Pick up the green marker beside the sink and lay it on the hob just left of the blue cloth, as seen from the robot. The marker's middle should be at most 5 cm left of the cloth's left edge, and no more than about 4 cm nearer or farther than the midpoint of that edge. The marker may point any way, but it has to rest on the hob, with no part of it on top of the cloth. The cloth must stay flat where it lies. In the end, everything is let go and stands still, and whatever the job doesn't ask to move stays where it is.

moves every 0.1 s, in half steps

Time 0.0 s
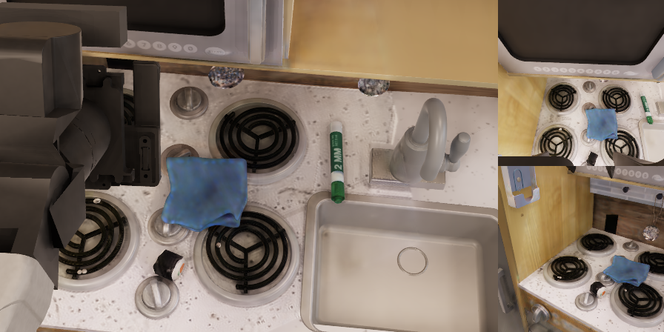C561 R467646339505565576600499495074

R523520503500500500495
R545538505500500500495
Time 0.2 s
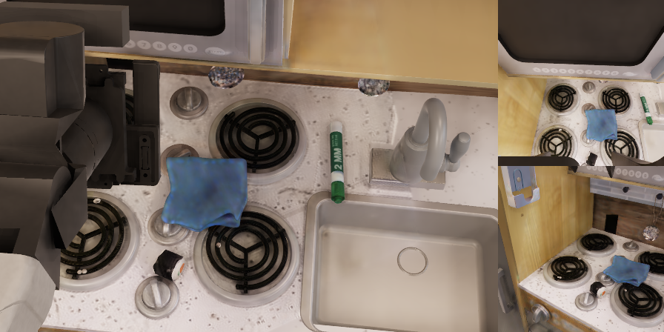C561 R469646339505564577600499494069

R547544504
R548562503497496501496
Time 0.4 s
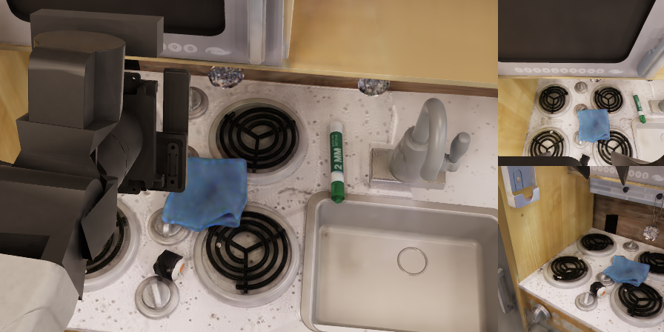C561 R474649339507564577600499492067

R545566508498492499494
R555574511500490500500
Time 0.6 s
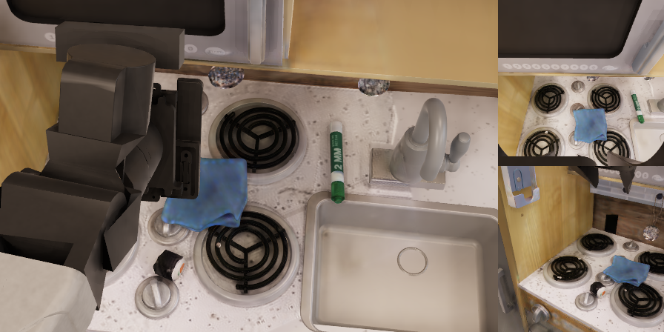C561 R479653339507563577600499492062

R540558510498492499500
R539560516497490501492
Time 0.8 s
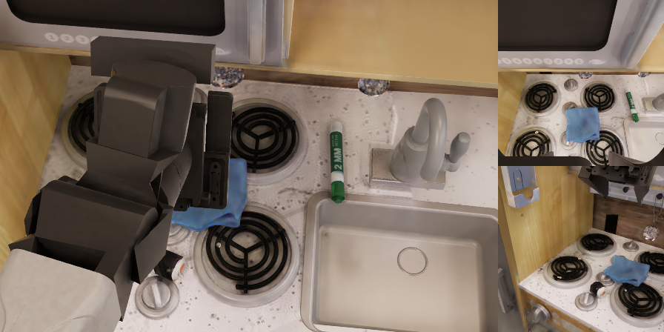C561 R483656340508563577600499491061

R542564520499488502494
R551580520499490502500
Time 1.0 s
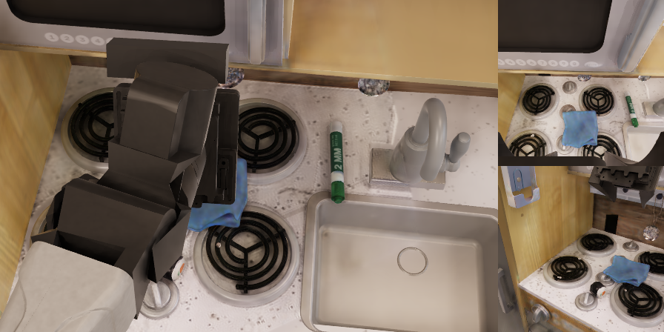C561 R485657341506562578600499493054

R540572510496492503500
R536570514497490501493
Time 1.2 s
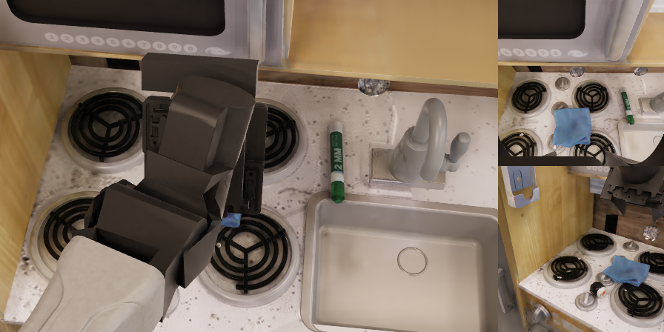C561 R491664342506563577600499492055

R540564519500490500494
R554576522500492500500
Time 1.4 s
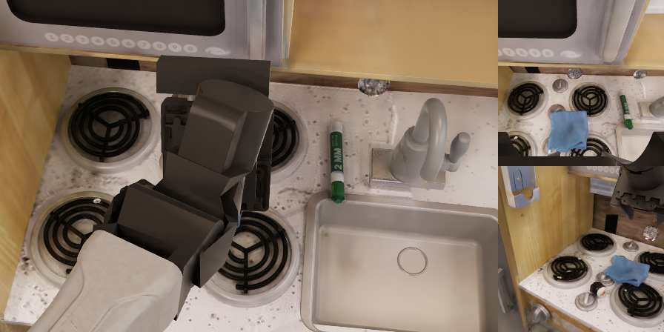C561 R495667344506562578600499494050

R539570511496494503500
R536570512496492503493
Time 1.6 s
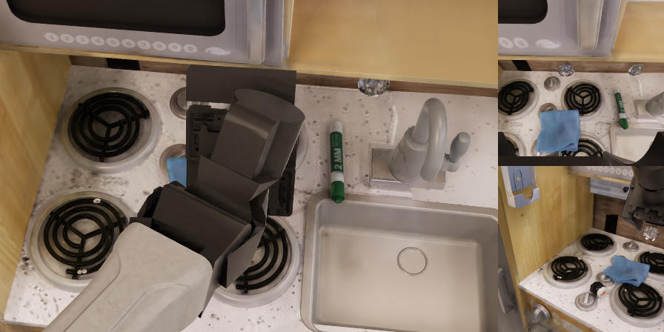C561 R499671345506563578600499493051

R537568515499490502493
R551578520501492503500
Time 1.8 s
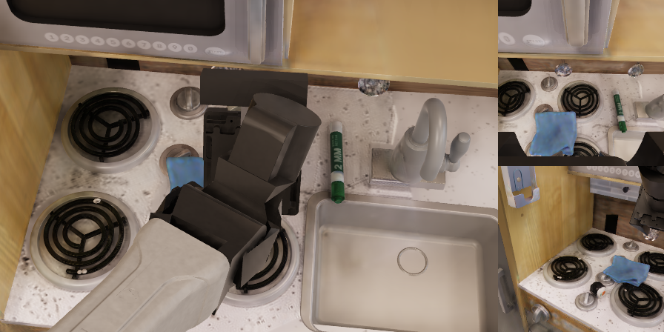C561 R503675346505562578600500494044

R537568511499494502500
R536568514499494502495
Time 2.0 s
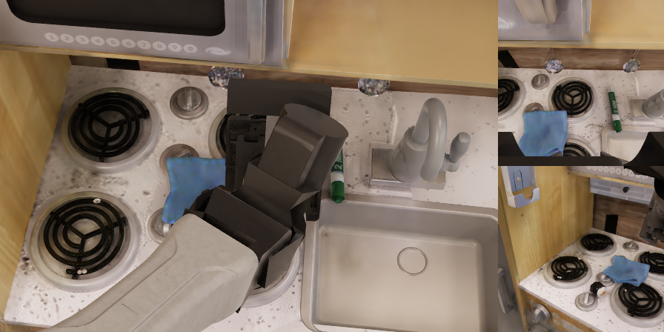C561 R507680347505562578600500494043

R537566519502492501500
R549578523501492503500
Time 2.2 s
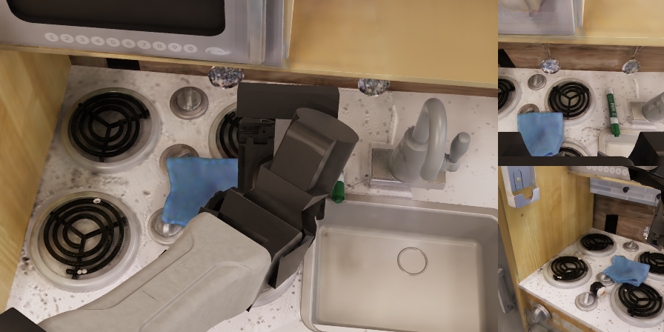C561 R510684349504562579600500495039

R540564514499494502500
R541552521
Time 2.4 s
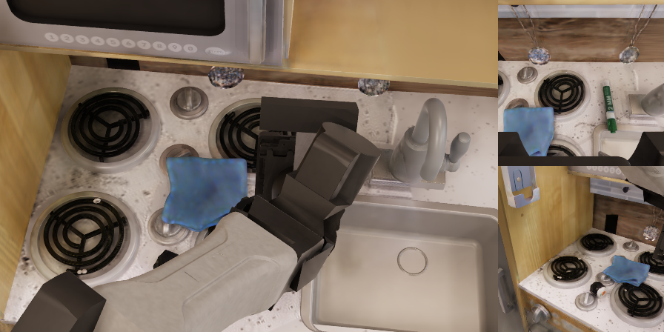C561 R513690349503564577600502495040

R544544532505494498500
R552552539505494498500
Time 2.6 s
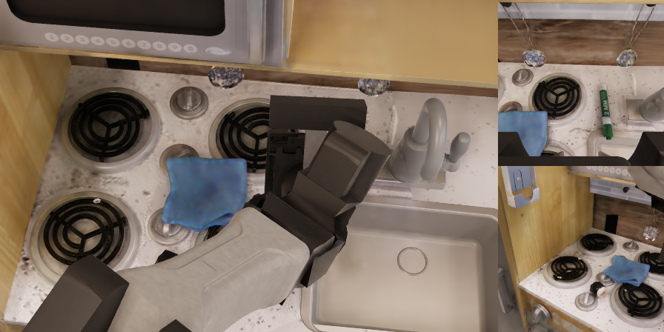C561 R517692352503562579600501496040

R542554524
R529552518
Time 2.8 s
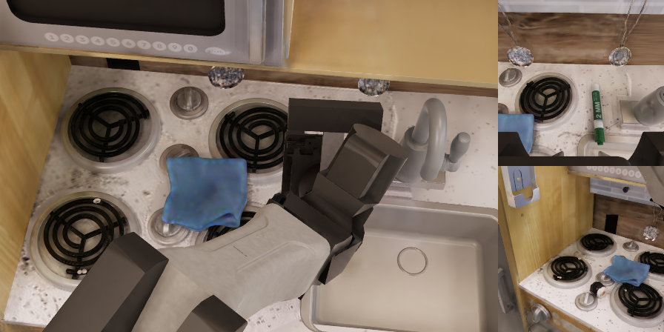C561 R521697354503562578600501496040

R522542518
R522538523
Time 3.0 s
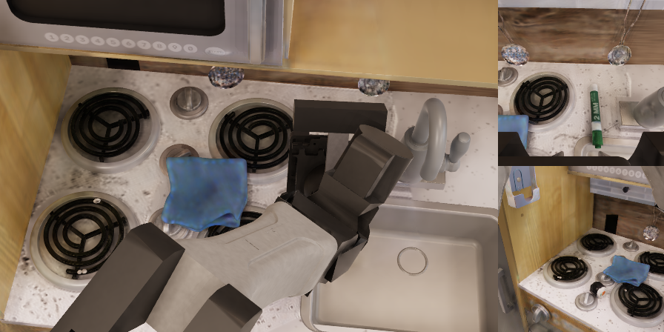C561 R523698356502562579600501496040

R520538517
R517538511
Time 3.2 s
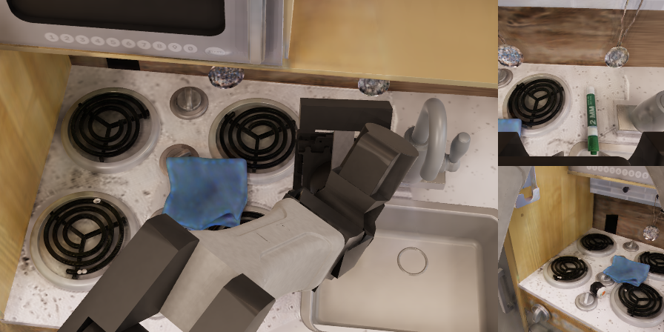C561 R524700357503561579600500497040

R512538506
R511536506
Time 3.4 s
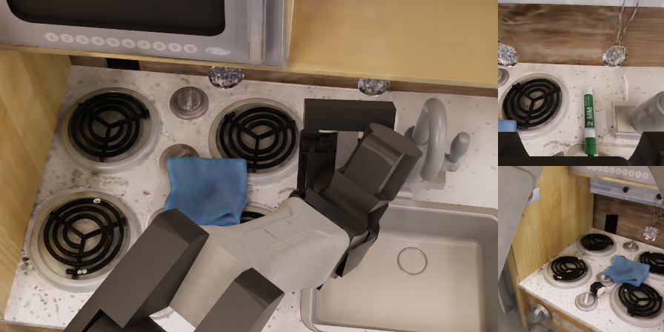C561 R525701358503561579600500497040

R509534505
R509534505
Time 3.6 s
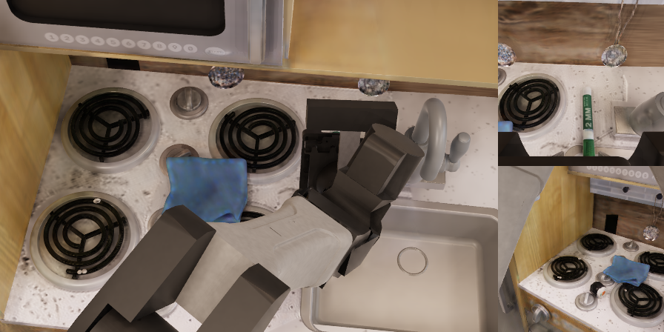C561 R526702359503561579600500497040

R510534503
R507530499
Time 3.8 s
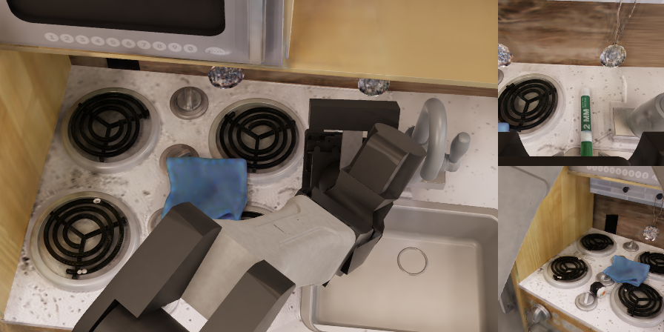C561 R527703360503561579600500497040

R504528497
R500524496
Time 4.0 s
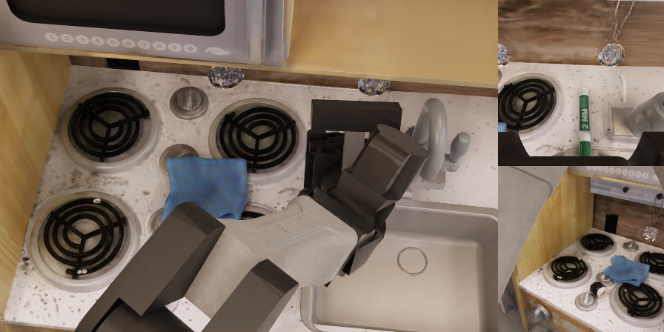C561 R527704360503561579600500497040

R499522497
R497524496
R498524495
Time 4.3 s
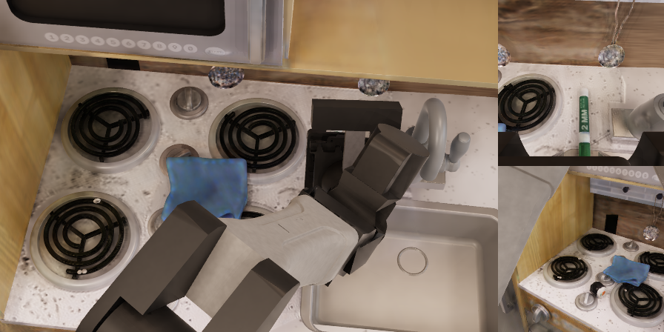C561 R528704360502561580600500497040

R497522494
R498516495
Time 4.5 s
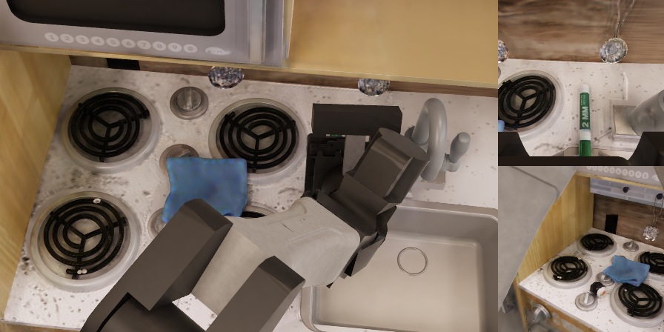C561 R527706359501561579600501497040

R499506497
hold
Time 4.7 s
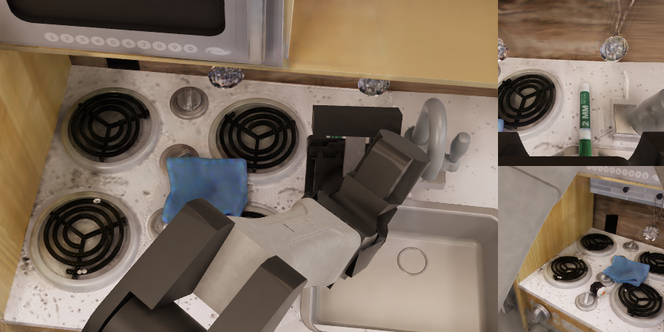C561 R527706359501561579600501498040

hold
hold
R501512519
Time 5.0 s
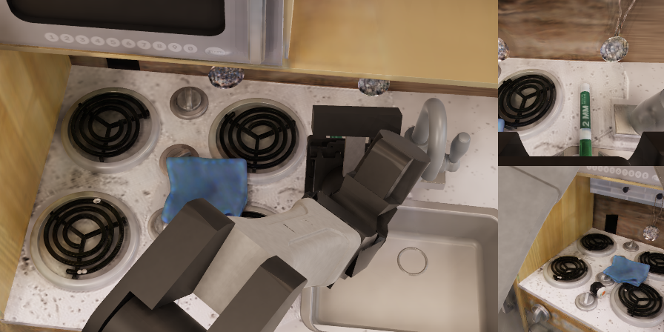C561 R528706359501561579600501498040

R506522537
R504522536
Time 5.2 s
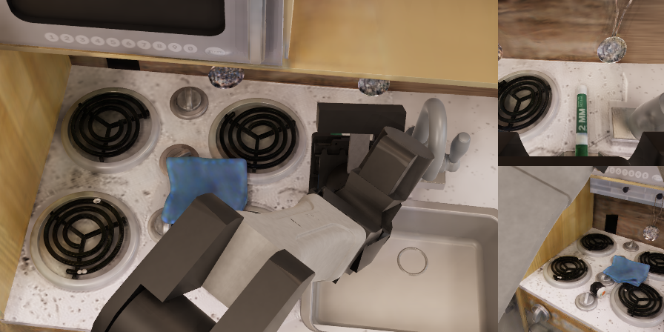C561 R529708362501561579600501498040

R502520535
R498516535500504500500
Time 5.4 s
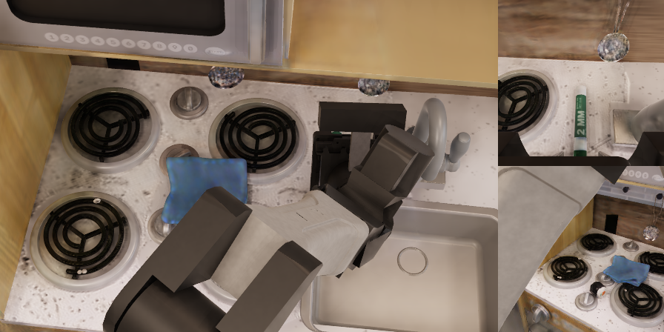C561 R529710363500562579600502498040

R501512541
R500512534
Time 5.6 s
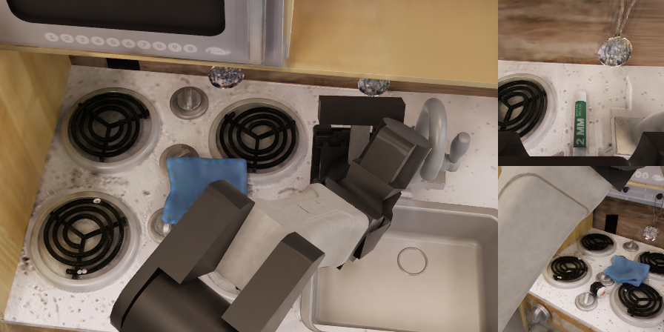C561 R529711366500561579600502499040

R501510528
R501508523
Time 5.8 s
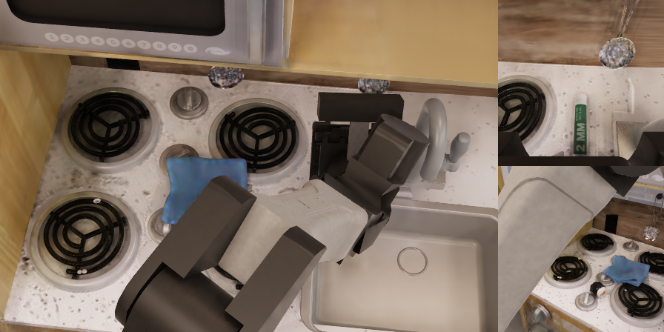C561 R530713368500561579600502499040

R501506523
R500508522
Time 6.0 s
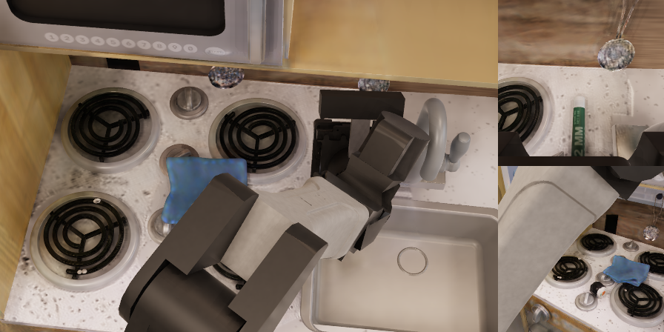C561 R530713369500561579600502498040

R499506520
R498506517
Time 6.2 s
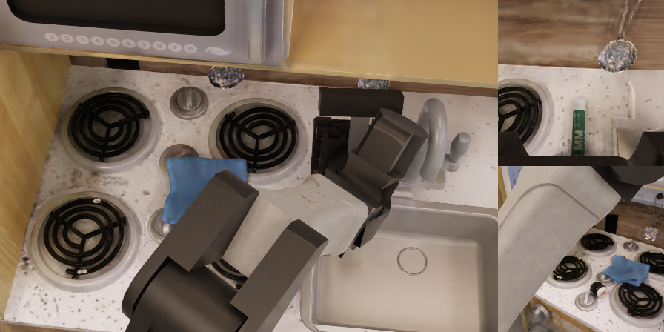C561 R530714370500561579600502498040

R499506515
R500504513
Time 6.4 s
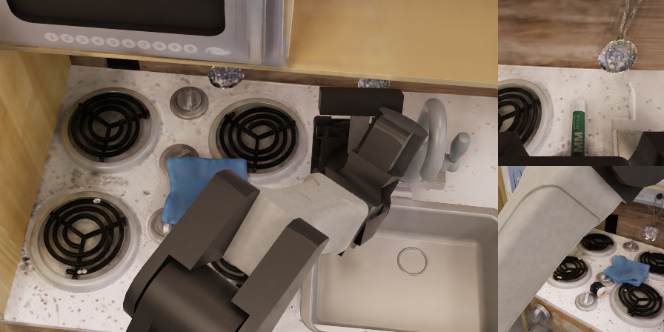C561 R530714371500561579600502498040

R498502512
R497500510
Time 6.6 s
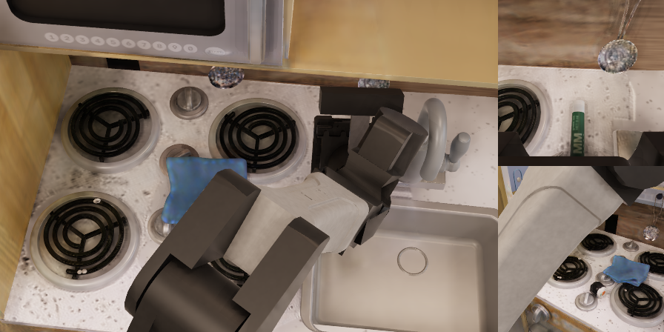C561 R530714371500561579600502498040

R497500510
R498500508
R498500508
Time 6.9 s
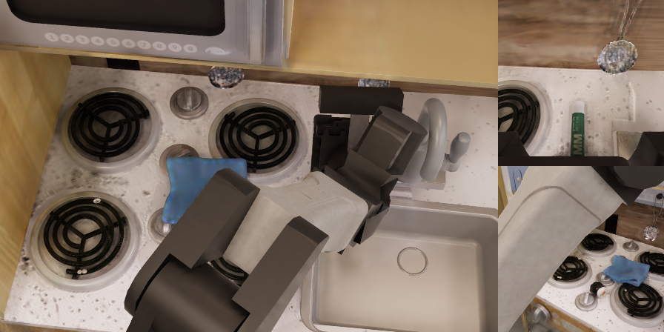C561 R530714371501561579600501498040

R496500507
R498500504
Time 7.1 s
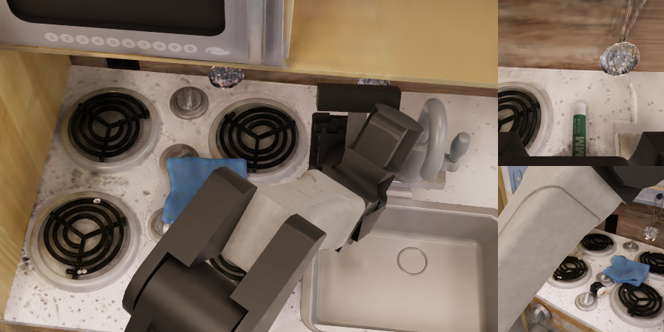C561 R530714372502562579600501497040

hold
hold
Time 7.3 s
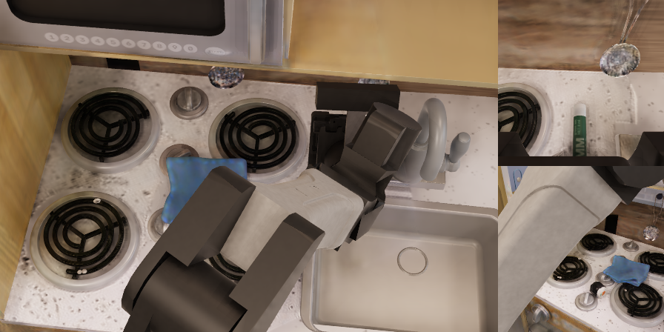C561 R530714372502561579600501497040

hold
hold
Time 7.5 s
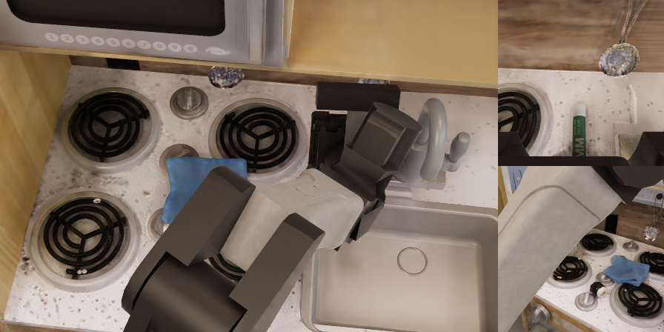C561 R530714372502561579600501496040

R501502498500500500468
R501502498500500500468
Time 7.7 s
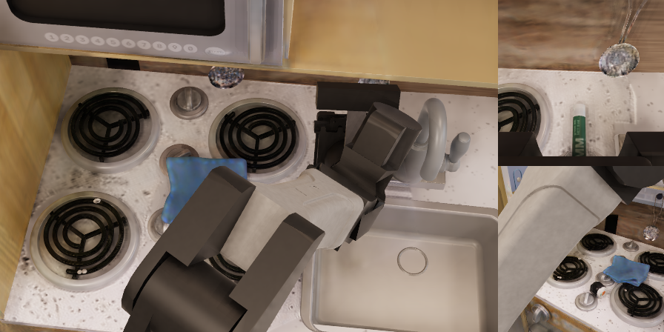C561 R530714372502561579600501496027

R501502498500500500481
R499502497500500500495
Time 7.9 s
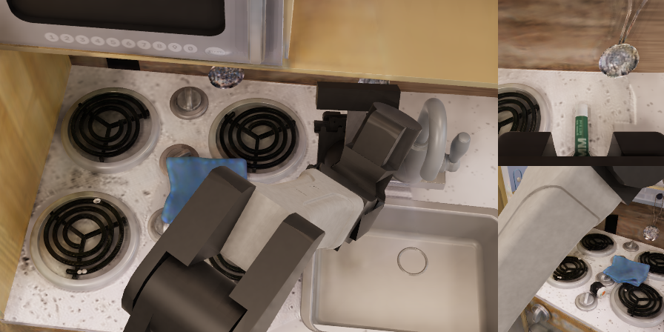C561 R530714372502561579600501496014

R499502497500500500495
R498502499500500500495
R497490480
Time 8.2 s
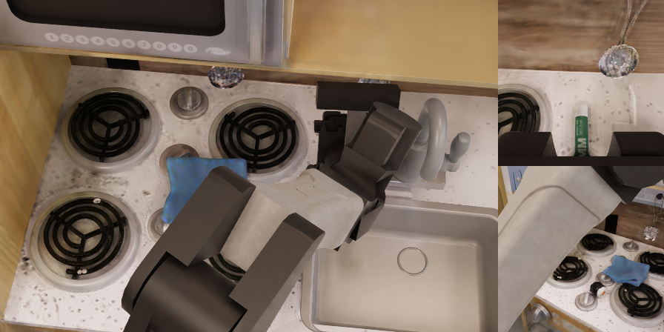C561 R530714373503561579600501496014

R494478461
R483456437
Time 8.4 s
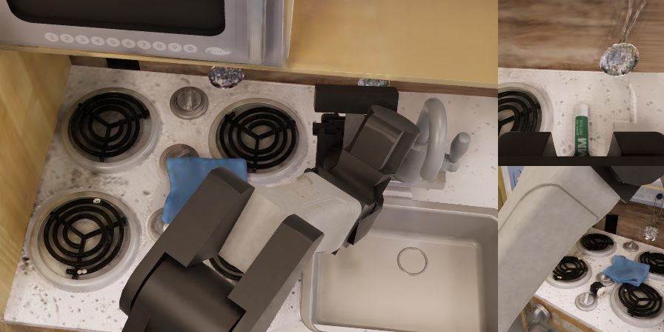C561 R529714370503561579600501496014

R475436415
R457412414500500500490
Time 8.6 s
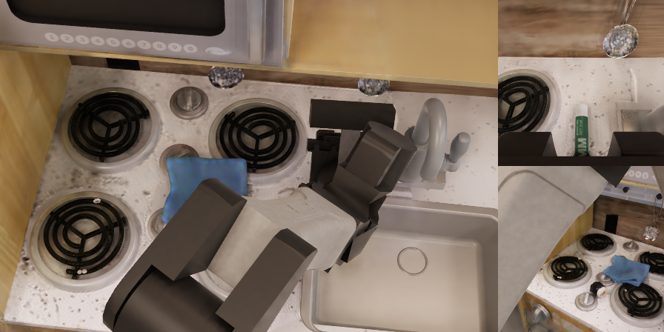C561 R527713365503563578600502495014

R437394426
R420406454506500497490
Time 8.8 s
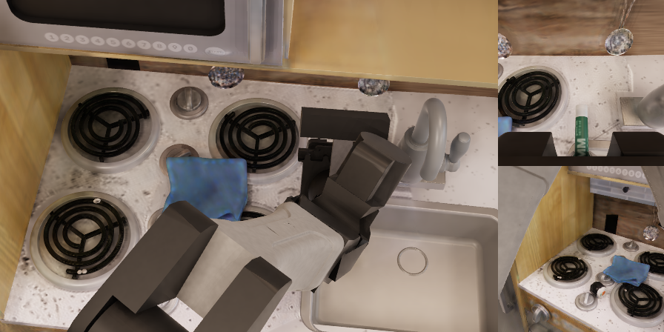C561 R524707358504563577600502494013

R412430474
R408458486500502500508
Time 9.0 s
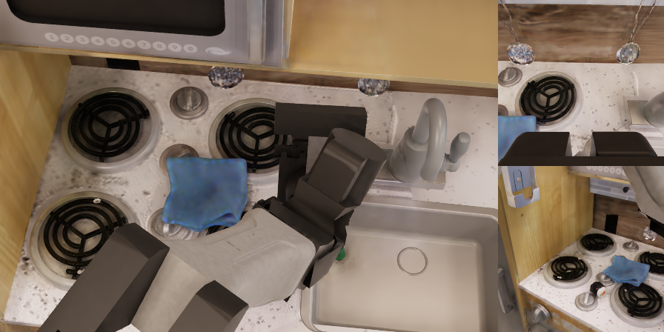C561 R516700355504561579600500495000

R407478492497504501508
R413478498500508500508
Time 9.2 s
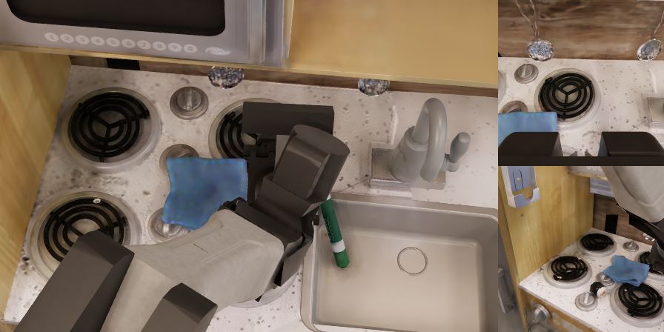C561 R507700355503563578600501496007

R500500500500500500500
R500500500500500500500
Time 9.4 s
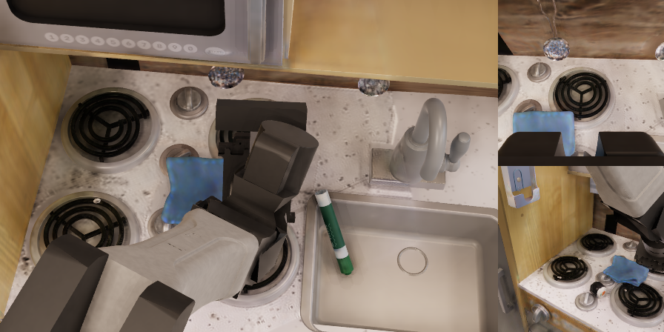C561 R502700355501564577600502497006

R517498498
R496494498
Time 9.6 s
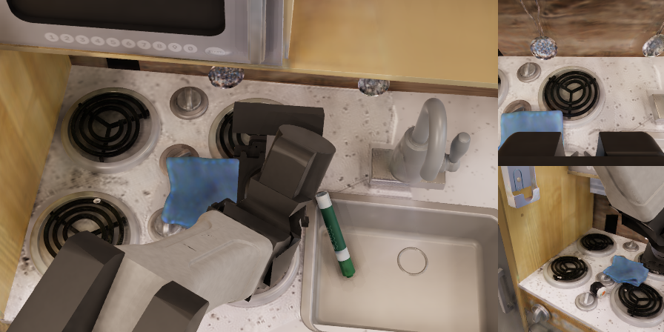C561 R507701355503564577600502494006

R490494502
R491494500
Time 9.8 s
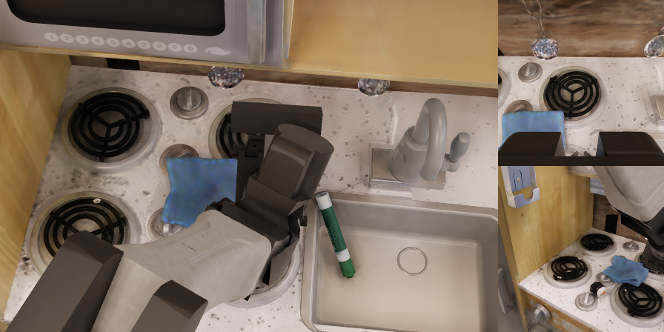C561 R506701355503564577600502494006

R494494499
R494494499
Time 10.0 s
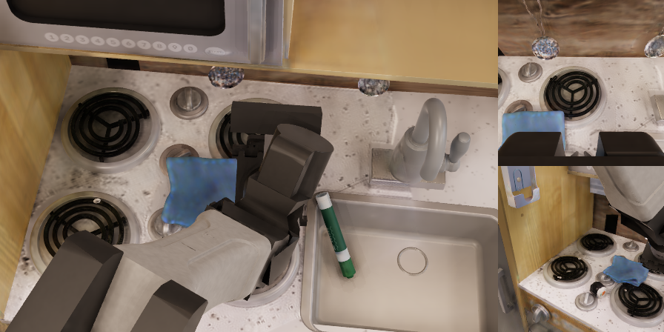C561 R506701355503564577600502494006

R520494488504488500526
R548496478509480500526
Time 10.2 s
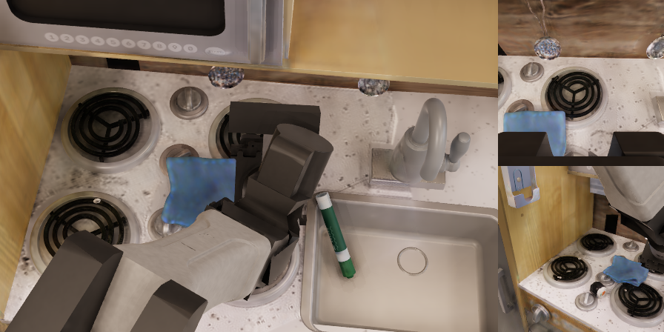C561 R506700355501563578600502497026

R566500469515468501515
R580508463519460503500
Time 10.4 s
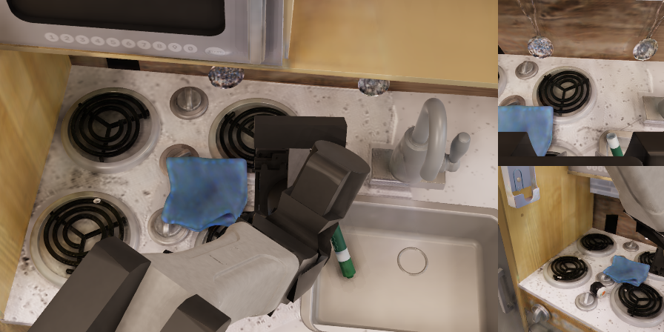C561 R514700351498560580600502501032

R567520467521448504500
R550524470524440506500
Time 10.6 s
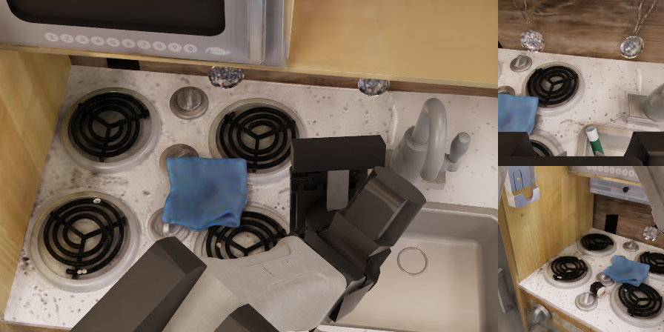C561 R521702349493557582600502507032

R517516480520450506500
R507518481520454506500
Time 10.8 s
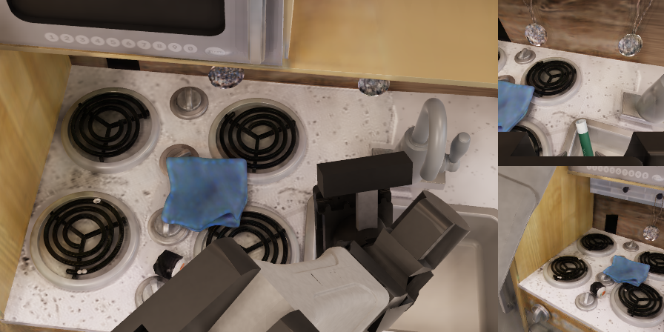C561 R526704347484553583598502518032

R505520482517458507500
R512524486517460507500
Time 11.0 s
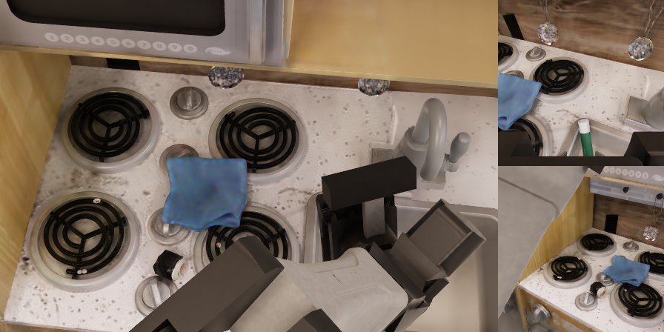C561 R527706347473549583595501530032

R509518482512472506500
R501518480510478507500
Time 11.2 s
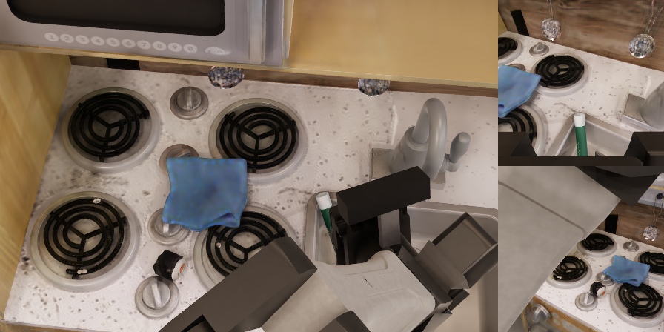C561 R530708345468547582593501536032

R495516488508482506500
R498518495509484505500
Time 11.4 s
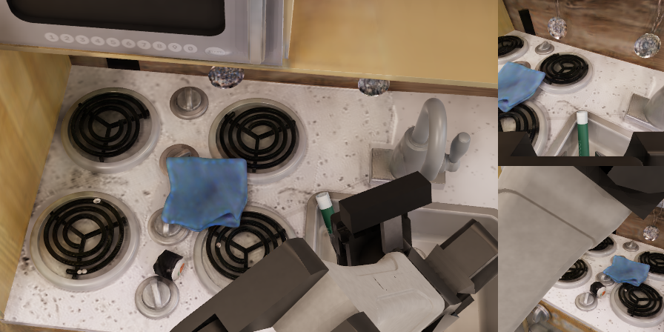C561 R529709345464546581592501540032

R501518494508486506500
R505516491506490505500
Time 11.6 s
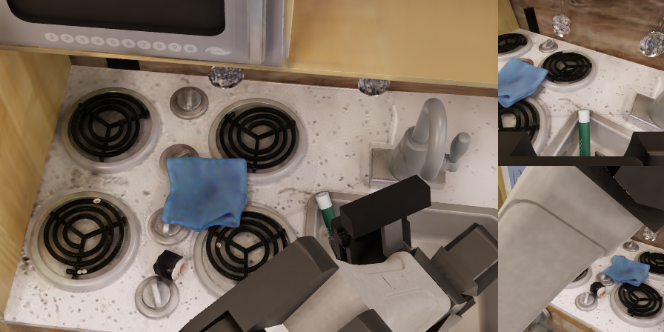C561 R529711345461544581590501543032

R507514490506492505500
R507514490506492505500
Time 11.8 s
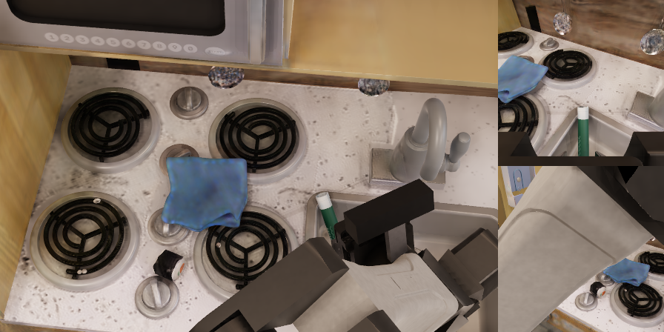C561 R530712344460544581590500544032

R506514492506492505500
R504508493504494505500
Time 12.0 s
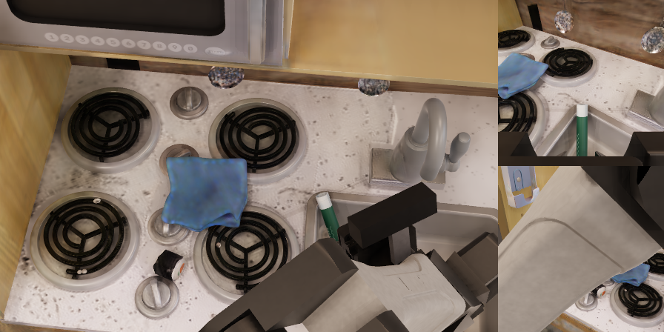C561 R531713344458543580589500546032

R499504493504496505500
R498498495504498505500
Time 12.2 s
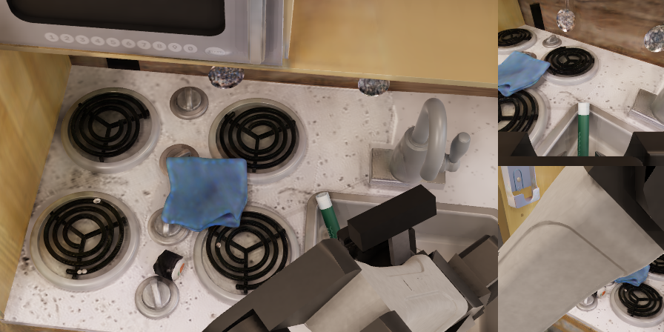C561 R530714344458543580588500547032

R502498496504500505500
R502498496
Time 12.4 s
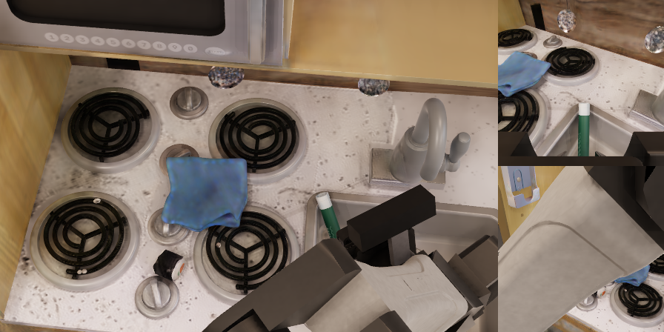C561 R530714344457543580588500547032

R502498496
R502500496
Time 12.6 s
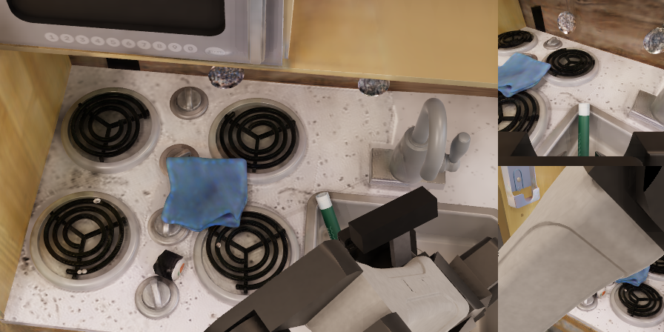C561 R531713344457542580588500547032

hold
hold
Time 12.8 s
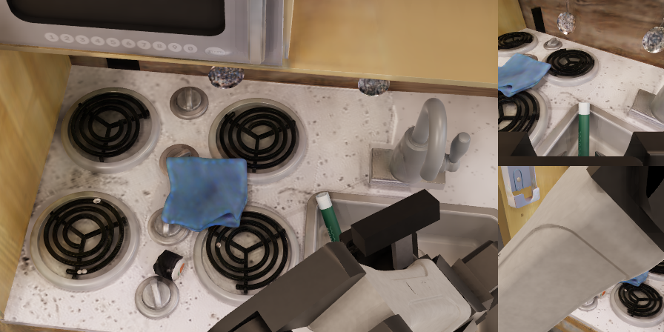C561 R531714343457541580588501547032

hold
hold
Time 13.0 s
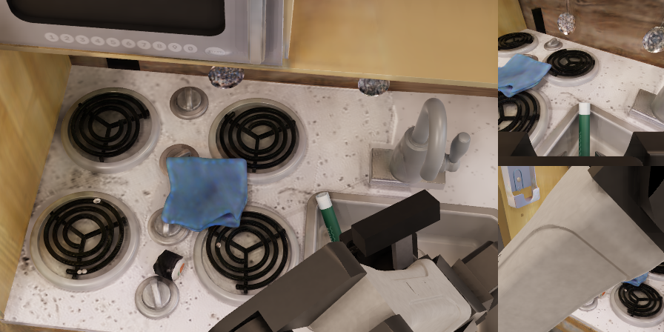C561 R530714343457541581588501547032

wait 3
R498514508498502499500
R495530513498504499500
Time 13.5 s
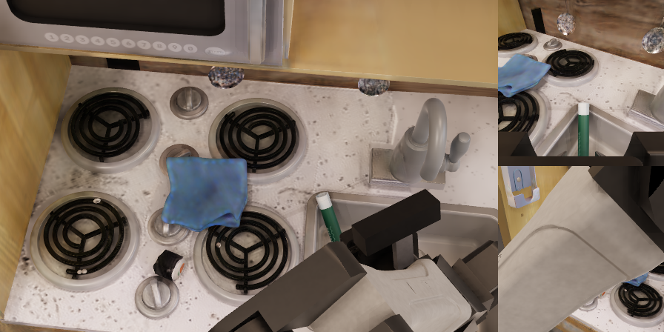C561 R531714344457540581589501547032

R494530512
R490536511496506500500
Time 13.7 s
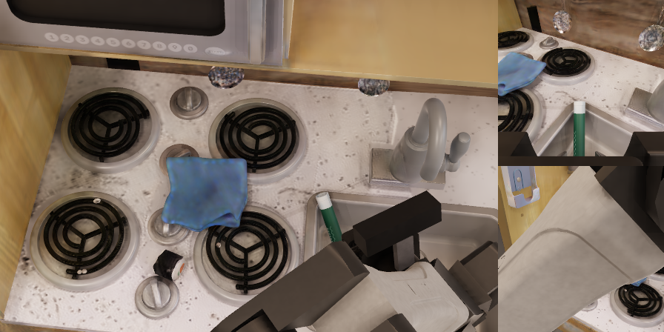C561 R532715344458540582589500545032

R485538512494506499500
R486538513494506499500
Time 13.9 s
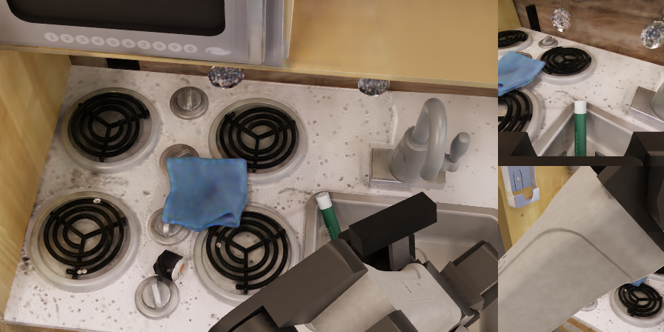C561 R530717345459540582589500545032

R490534511494504499500
R494532508494504499500
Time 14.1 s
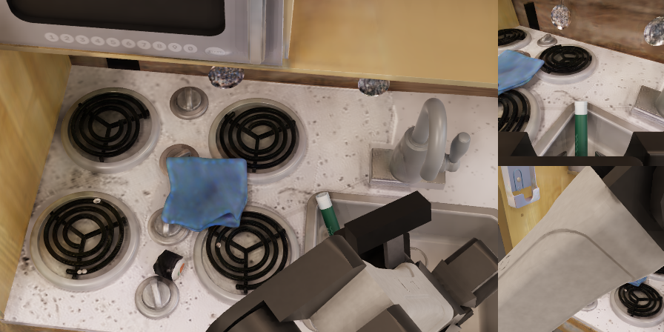C561 R530719346459540582590501545032

R493528505495504497500
R492528507495504497500
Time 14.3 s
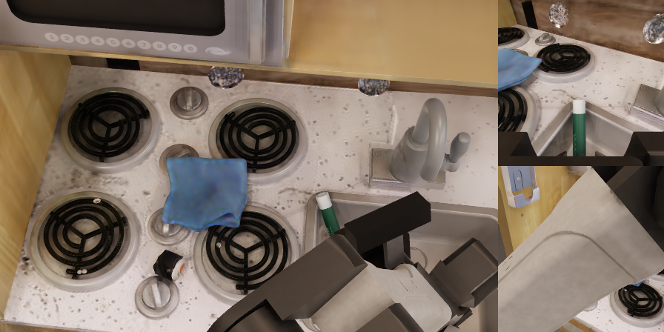C561 R530720347460540582590500544032

R488528505494502499500
R488530505494502499500
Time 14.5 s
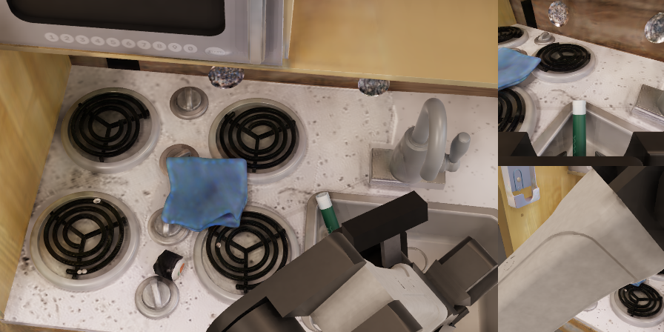C561 R530721348460539583590500544032

R489528503492502498500
R492522503492502498500
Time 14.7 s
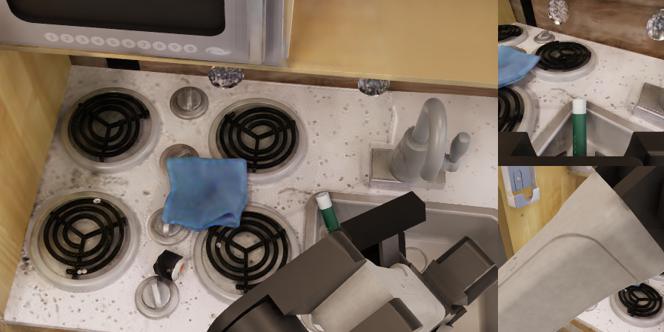C561 R529722348460540582590500544032

R493518501494502499500
R492516498494502499500
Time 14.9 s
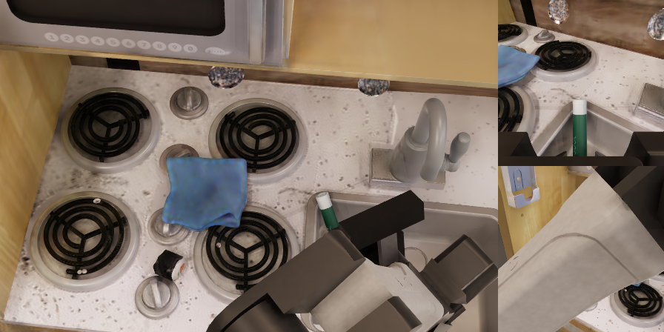C561 R529722348460540582590500544032

R494516499494504499500
R492516498494502499500
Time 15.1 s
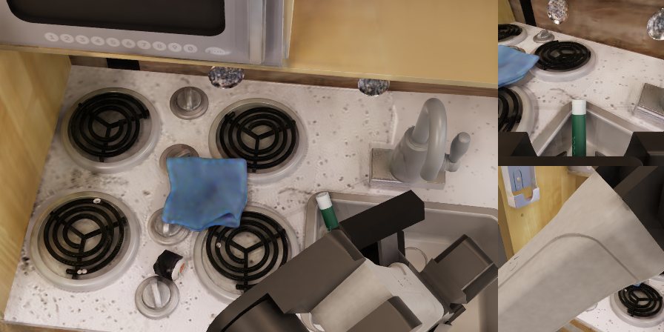C561 R529722349460540582590500544032

R493516496494502499500
R493514496494502499500
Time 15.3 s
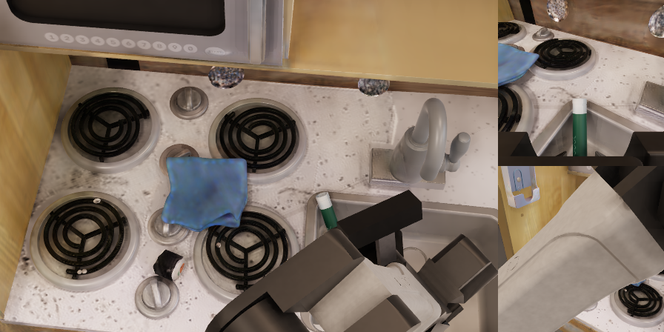C561 R529723349460541582590500544032

R495510497
R496506498
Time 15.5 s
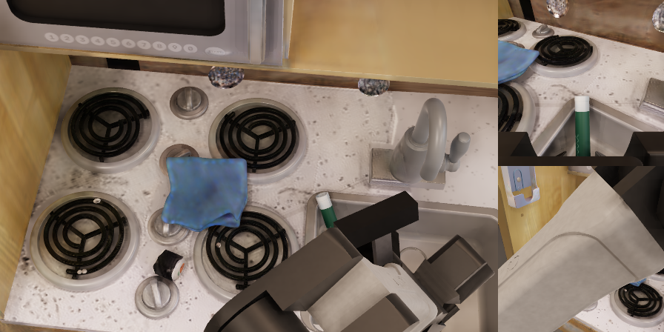C561 R528724348461542582590501543032

hold
hold
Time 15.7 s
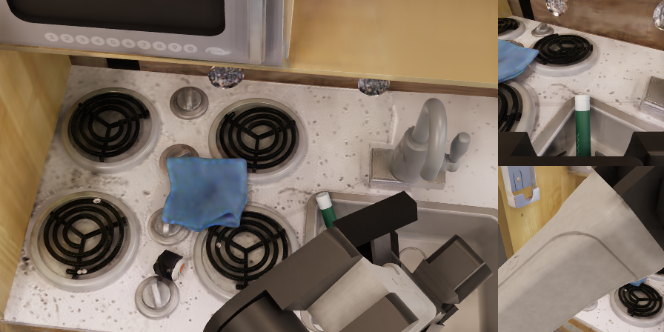C561 R528724348461543582590501543032

hold
hold
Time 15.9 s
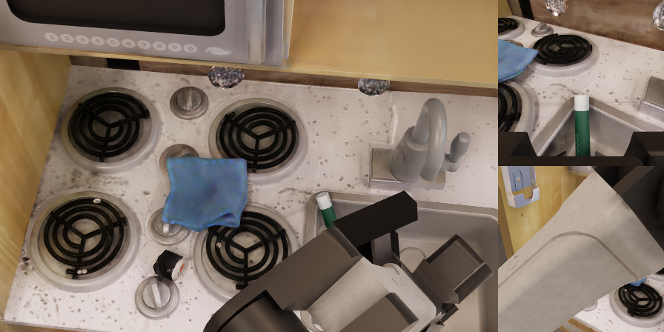C561 R528724348461543582590501543032

hold
R500498500500500500474
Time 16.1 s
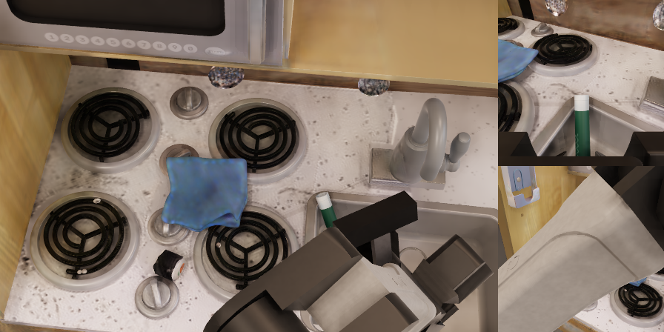C561 R528724348461543582590501543026

R500498500500500500474
R500498500500500500487
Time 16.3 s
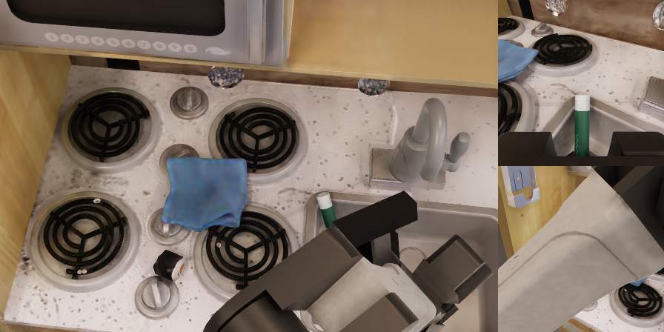C561 R528724348461543582590501543014

R500498500500500500493
R500498500500500500493
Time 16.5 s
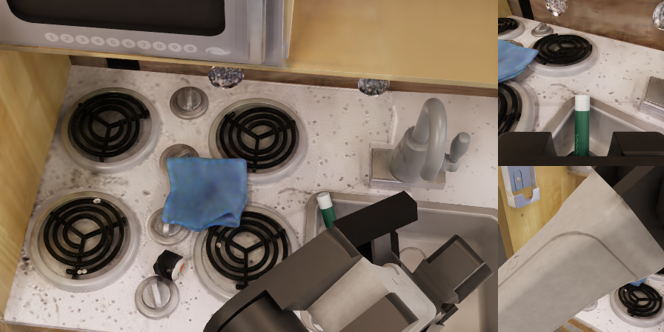C561 R528724348461543582590501543014

R500498500500500500493
R501476498
R501454498
R498420495497504501490
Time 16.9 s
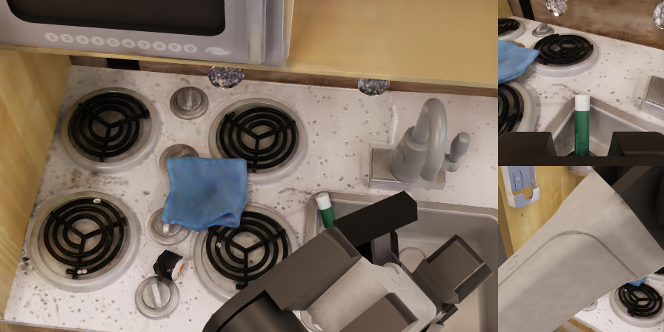C561 R528724348461543581590502543014

R499386493496508498490
R489360494491516495490
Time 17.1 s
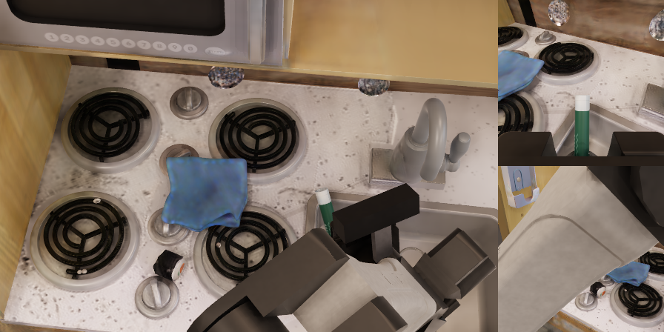C561 R527716347463545581591503541014

R479352496488524494490
R444378495479530496490
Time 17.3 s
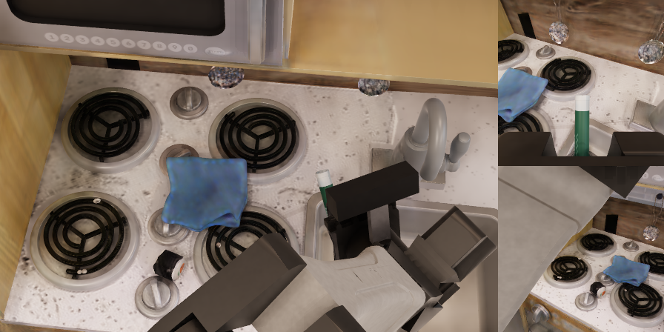C561 R525704347468548582593501536014

R419408496474536498490
R412446499473538500490
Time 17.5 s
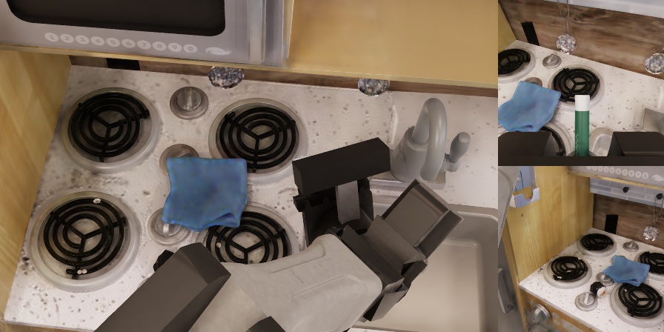C561 R516697346473553580595503531014

R421468504476540499490
R443478506479540496490
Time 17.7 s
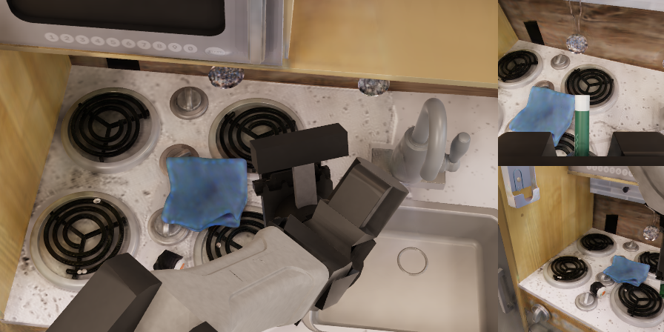C561 R507696346478560577597505524014

R451482508482540495490
R448480513486540493490
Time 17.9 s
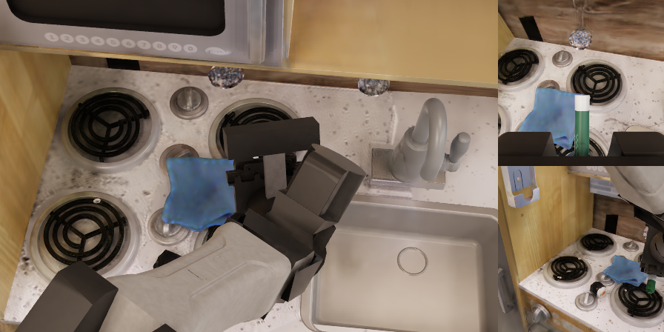C561 R501697347484565575598505517014

R449480516489538492490
R443480518489536492490
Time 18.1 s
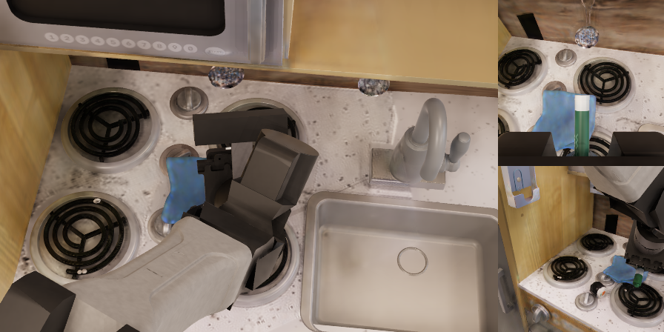C561 R496696347488568573599505512014

R445482519490536493490
R448484518492534494490
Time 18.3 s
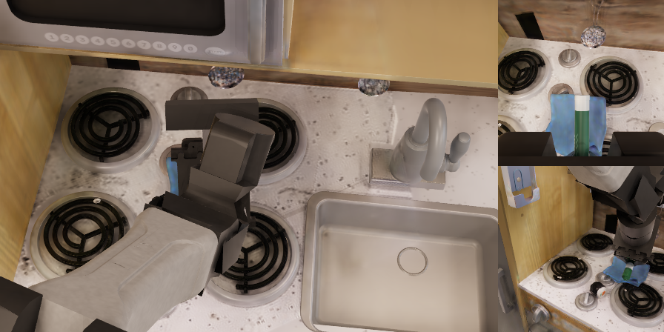C561 R488696349495571570600503505014

R444488520493530496490
R444492520495528497490
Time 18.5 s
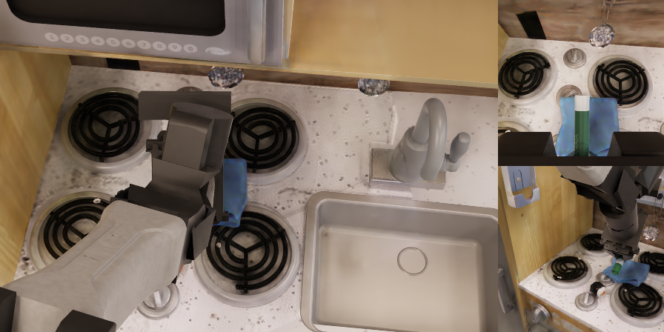C561 R482697351499573568600501500014

R448492522496524498490
R467490519498520499490
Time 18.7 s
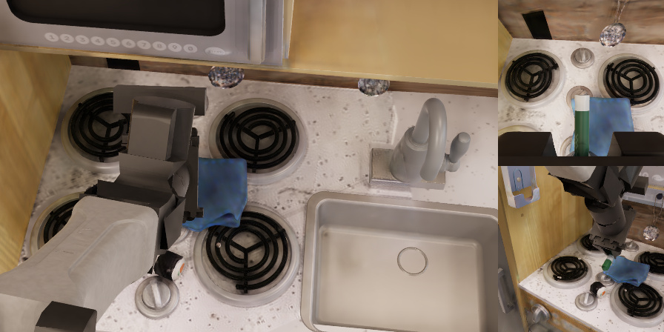C561 R477697352501574567600501498014

R477494522501516498490
R484498526501512498490
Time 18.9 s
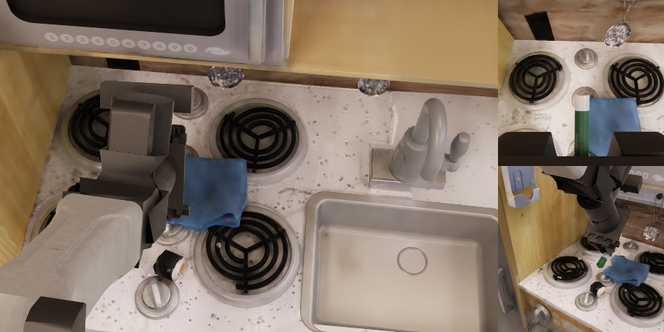C561 R474697352503575567600501495014

R483502525501508498490
R479500527
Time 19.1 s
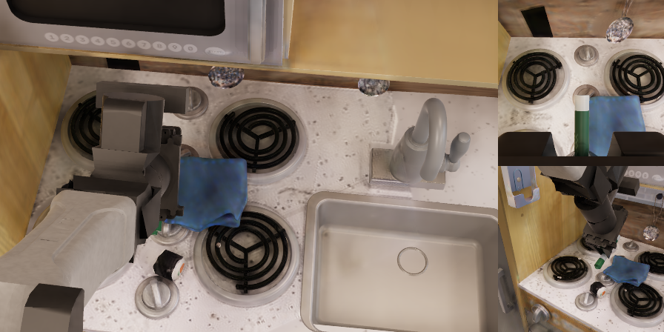C561 R472699353505576565600500493014

R482494529504504500490
R488490532507504499490
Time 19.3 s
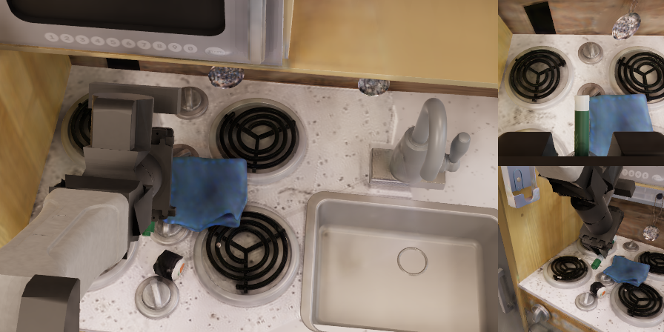C561 R471700353505577564600500492014

R490488533509504500490
R490488531509502500490
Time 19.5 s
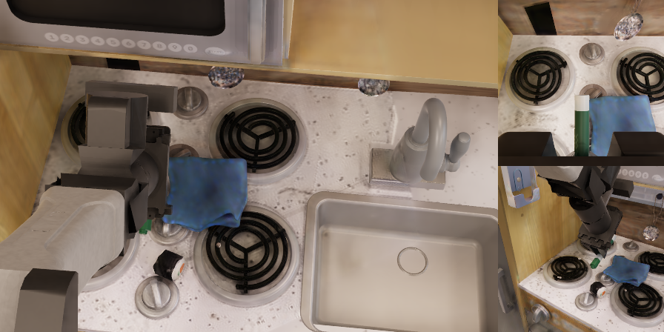C561 R469701354506577564600500492014

R489488530507502499490
R490488531507502499490
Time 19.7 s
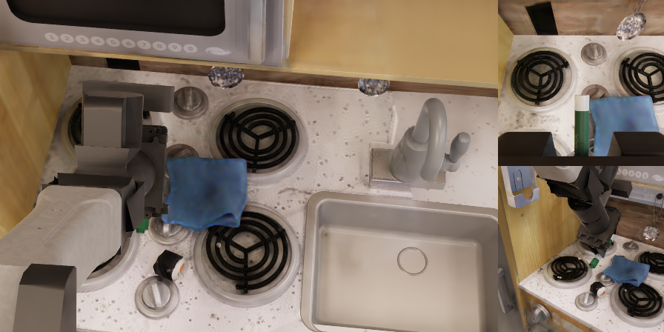C561 R468701354506577564600500491014

R494486529507502499490
R499484524509502500490
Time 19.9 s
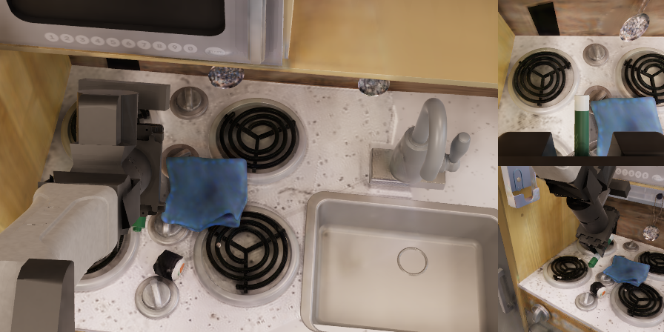C561 R468701355506577564600500491014

R501482523507502499490
R502484522507500499490
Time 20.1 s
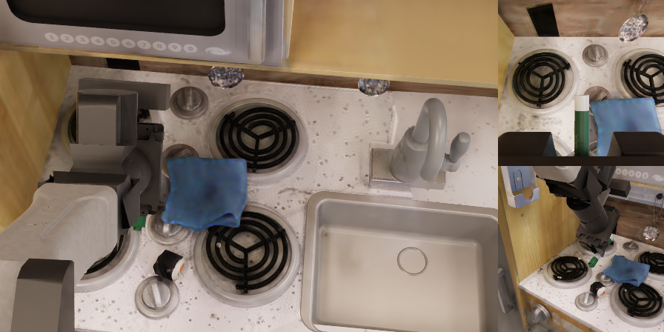C561 R468701355506576564600499491014

R501484521506500501490
R500486518
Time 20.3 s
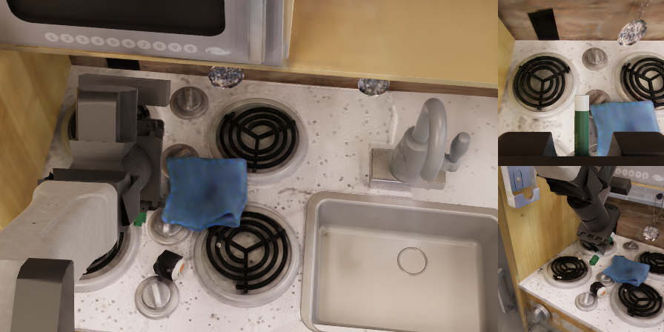C561 R468700356507576565600499491014

R501492512
R499498506
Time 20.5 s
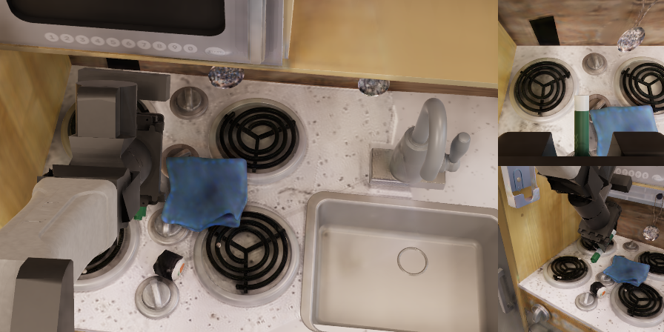C561 R468699358507574567600500491014

hold
hold
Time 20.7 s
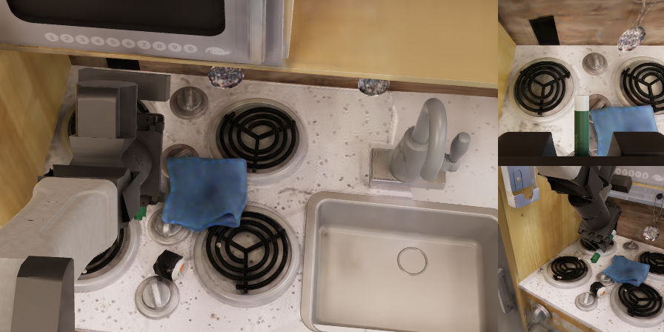C561 R468699358507574566600500491014

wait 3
R499514493
R498530483
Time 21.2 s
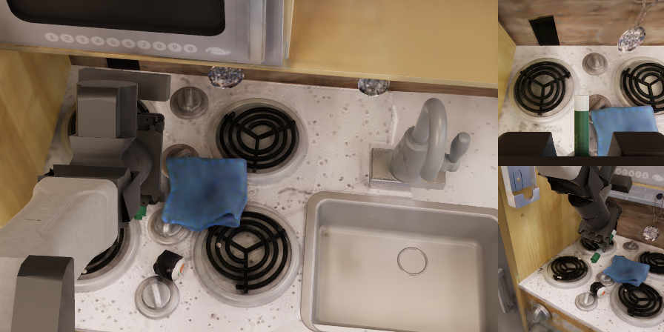C561 R468699358507574567600500491014

R497546485488500501490
R496564482477498501490
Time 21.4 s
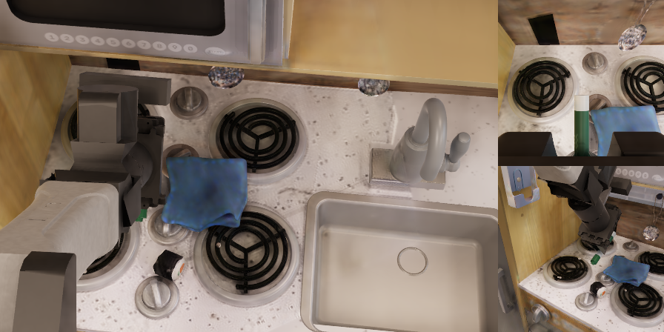C561 R468702358507575566600500490014

R497552485477498501490
R498538495474498502490
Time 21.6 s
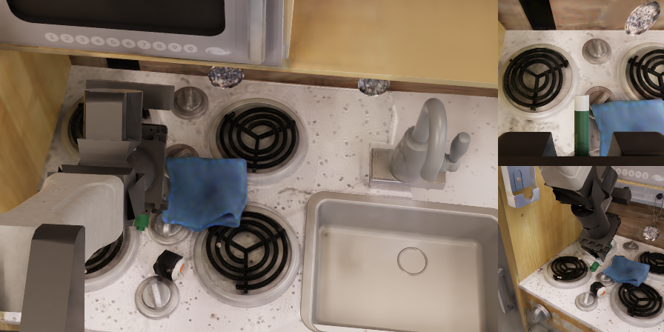C561 R468707357506579561600499491014

R497524501474498502490
R499526506474498502490
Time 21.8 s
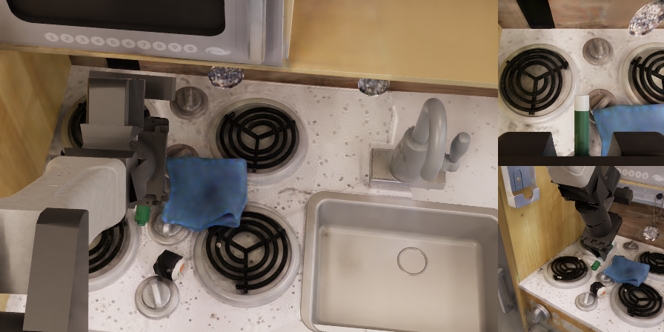C561 R468708360506581558600499491014

R497528492476498503490
R498530478474498502490
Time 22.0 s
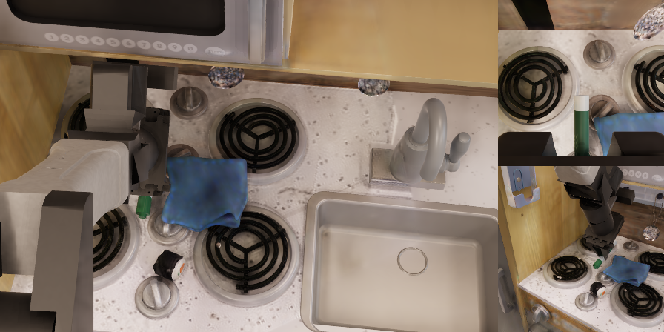C561 R468709362506583555600499491014

R496530478476496503490
R497526485478496502490
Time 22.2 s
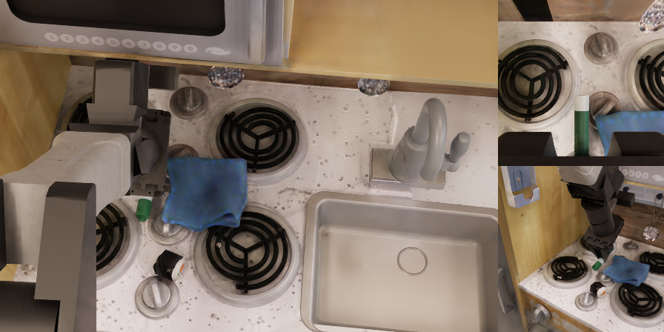C561 R468710362505586552600500491014

R498522487481498501490
R499520488484498501490
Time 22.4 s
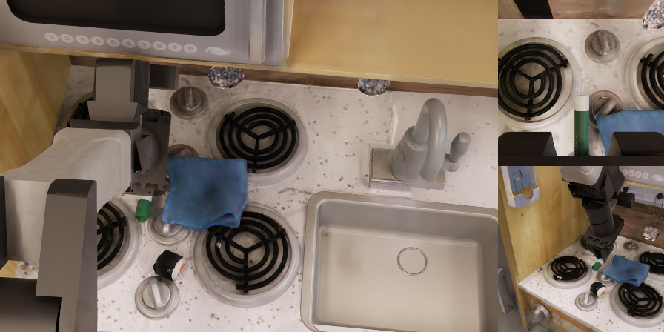C561 R468711361505586550600500491014

R498524495484498501490
R500524500486498502490
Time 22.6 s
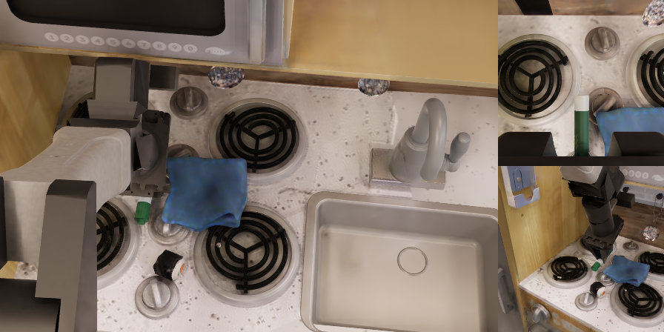C561 R468710361505587549600500491013

R499524502488498501490
R500524504490498502490
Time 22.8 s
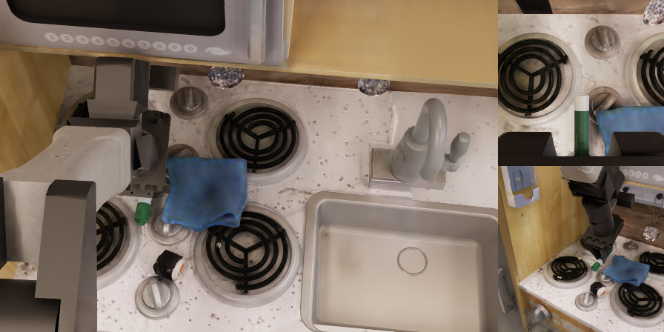C561 R468710360505587548600500491013

R500524504490498502490
R500524504490498502490
R499524506490498502490
R500524504490498502490
R500524504490498502490
R499524506490498502490
R500524504490498502490
R499524506490498502490
R499524506490498502490
R500524504490498502490
R500514500500496500490
R499502493509496500490
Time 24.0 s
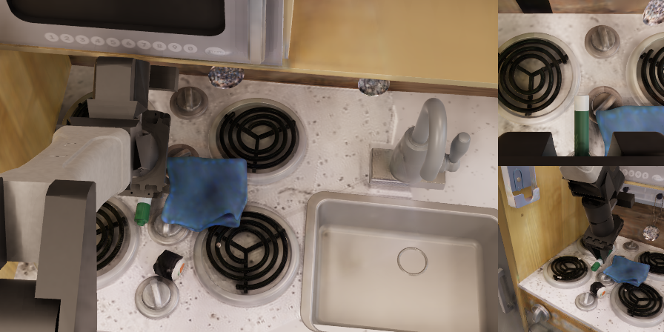C561 R468710360505587549600500491013

R498508495509496500490
R499514493507496499490
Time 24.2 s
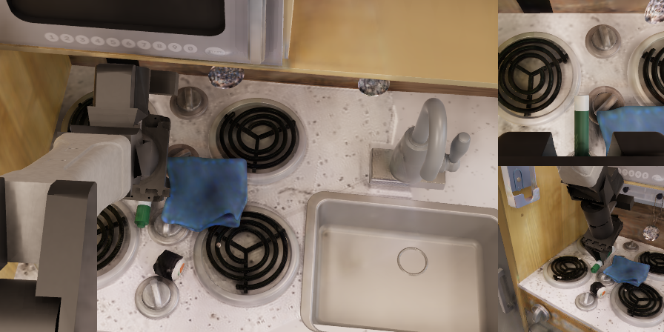C561 R467712360504587550600500491013

R500506496
R501504498
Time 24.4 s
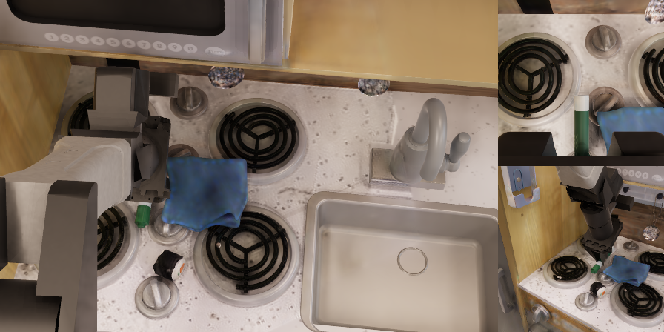C561 R467712361504586552600500491013

R501504494
R500508487
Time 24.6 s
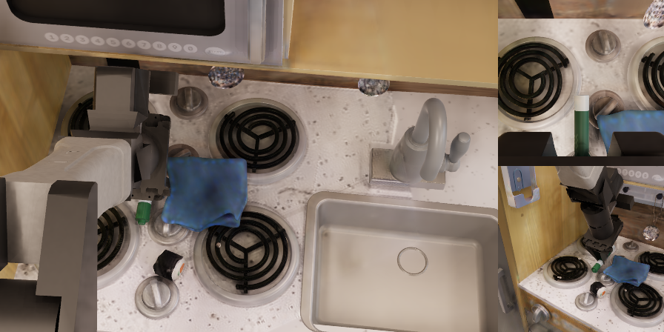C561 R467712361504585553600500491013

R499508484
R499508484
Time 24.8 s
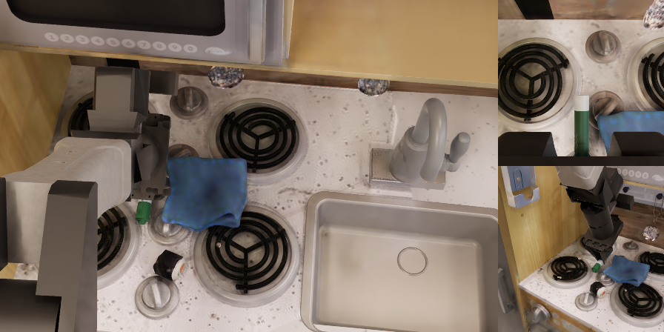C561 R467712362504585553600500491013

R499508484
R499506484
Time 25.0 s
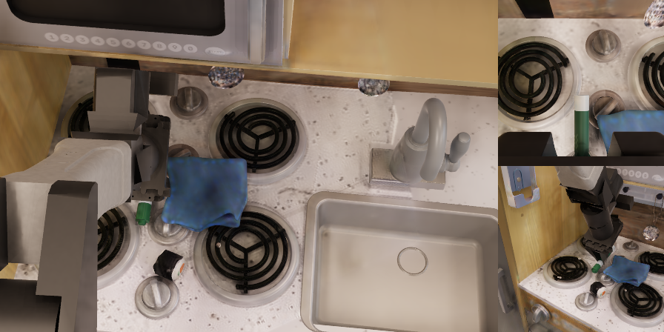C561 R467712361504585553600500492013

R498506486
R498502490
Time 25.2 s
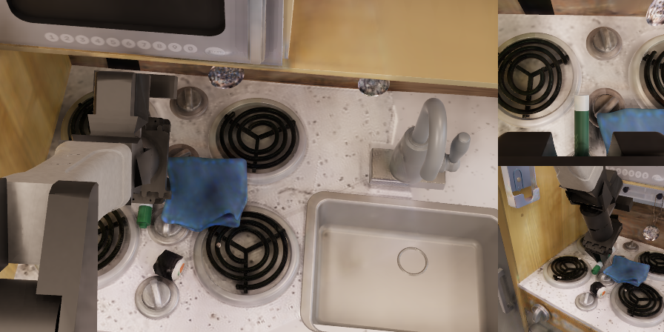C561 R468713361504585553600499493013

R498500490
R497498492
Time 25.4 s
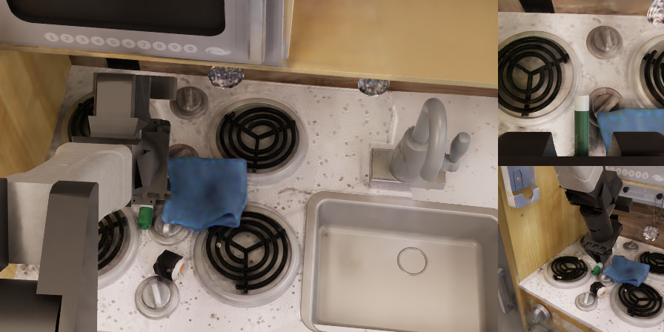C561 R468713360504585553600499493013

R497496494
R497496496
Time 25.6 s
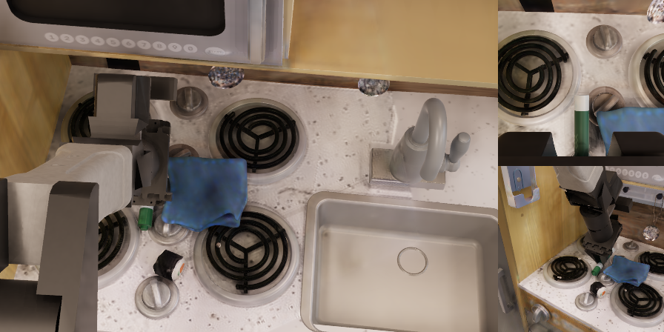C561 R468713360504585552600499493013

R498496495
R497496496
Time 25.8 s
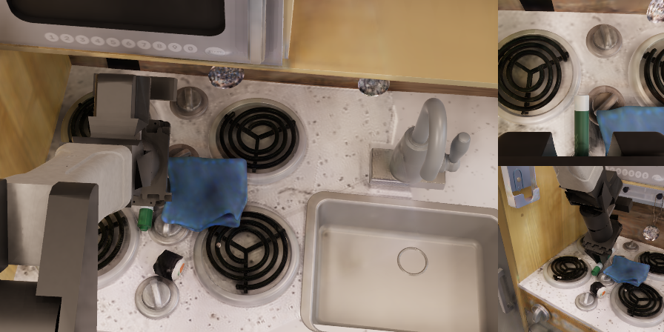C561 R468713360504585552600499493013

R496498498
hold
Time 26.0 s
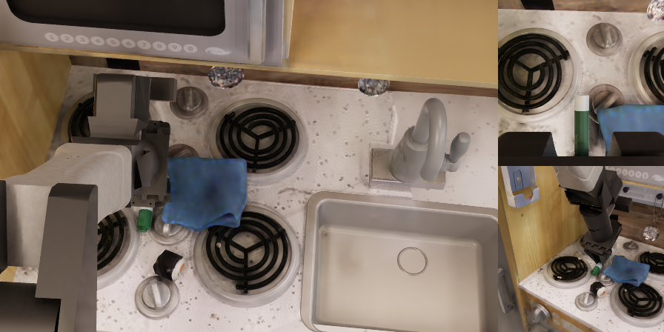C561 R468713359504586552600499493013

hold
hold
R499500502499500502514
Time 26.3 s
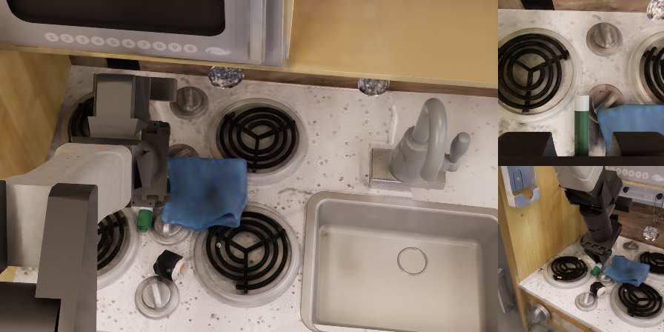C561 R468713359504586552600499493014

R499500502499500502510
R499500502500500500510
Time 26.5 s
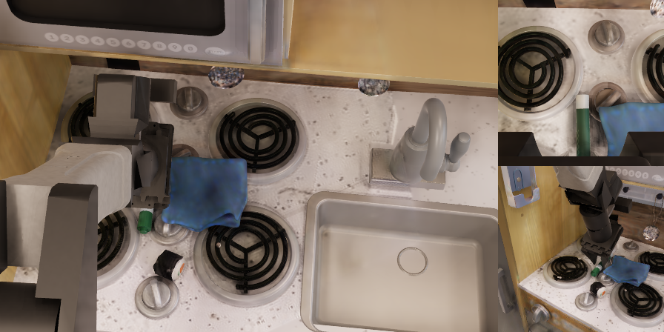C561 R467713359503586551600501493024

R503498506501500498495
R504496509
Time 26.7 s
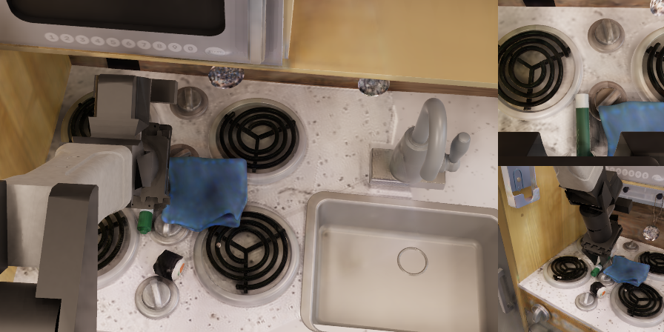C561 R467713358503586551600501493023

R505496507
R504496509
R505496507
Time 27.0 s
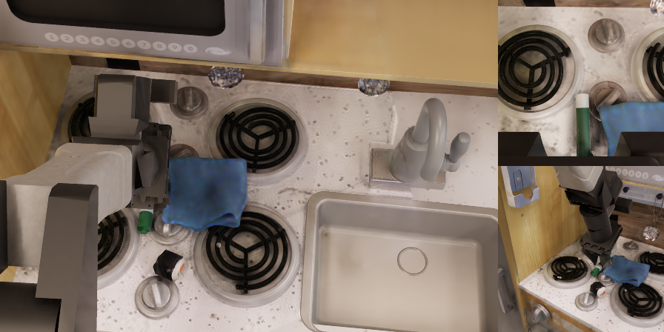C561 R467713358503586551600501493023

R504476497511500497500
R502456483518500496500
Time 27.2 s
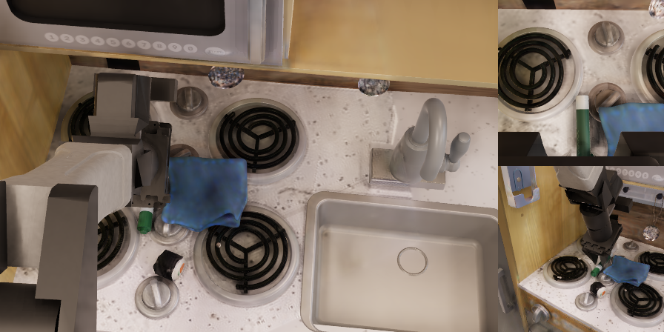C561 R467712358503586552600501493023

R499440463529500497500
R499430459539500495500
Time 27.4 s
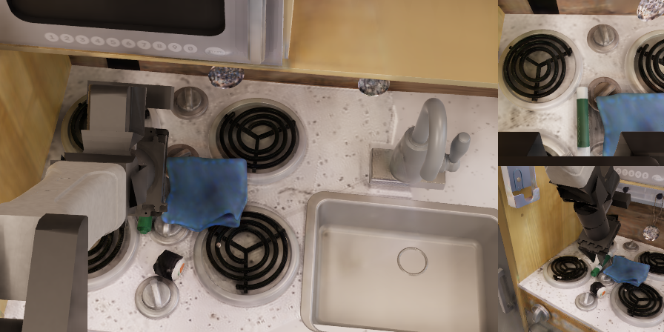C561 R467707354503582557600501493023

R497434458543500495500
R499442459546502495500
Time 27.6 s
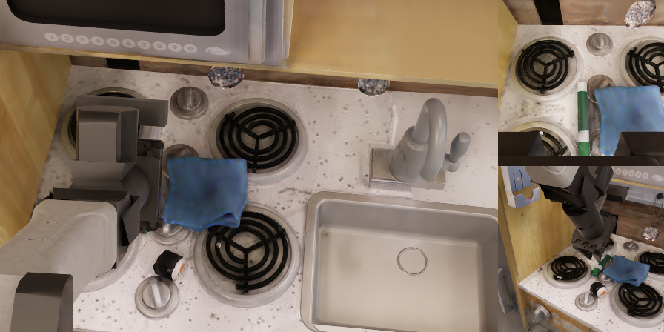C561 R467703350503578563600501493023

R497444458543502495532
R497444458539502495533
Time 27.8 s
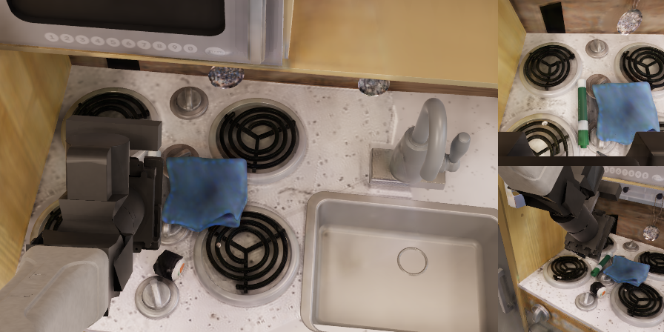C561 R466698344504570572600501493045

R498456478530500495520
R500474496518500496500
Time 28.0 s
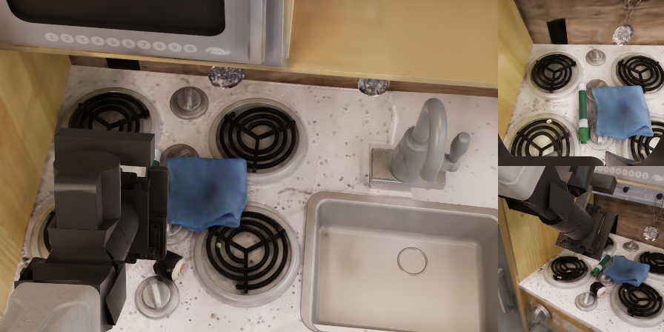C561 R466694343505563577600501493055

R501496503508502497500
R501510498
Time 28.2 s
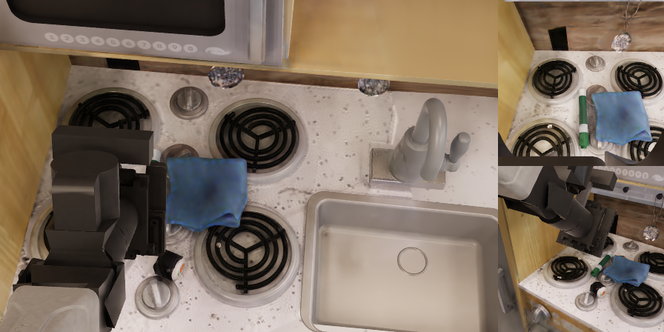C561 R466693343505562579600501493055

R500512496
R501512494
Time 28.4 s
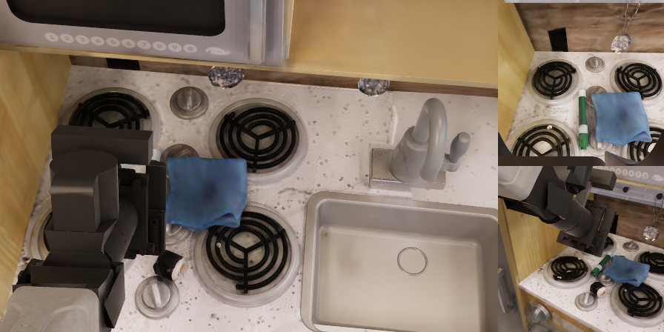C561 R466693344505561579600500493055

R501512494
R501510494
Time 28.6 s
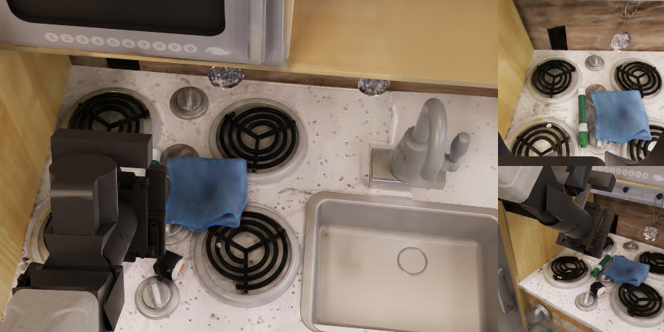C561 R466693343506561579600500493055

R501506498
R500504500
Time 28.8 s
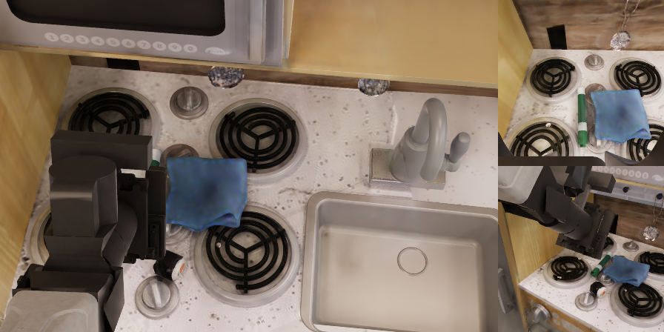C561 R466693343506561579600500493055

hold
R498504499
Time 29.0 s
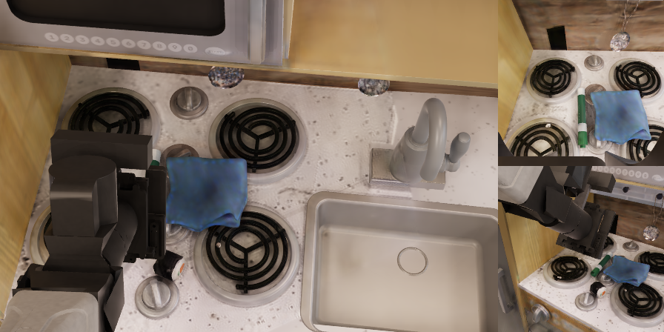C561 R466694343506561579600500493055

R499504497
hold
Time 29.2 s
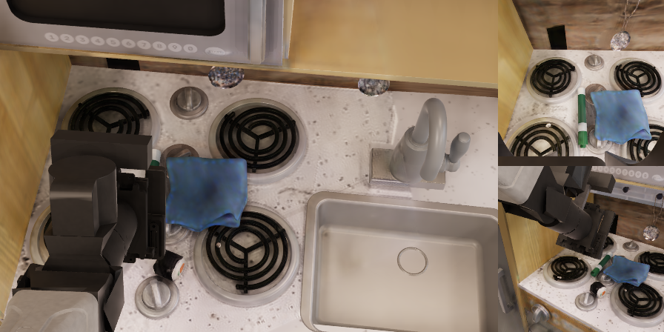C561 R466694343506561579600500493055

hold
hold
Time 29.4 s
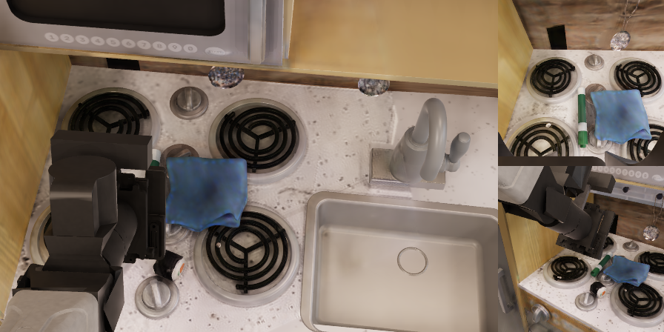C561 R466694343506561579600500493055

hold
hold
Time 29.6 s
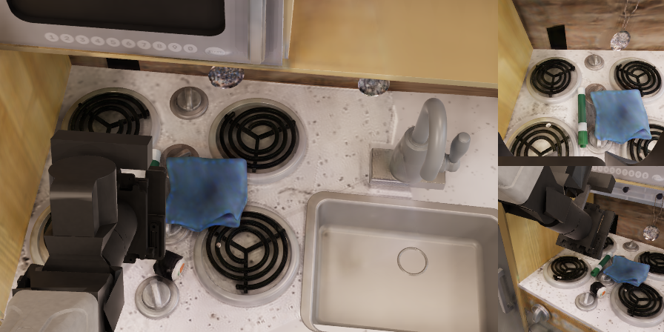C561 R466694343506561579600500493055

hold
hold
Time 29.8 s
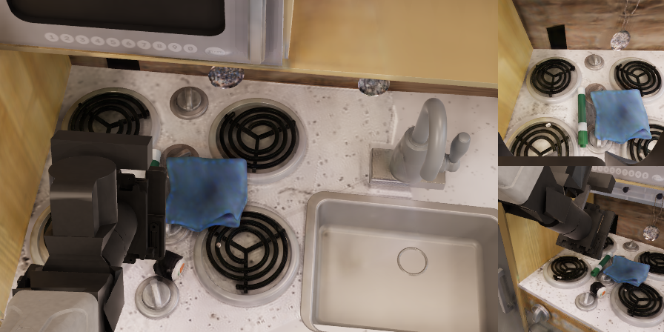C561 R466694343506561579600500493055

hold
hold
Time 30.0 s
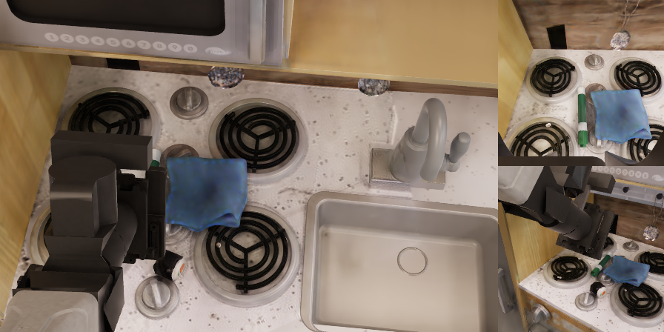C561 R466694343506561579600500493055

hold
hold
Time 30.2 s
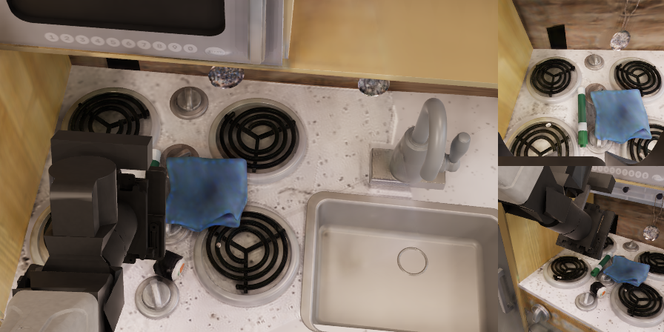C561 R466694343506561579600500493055

done
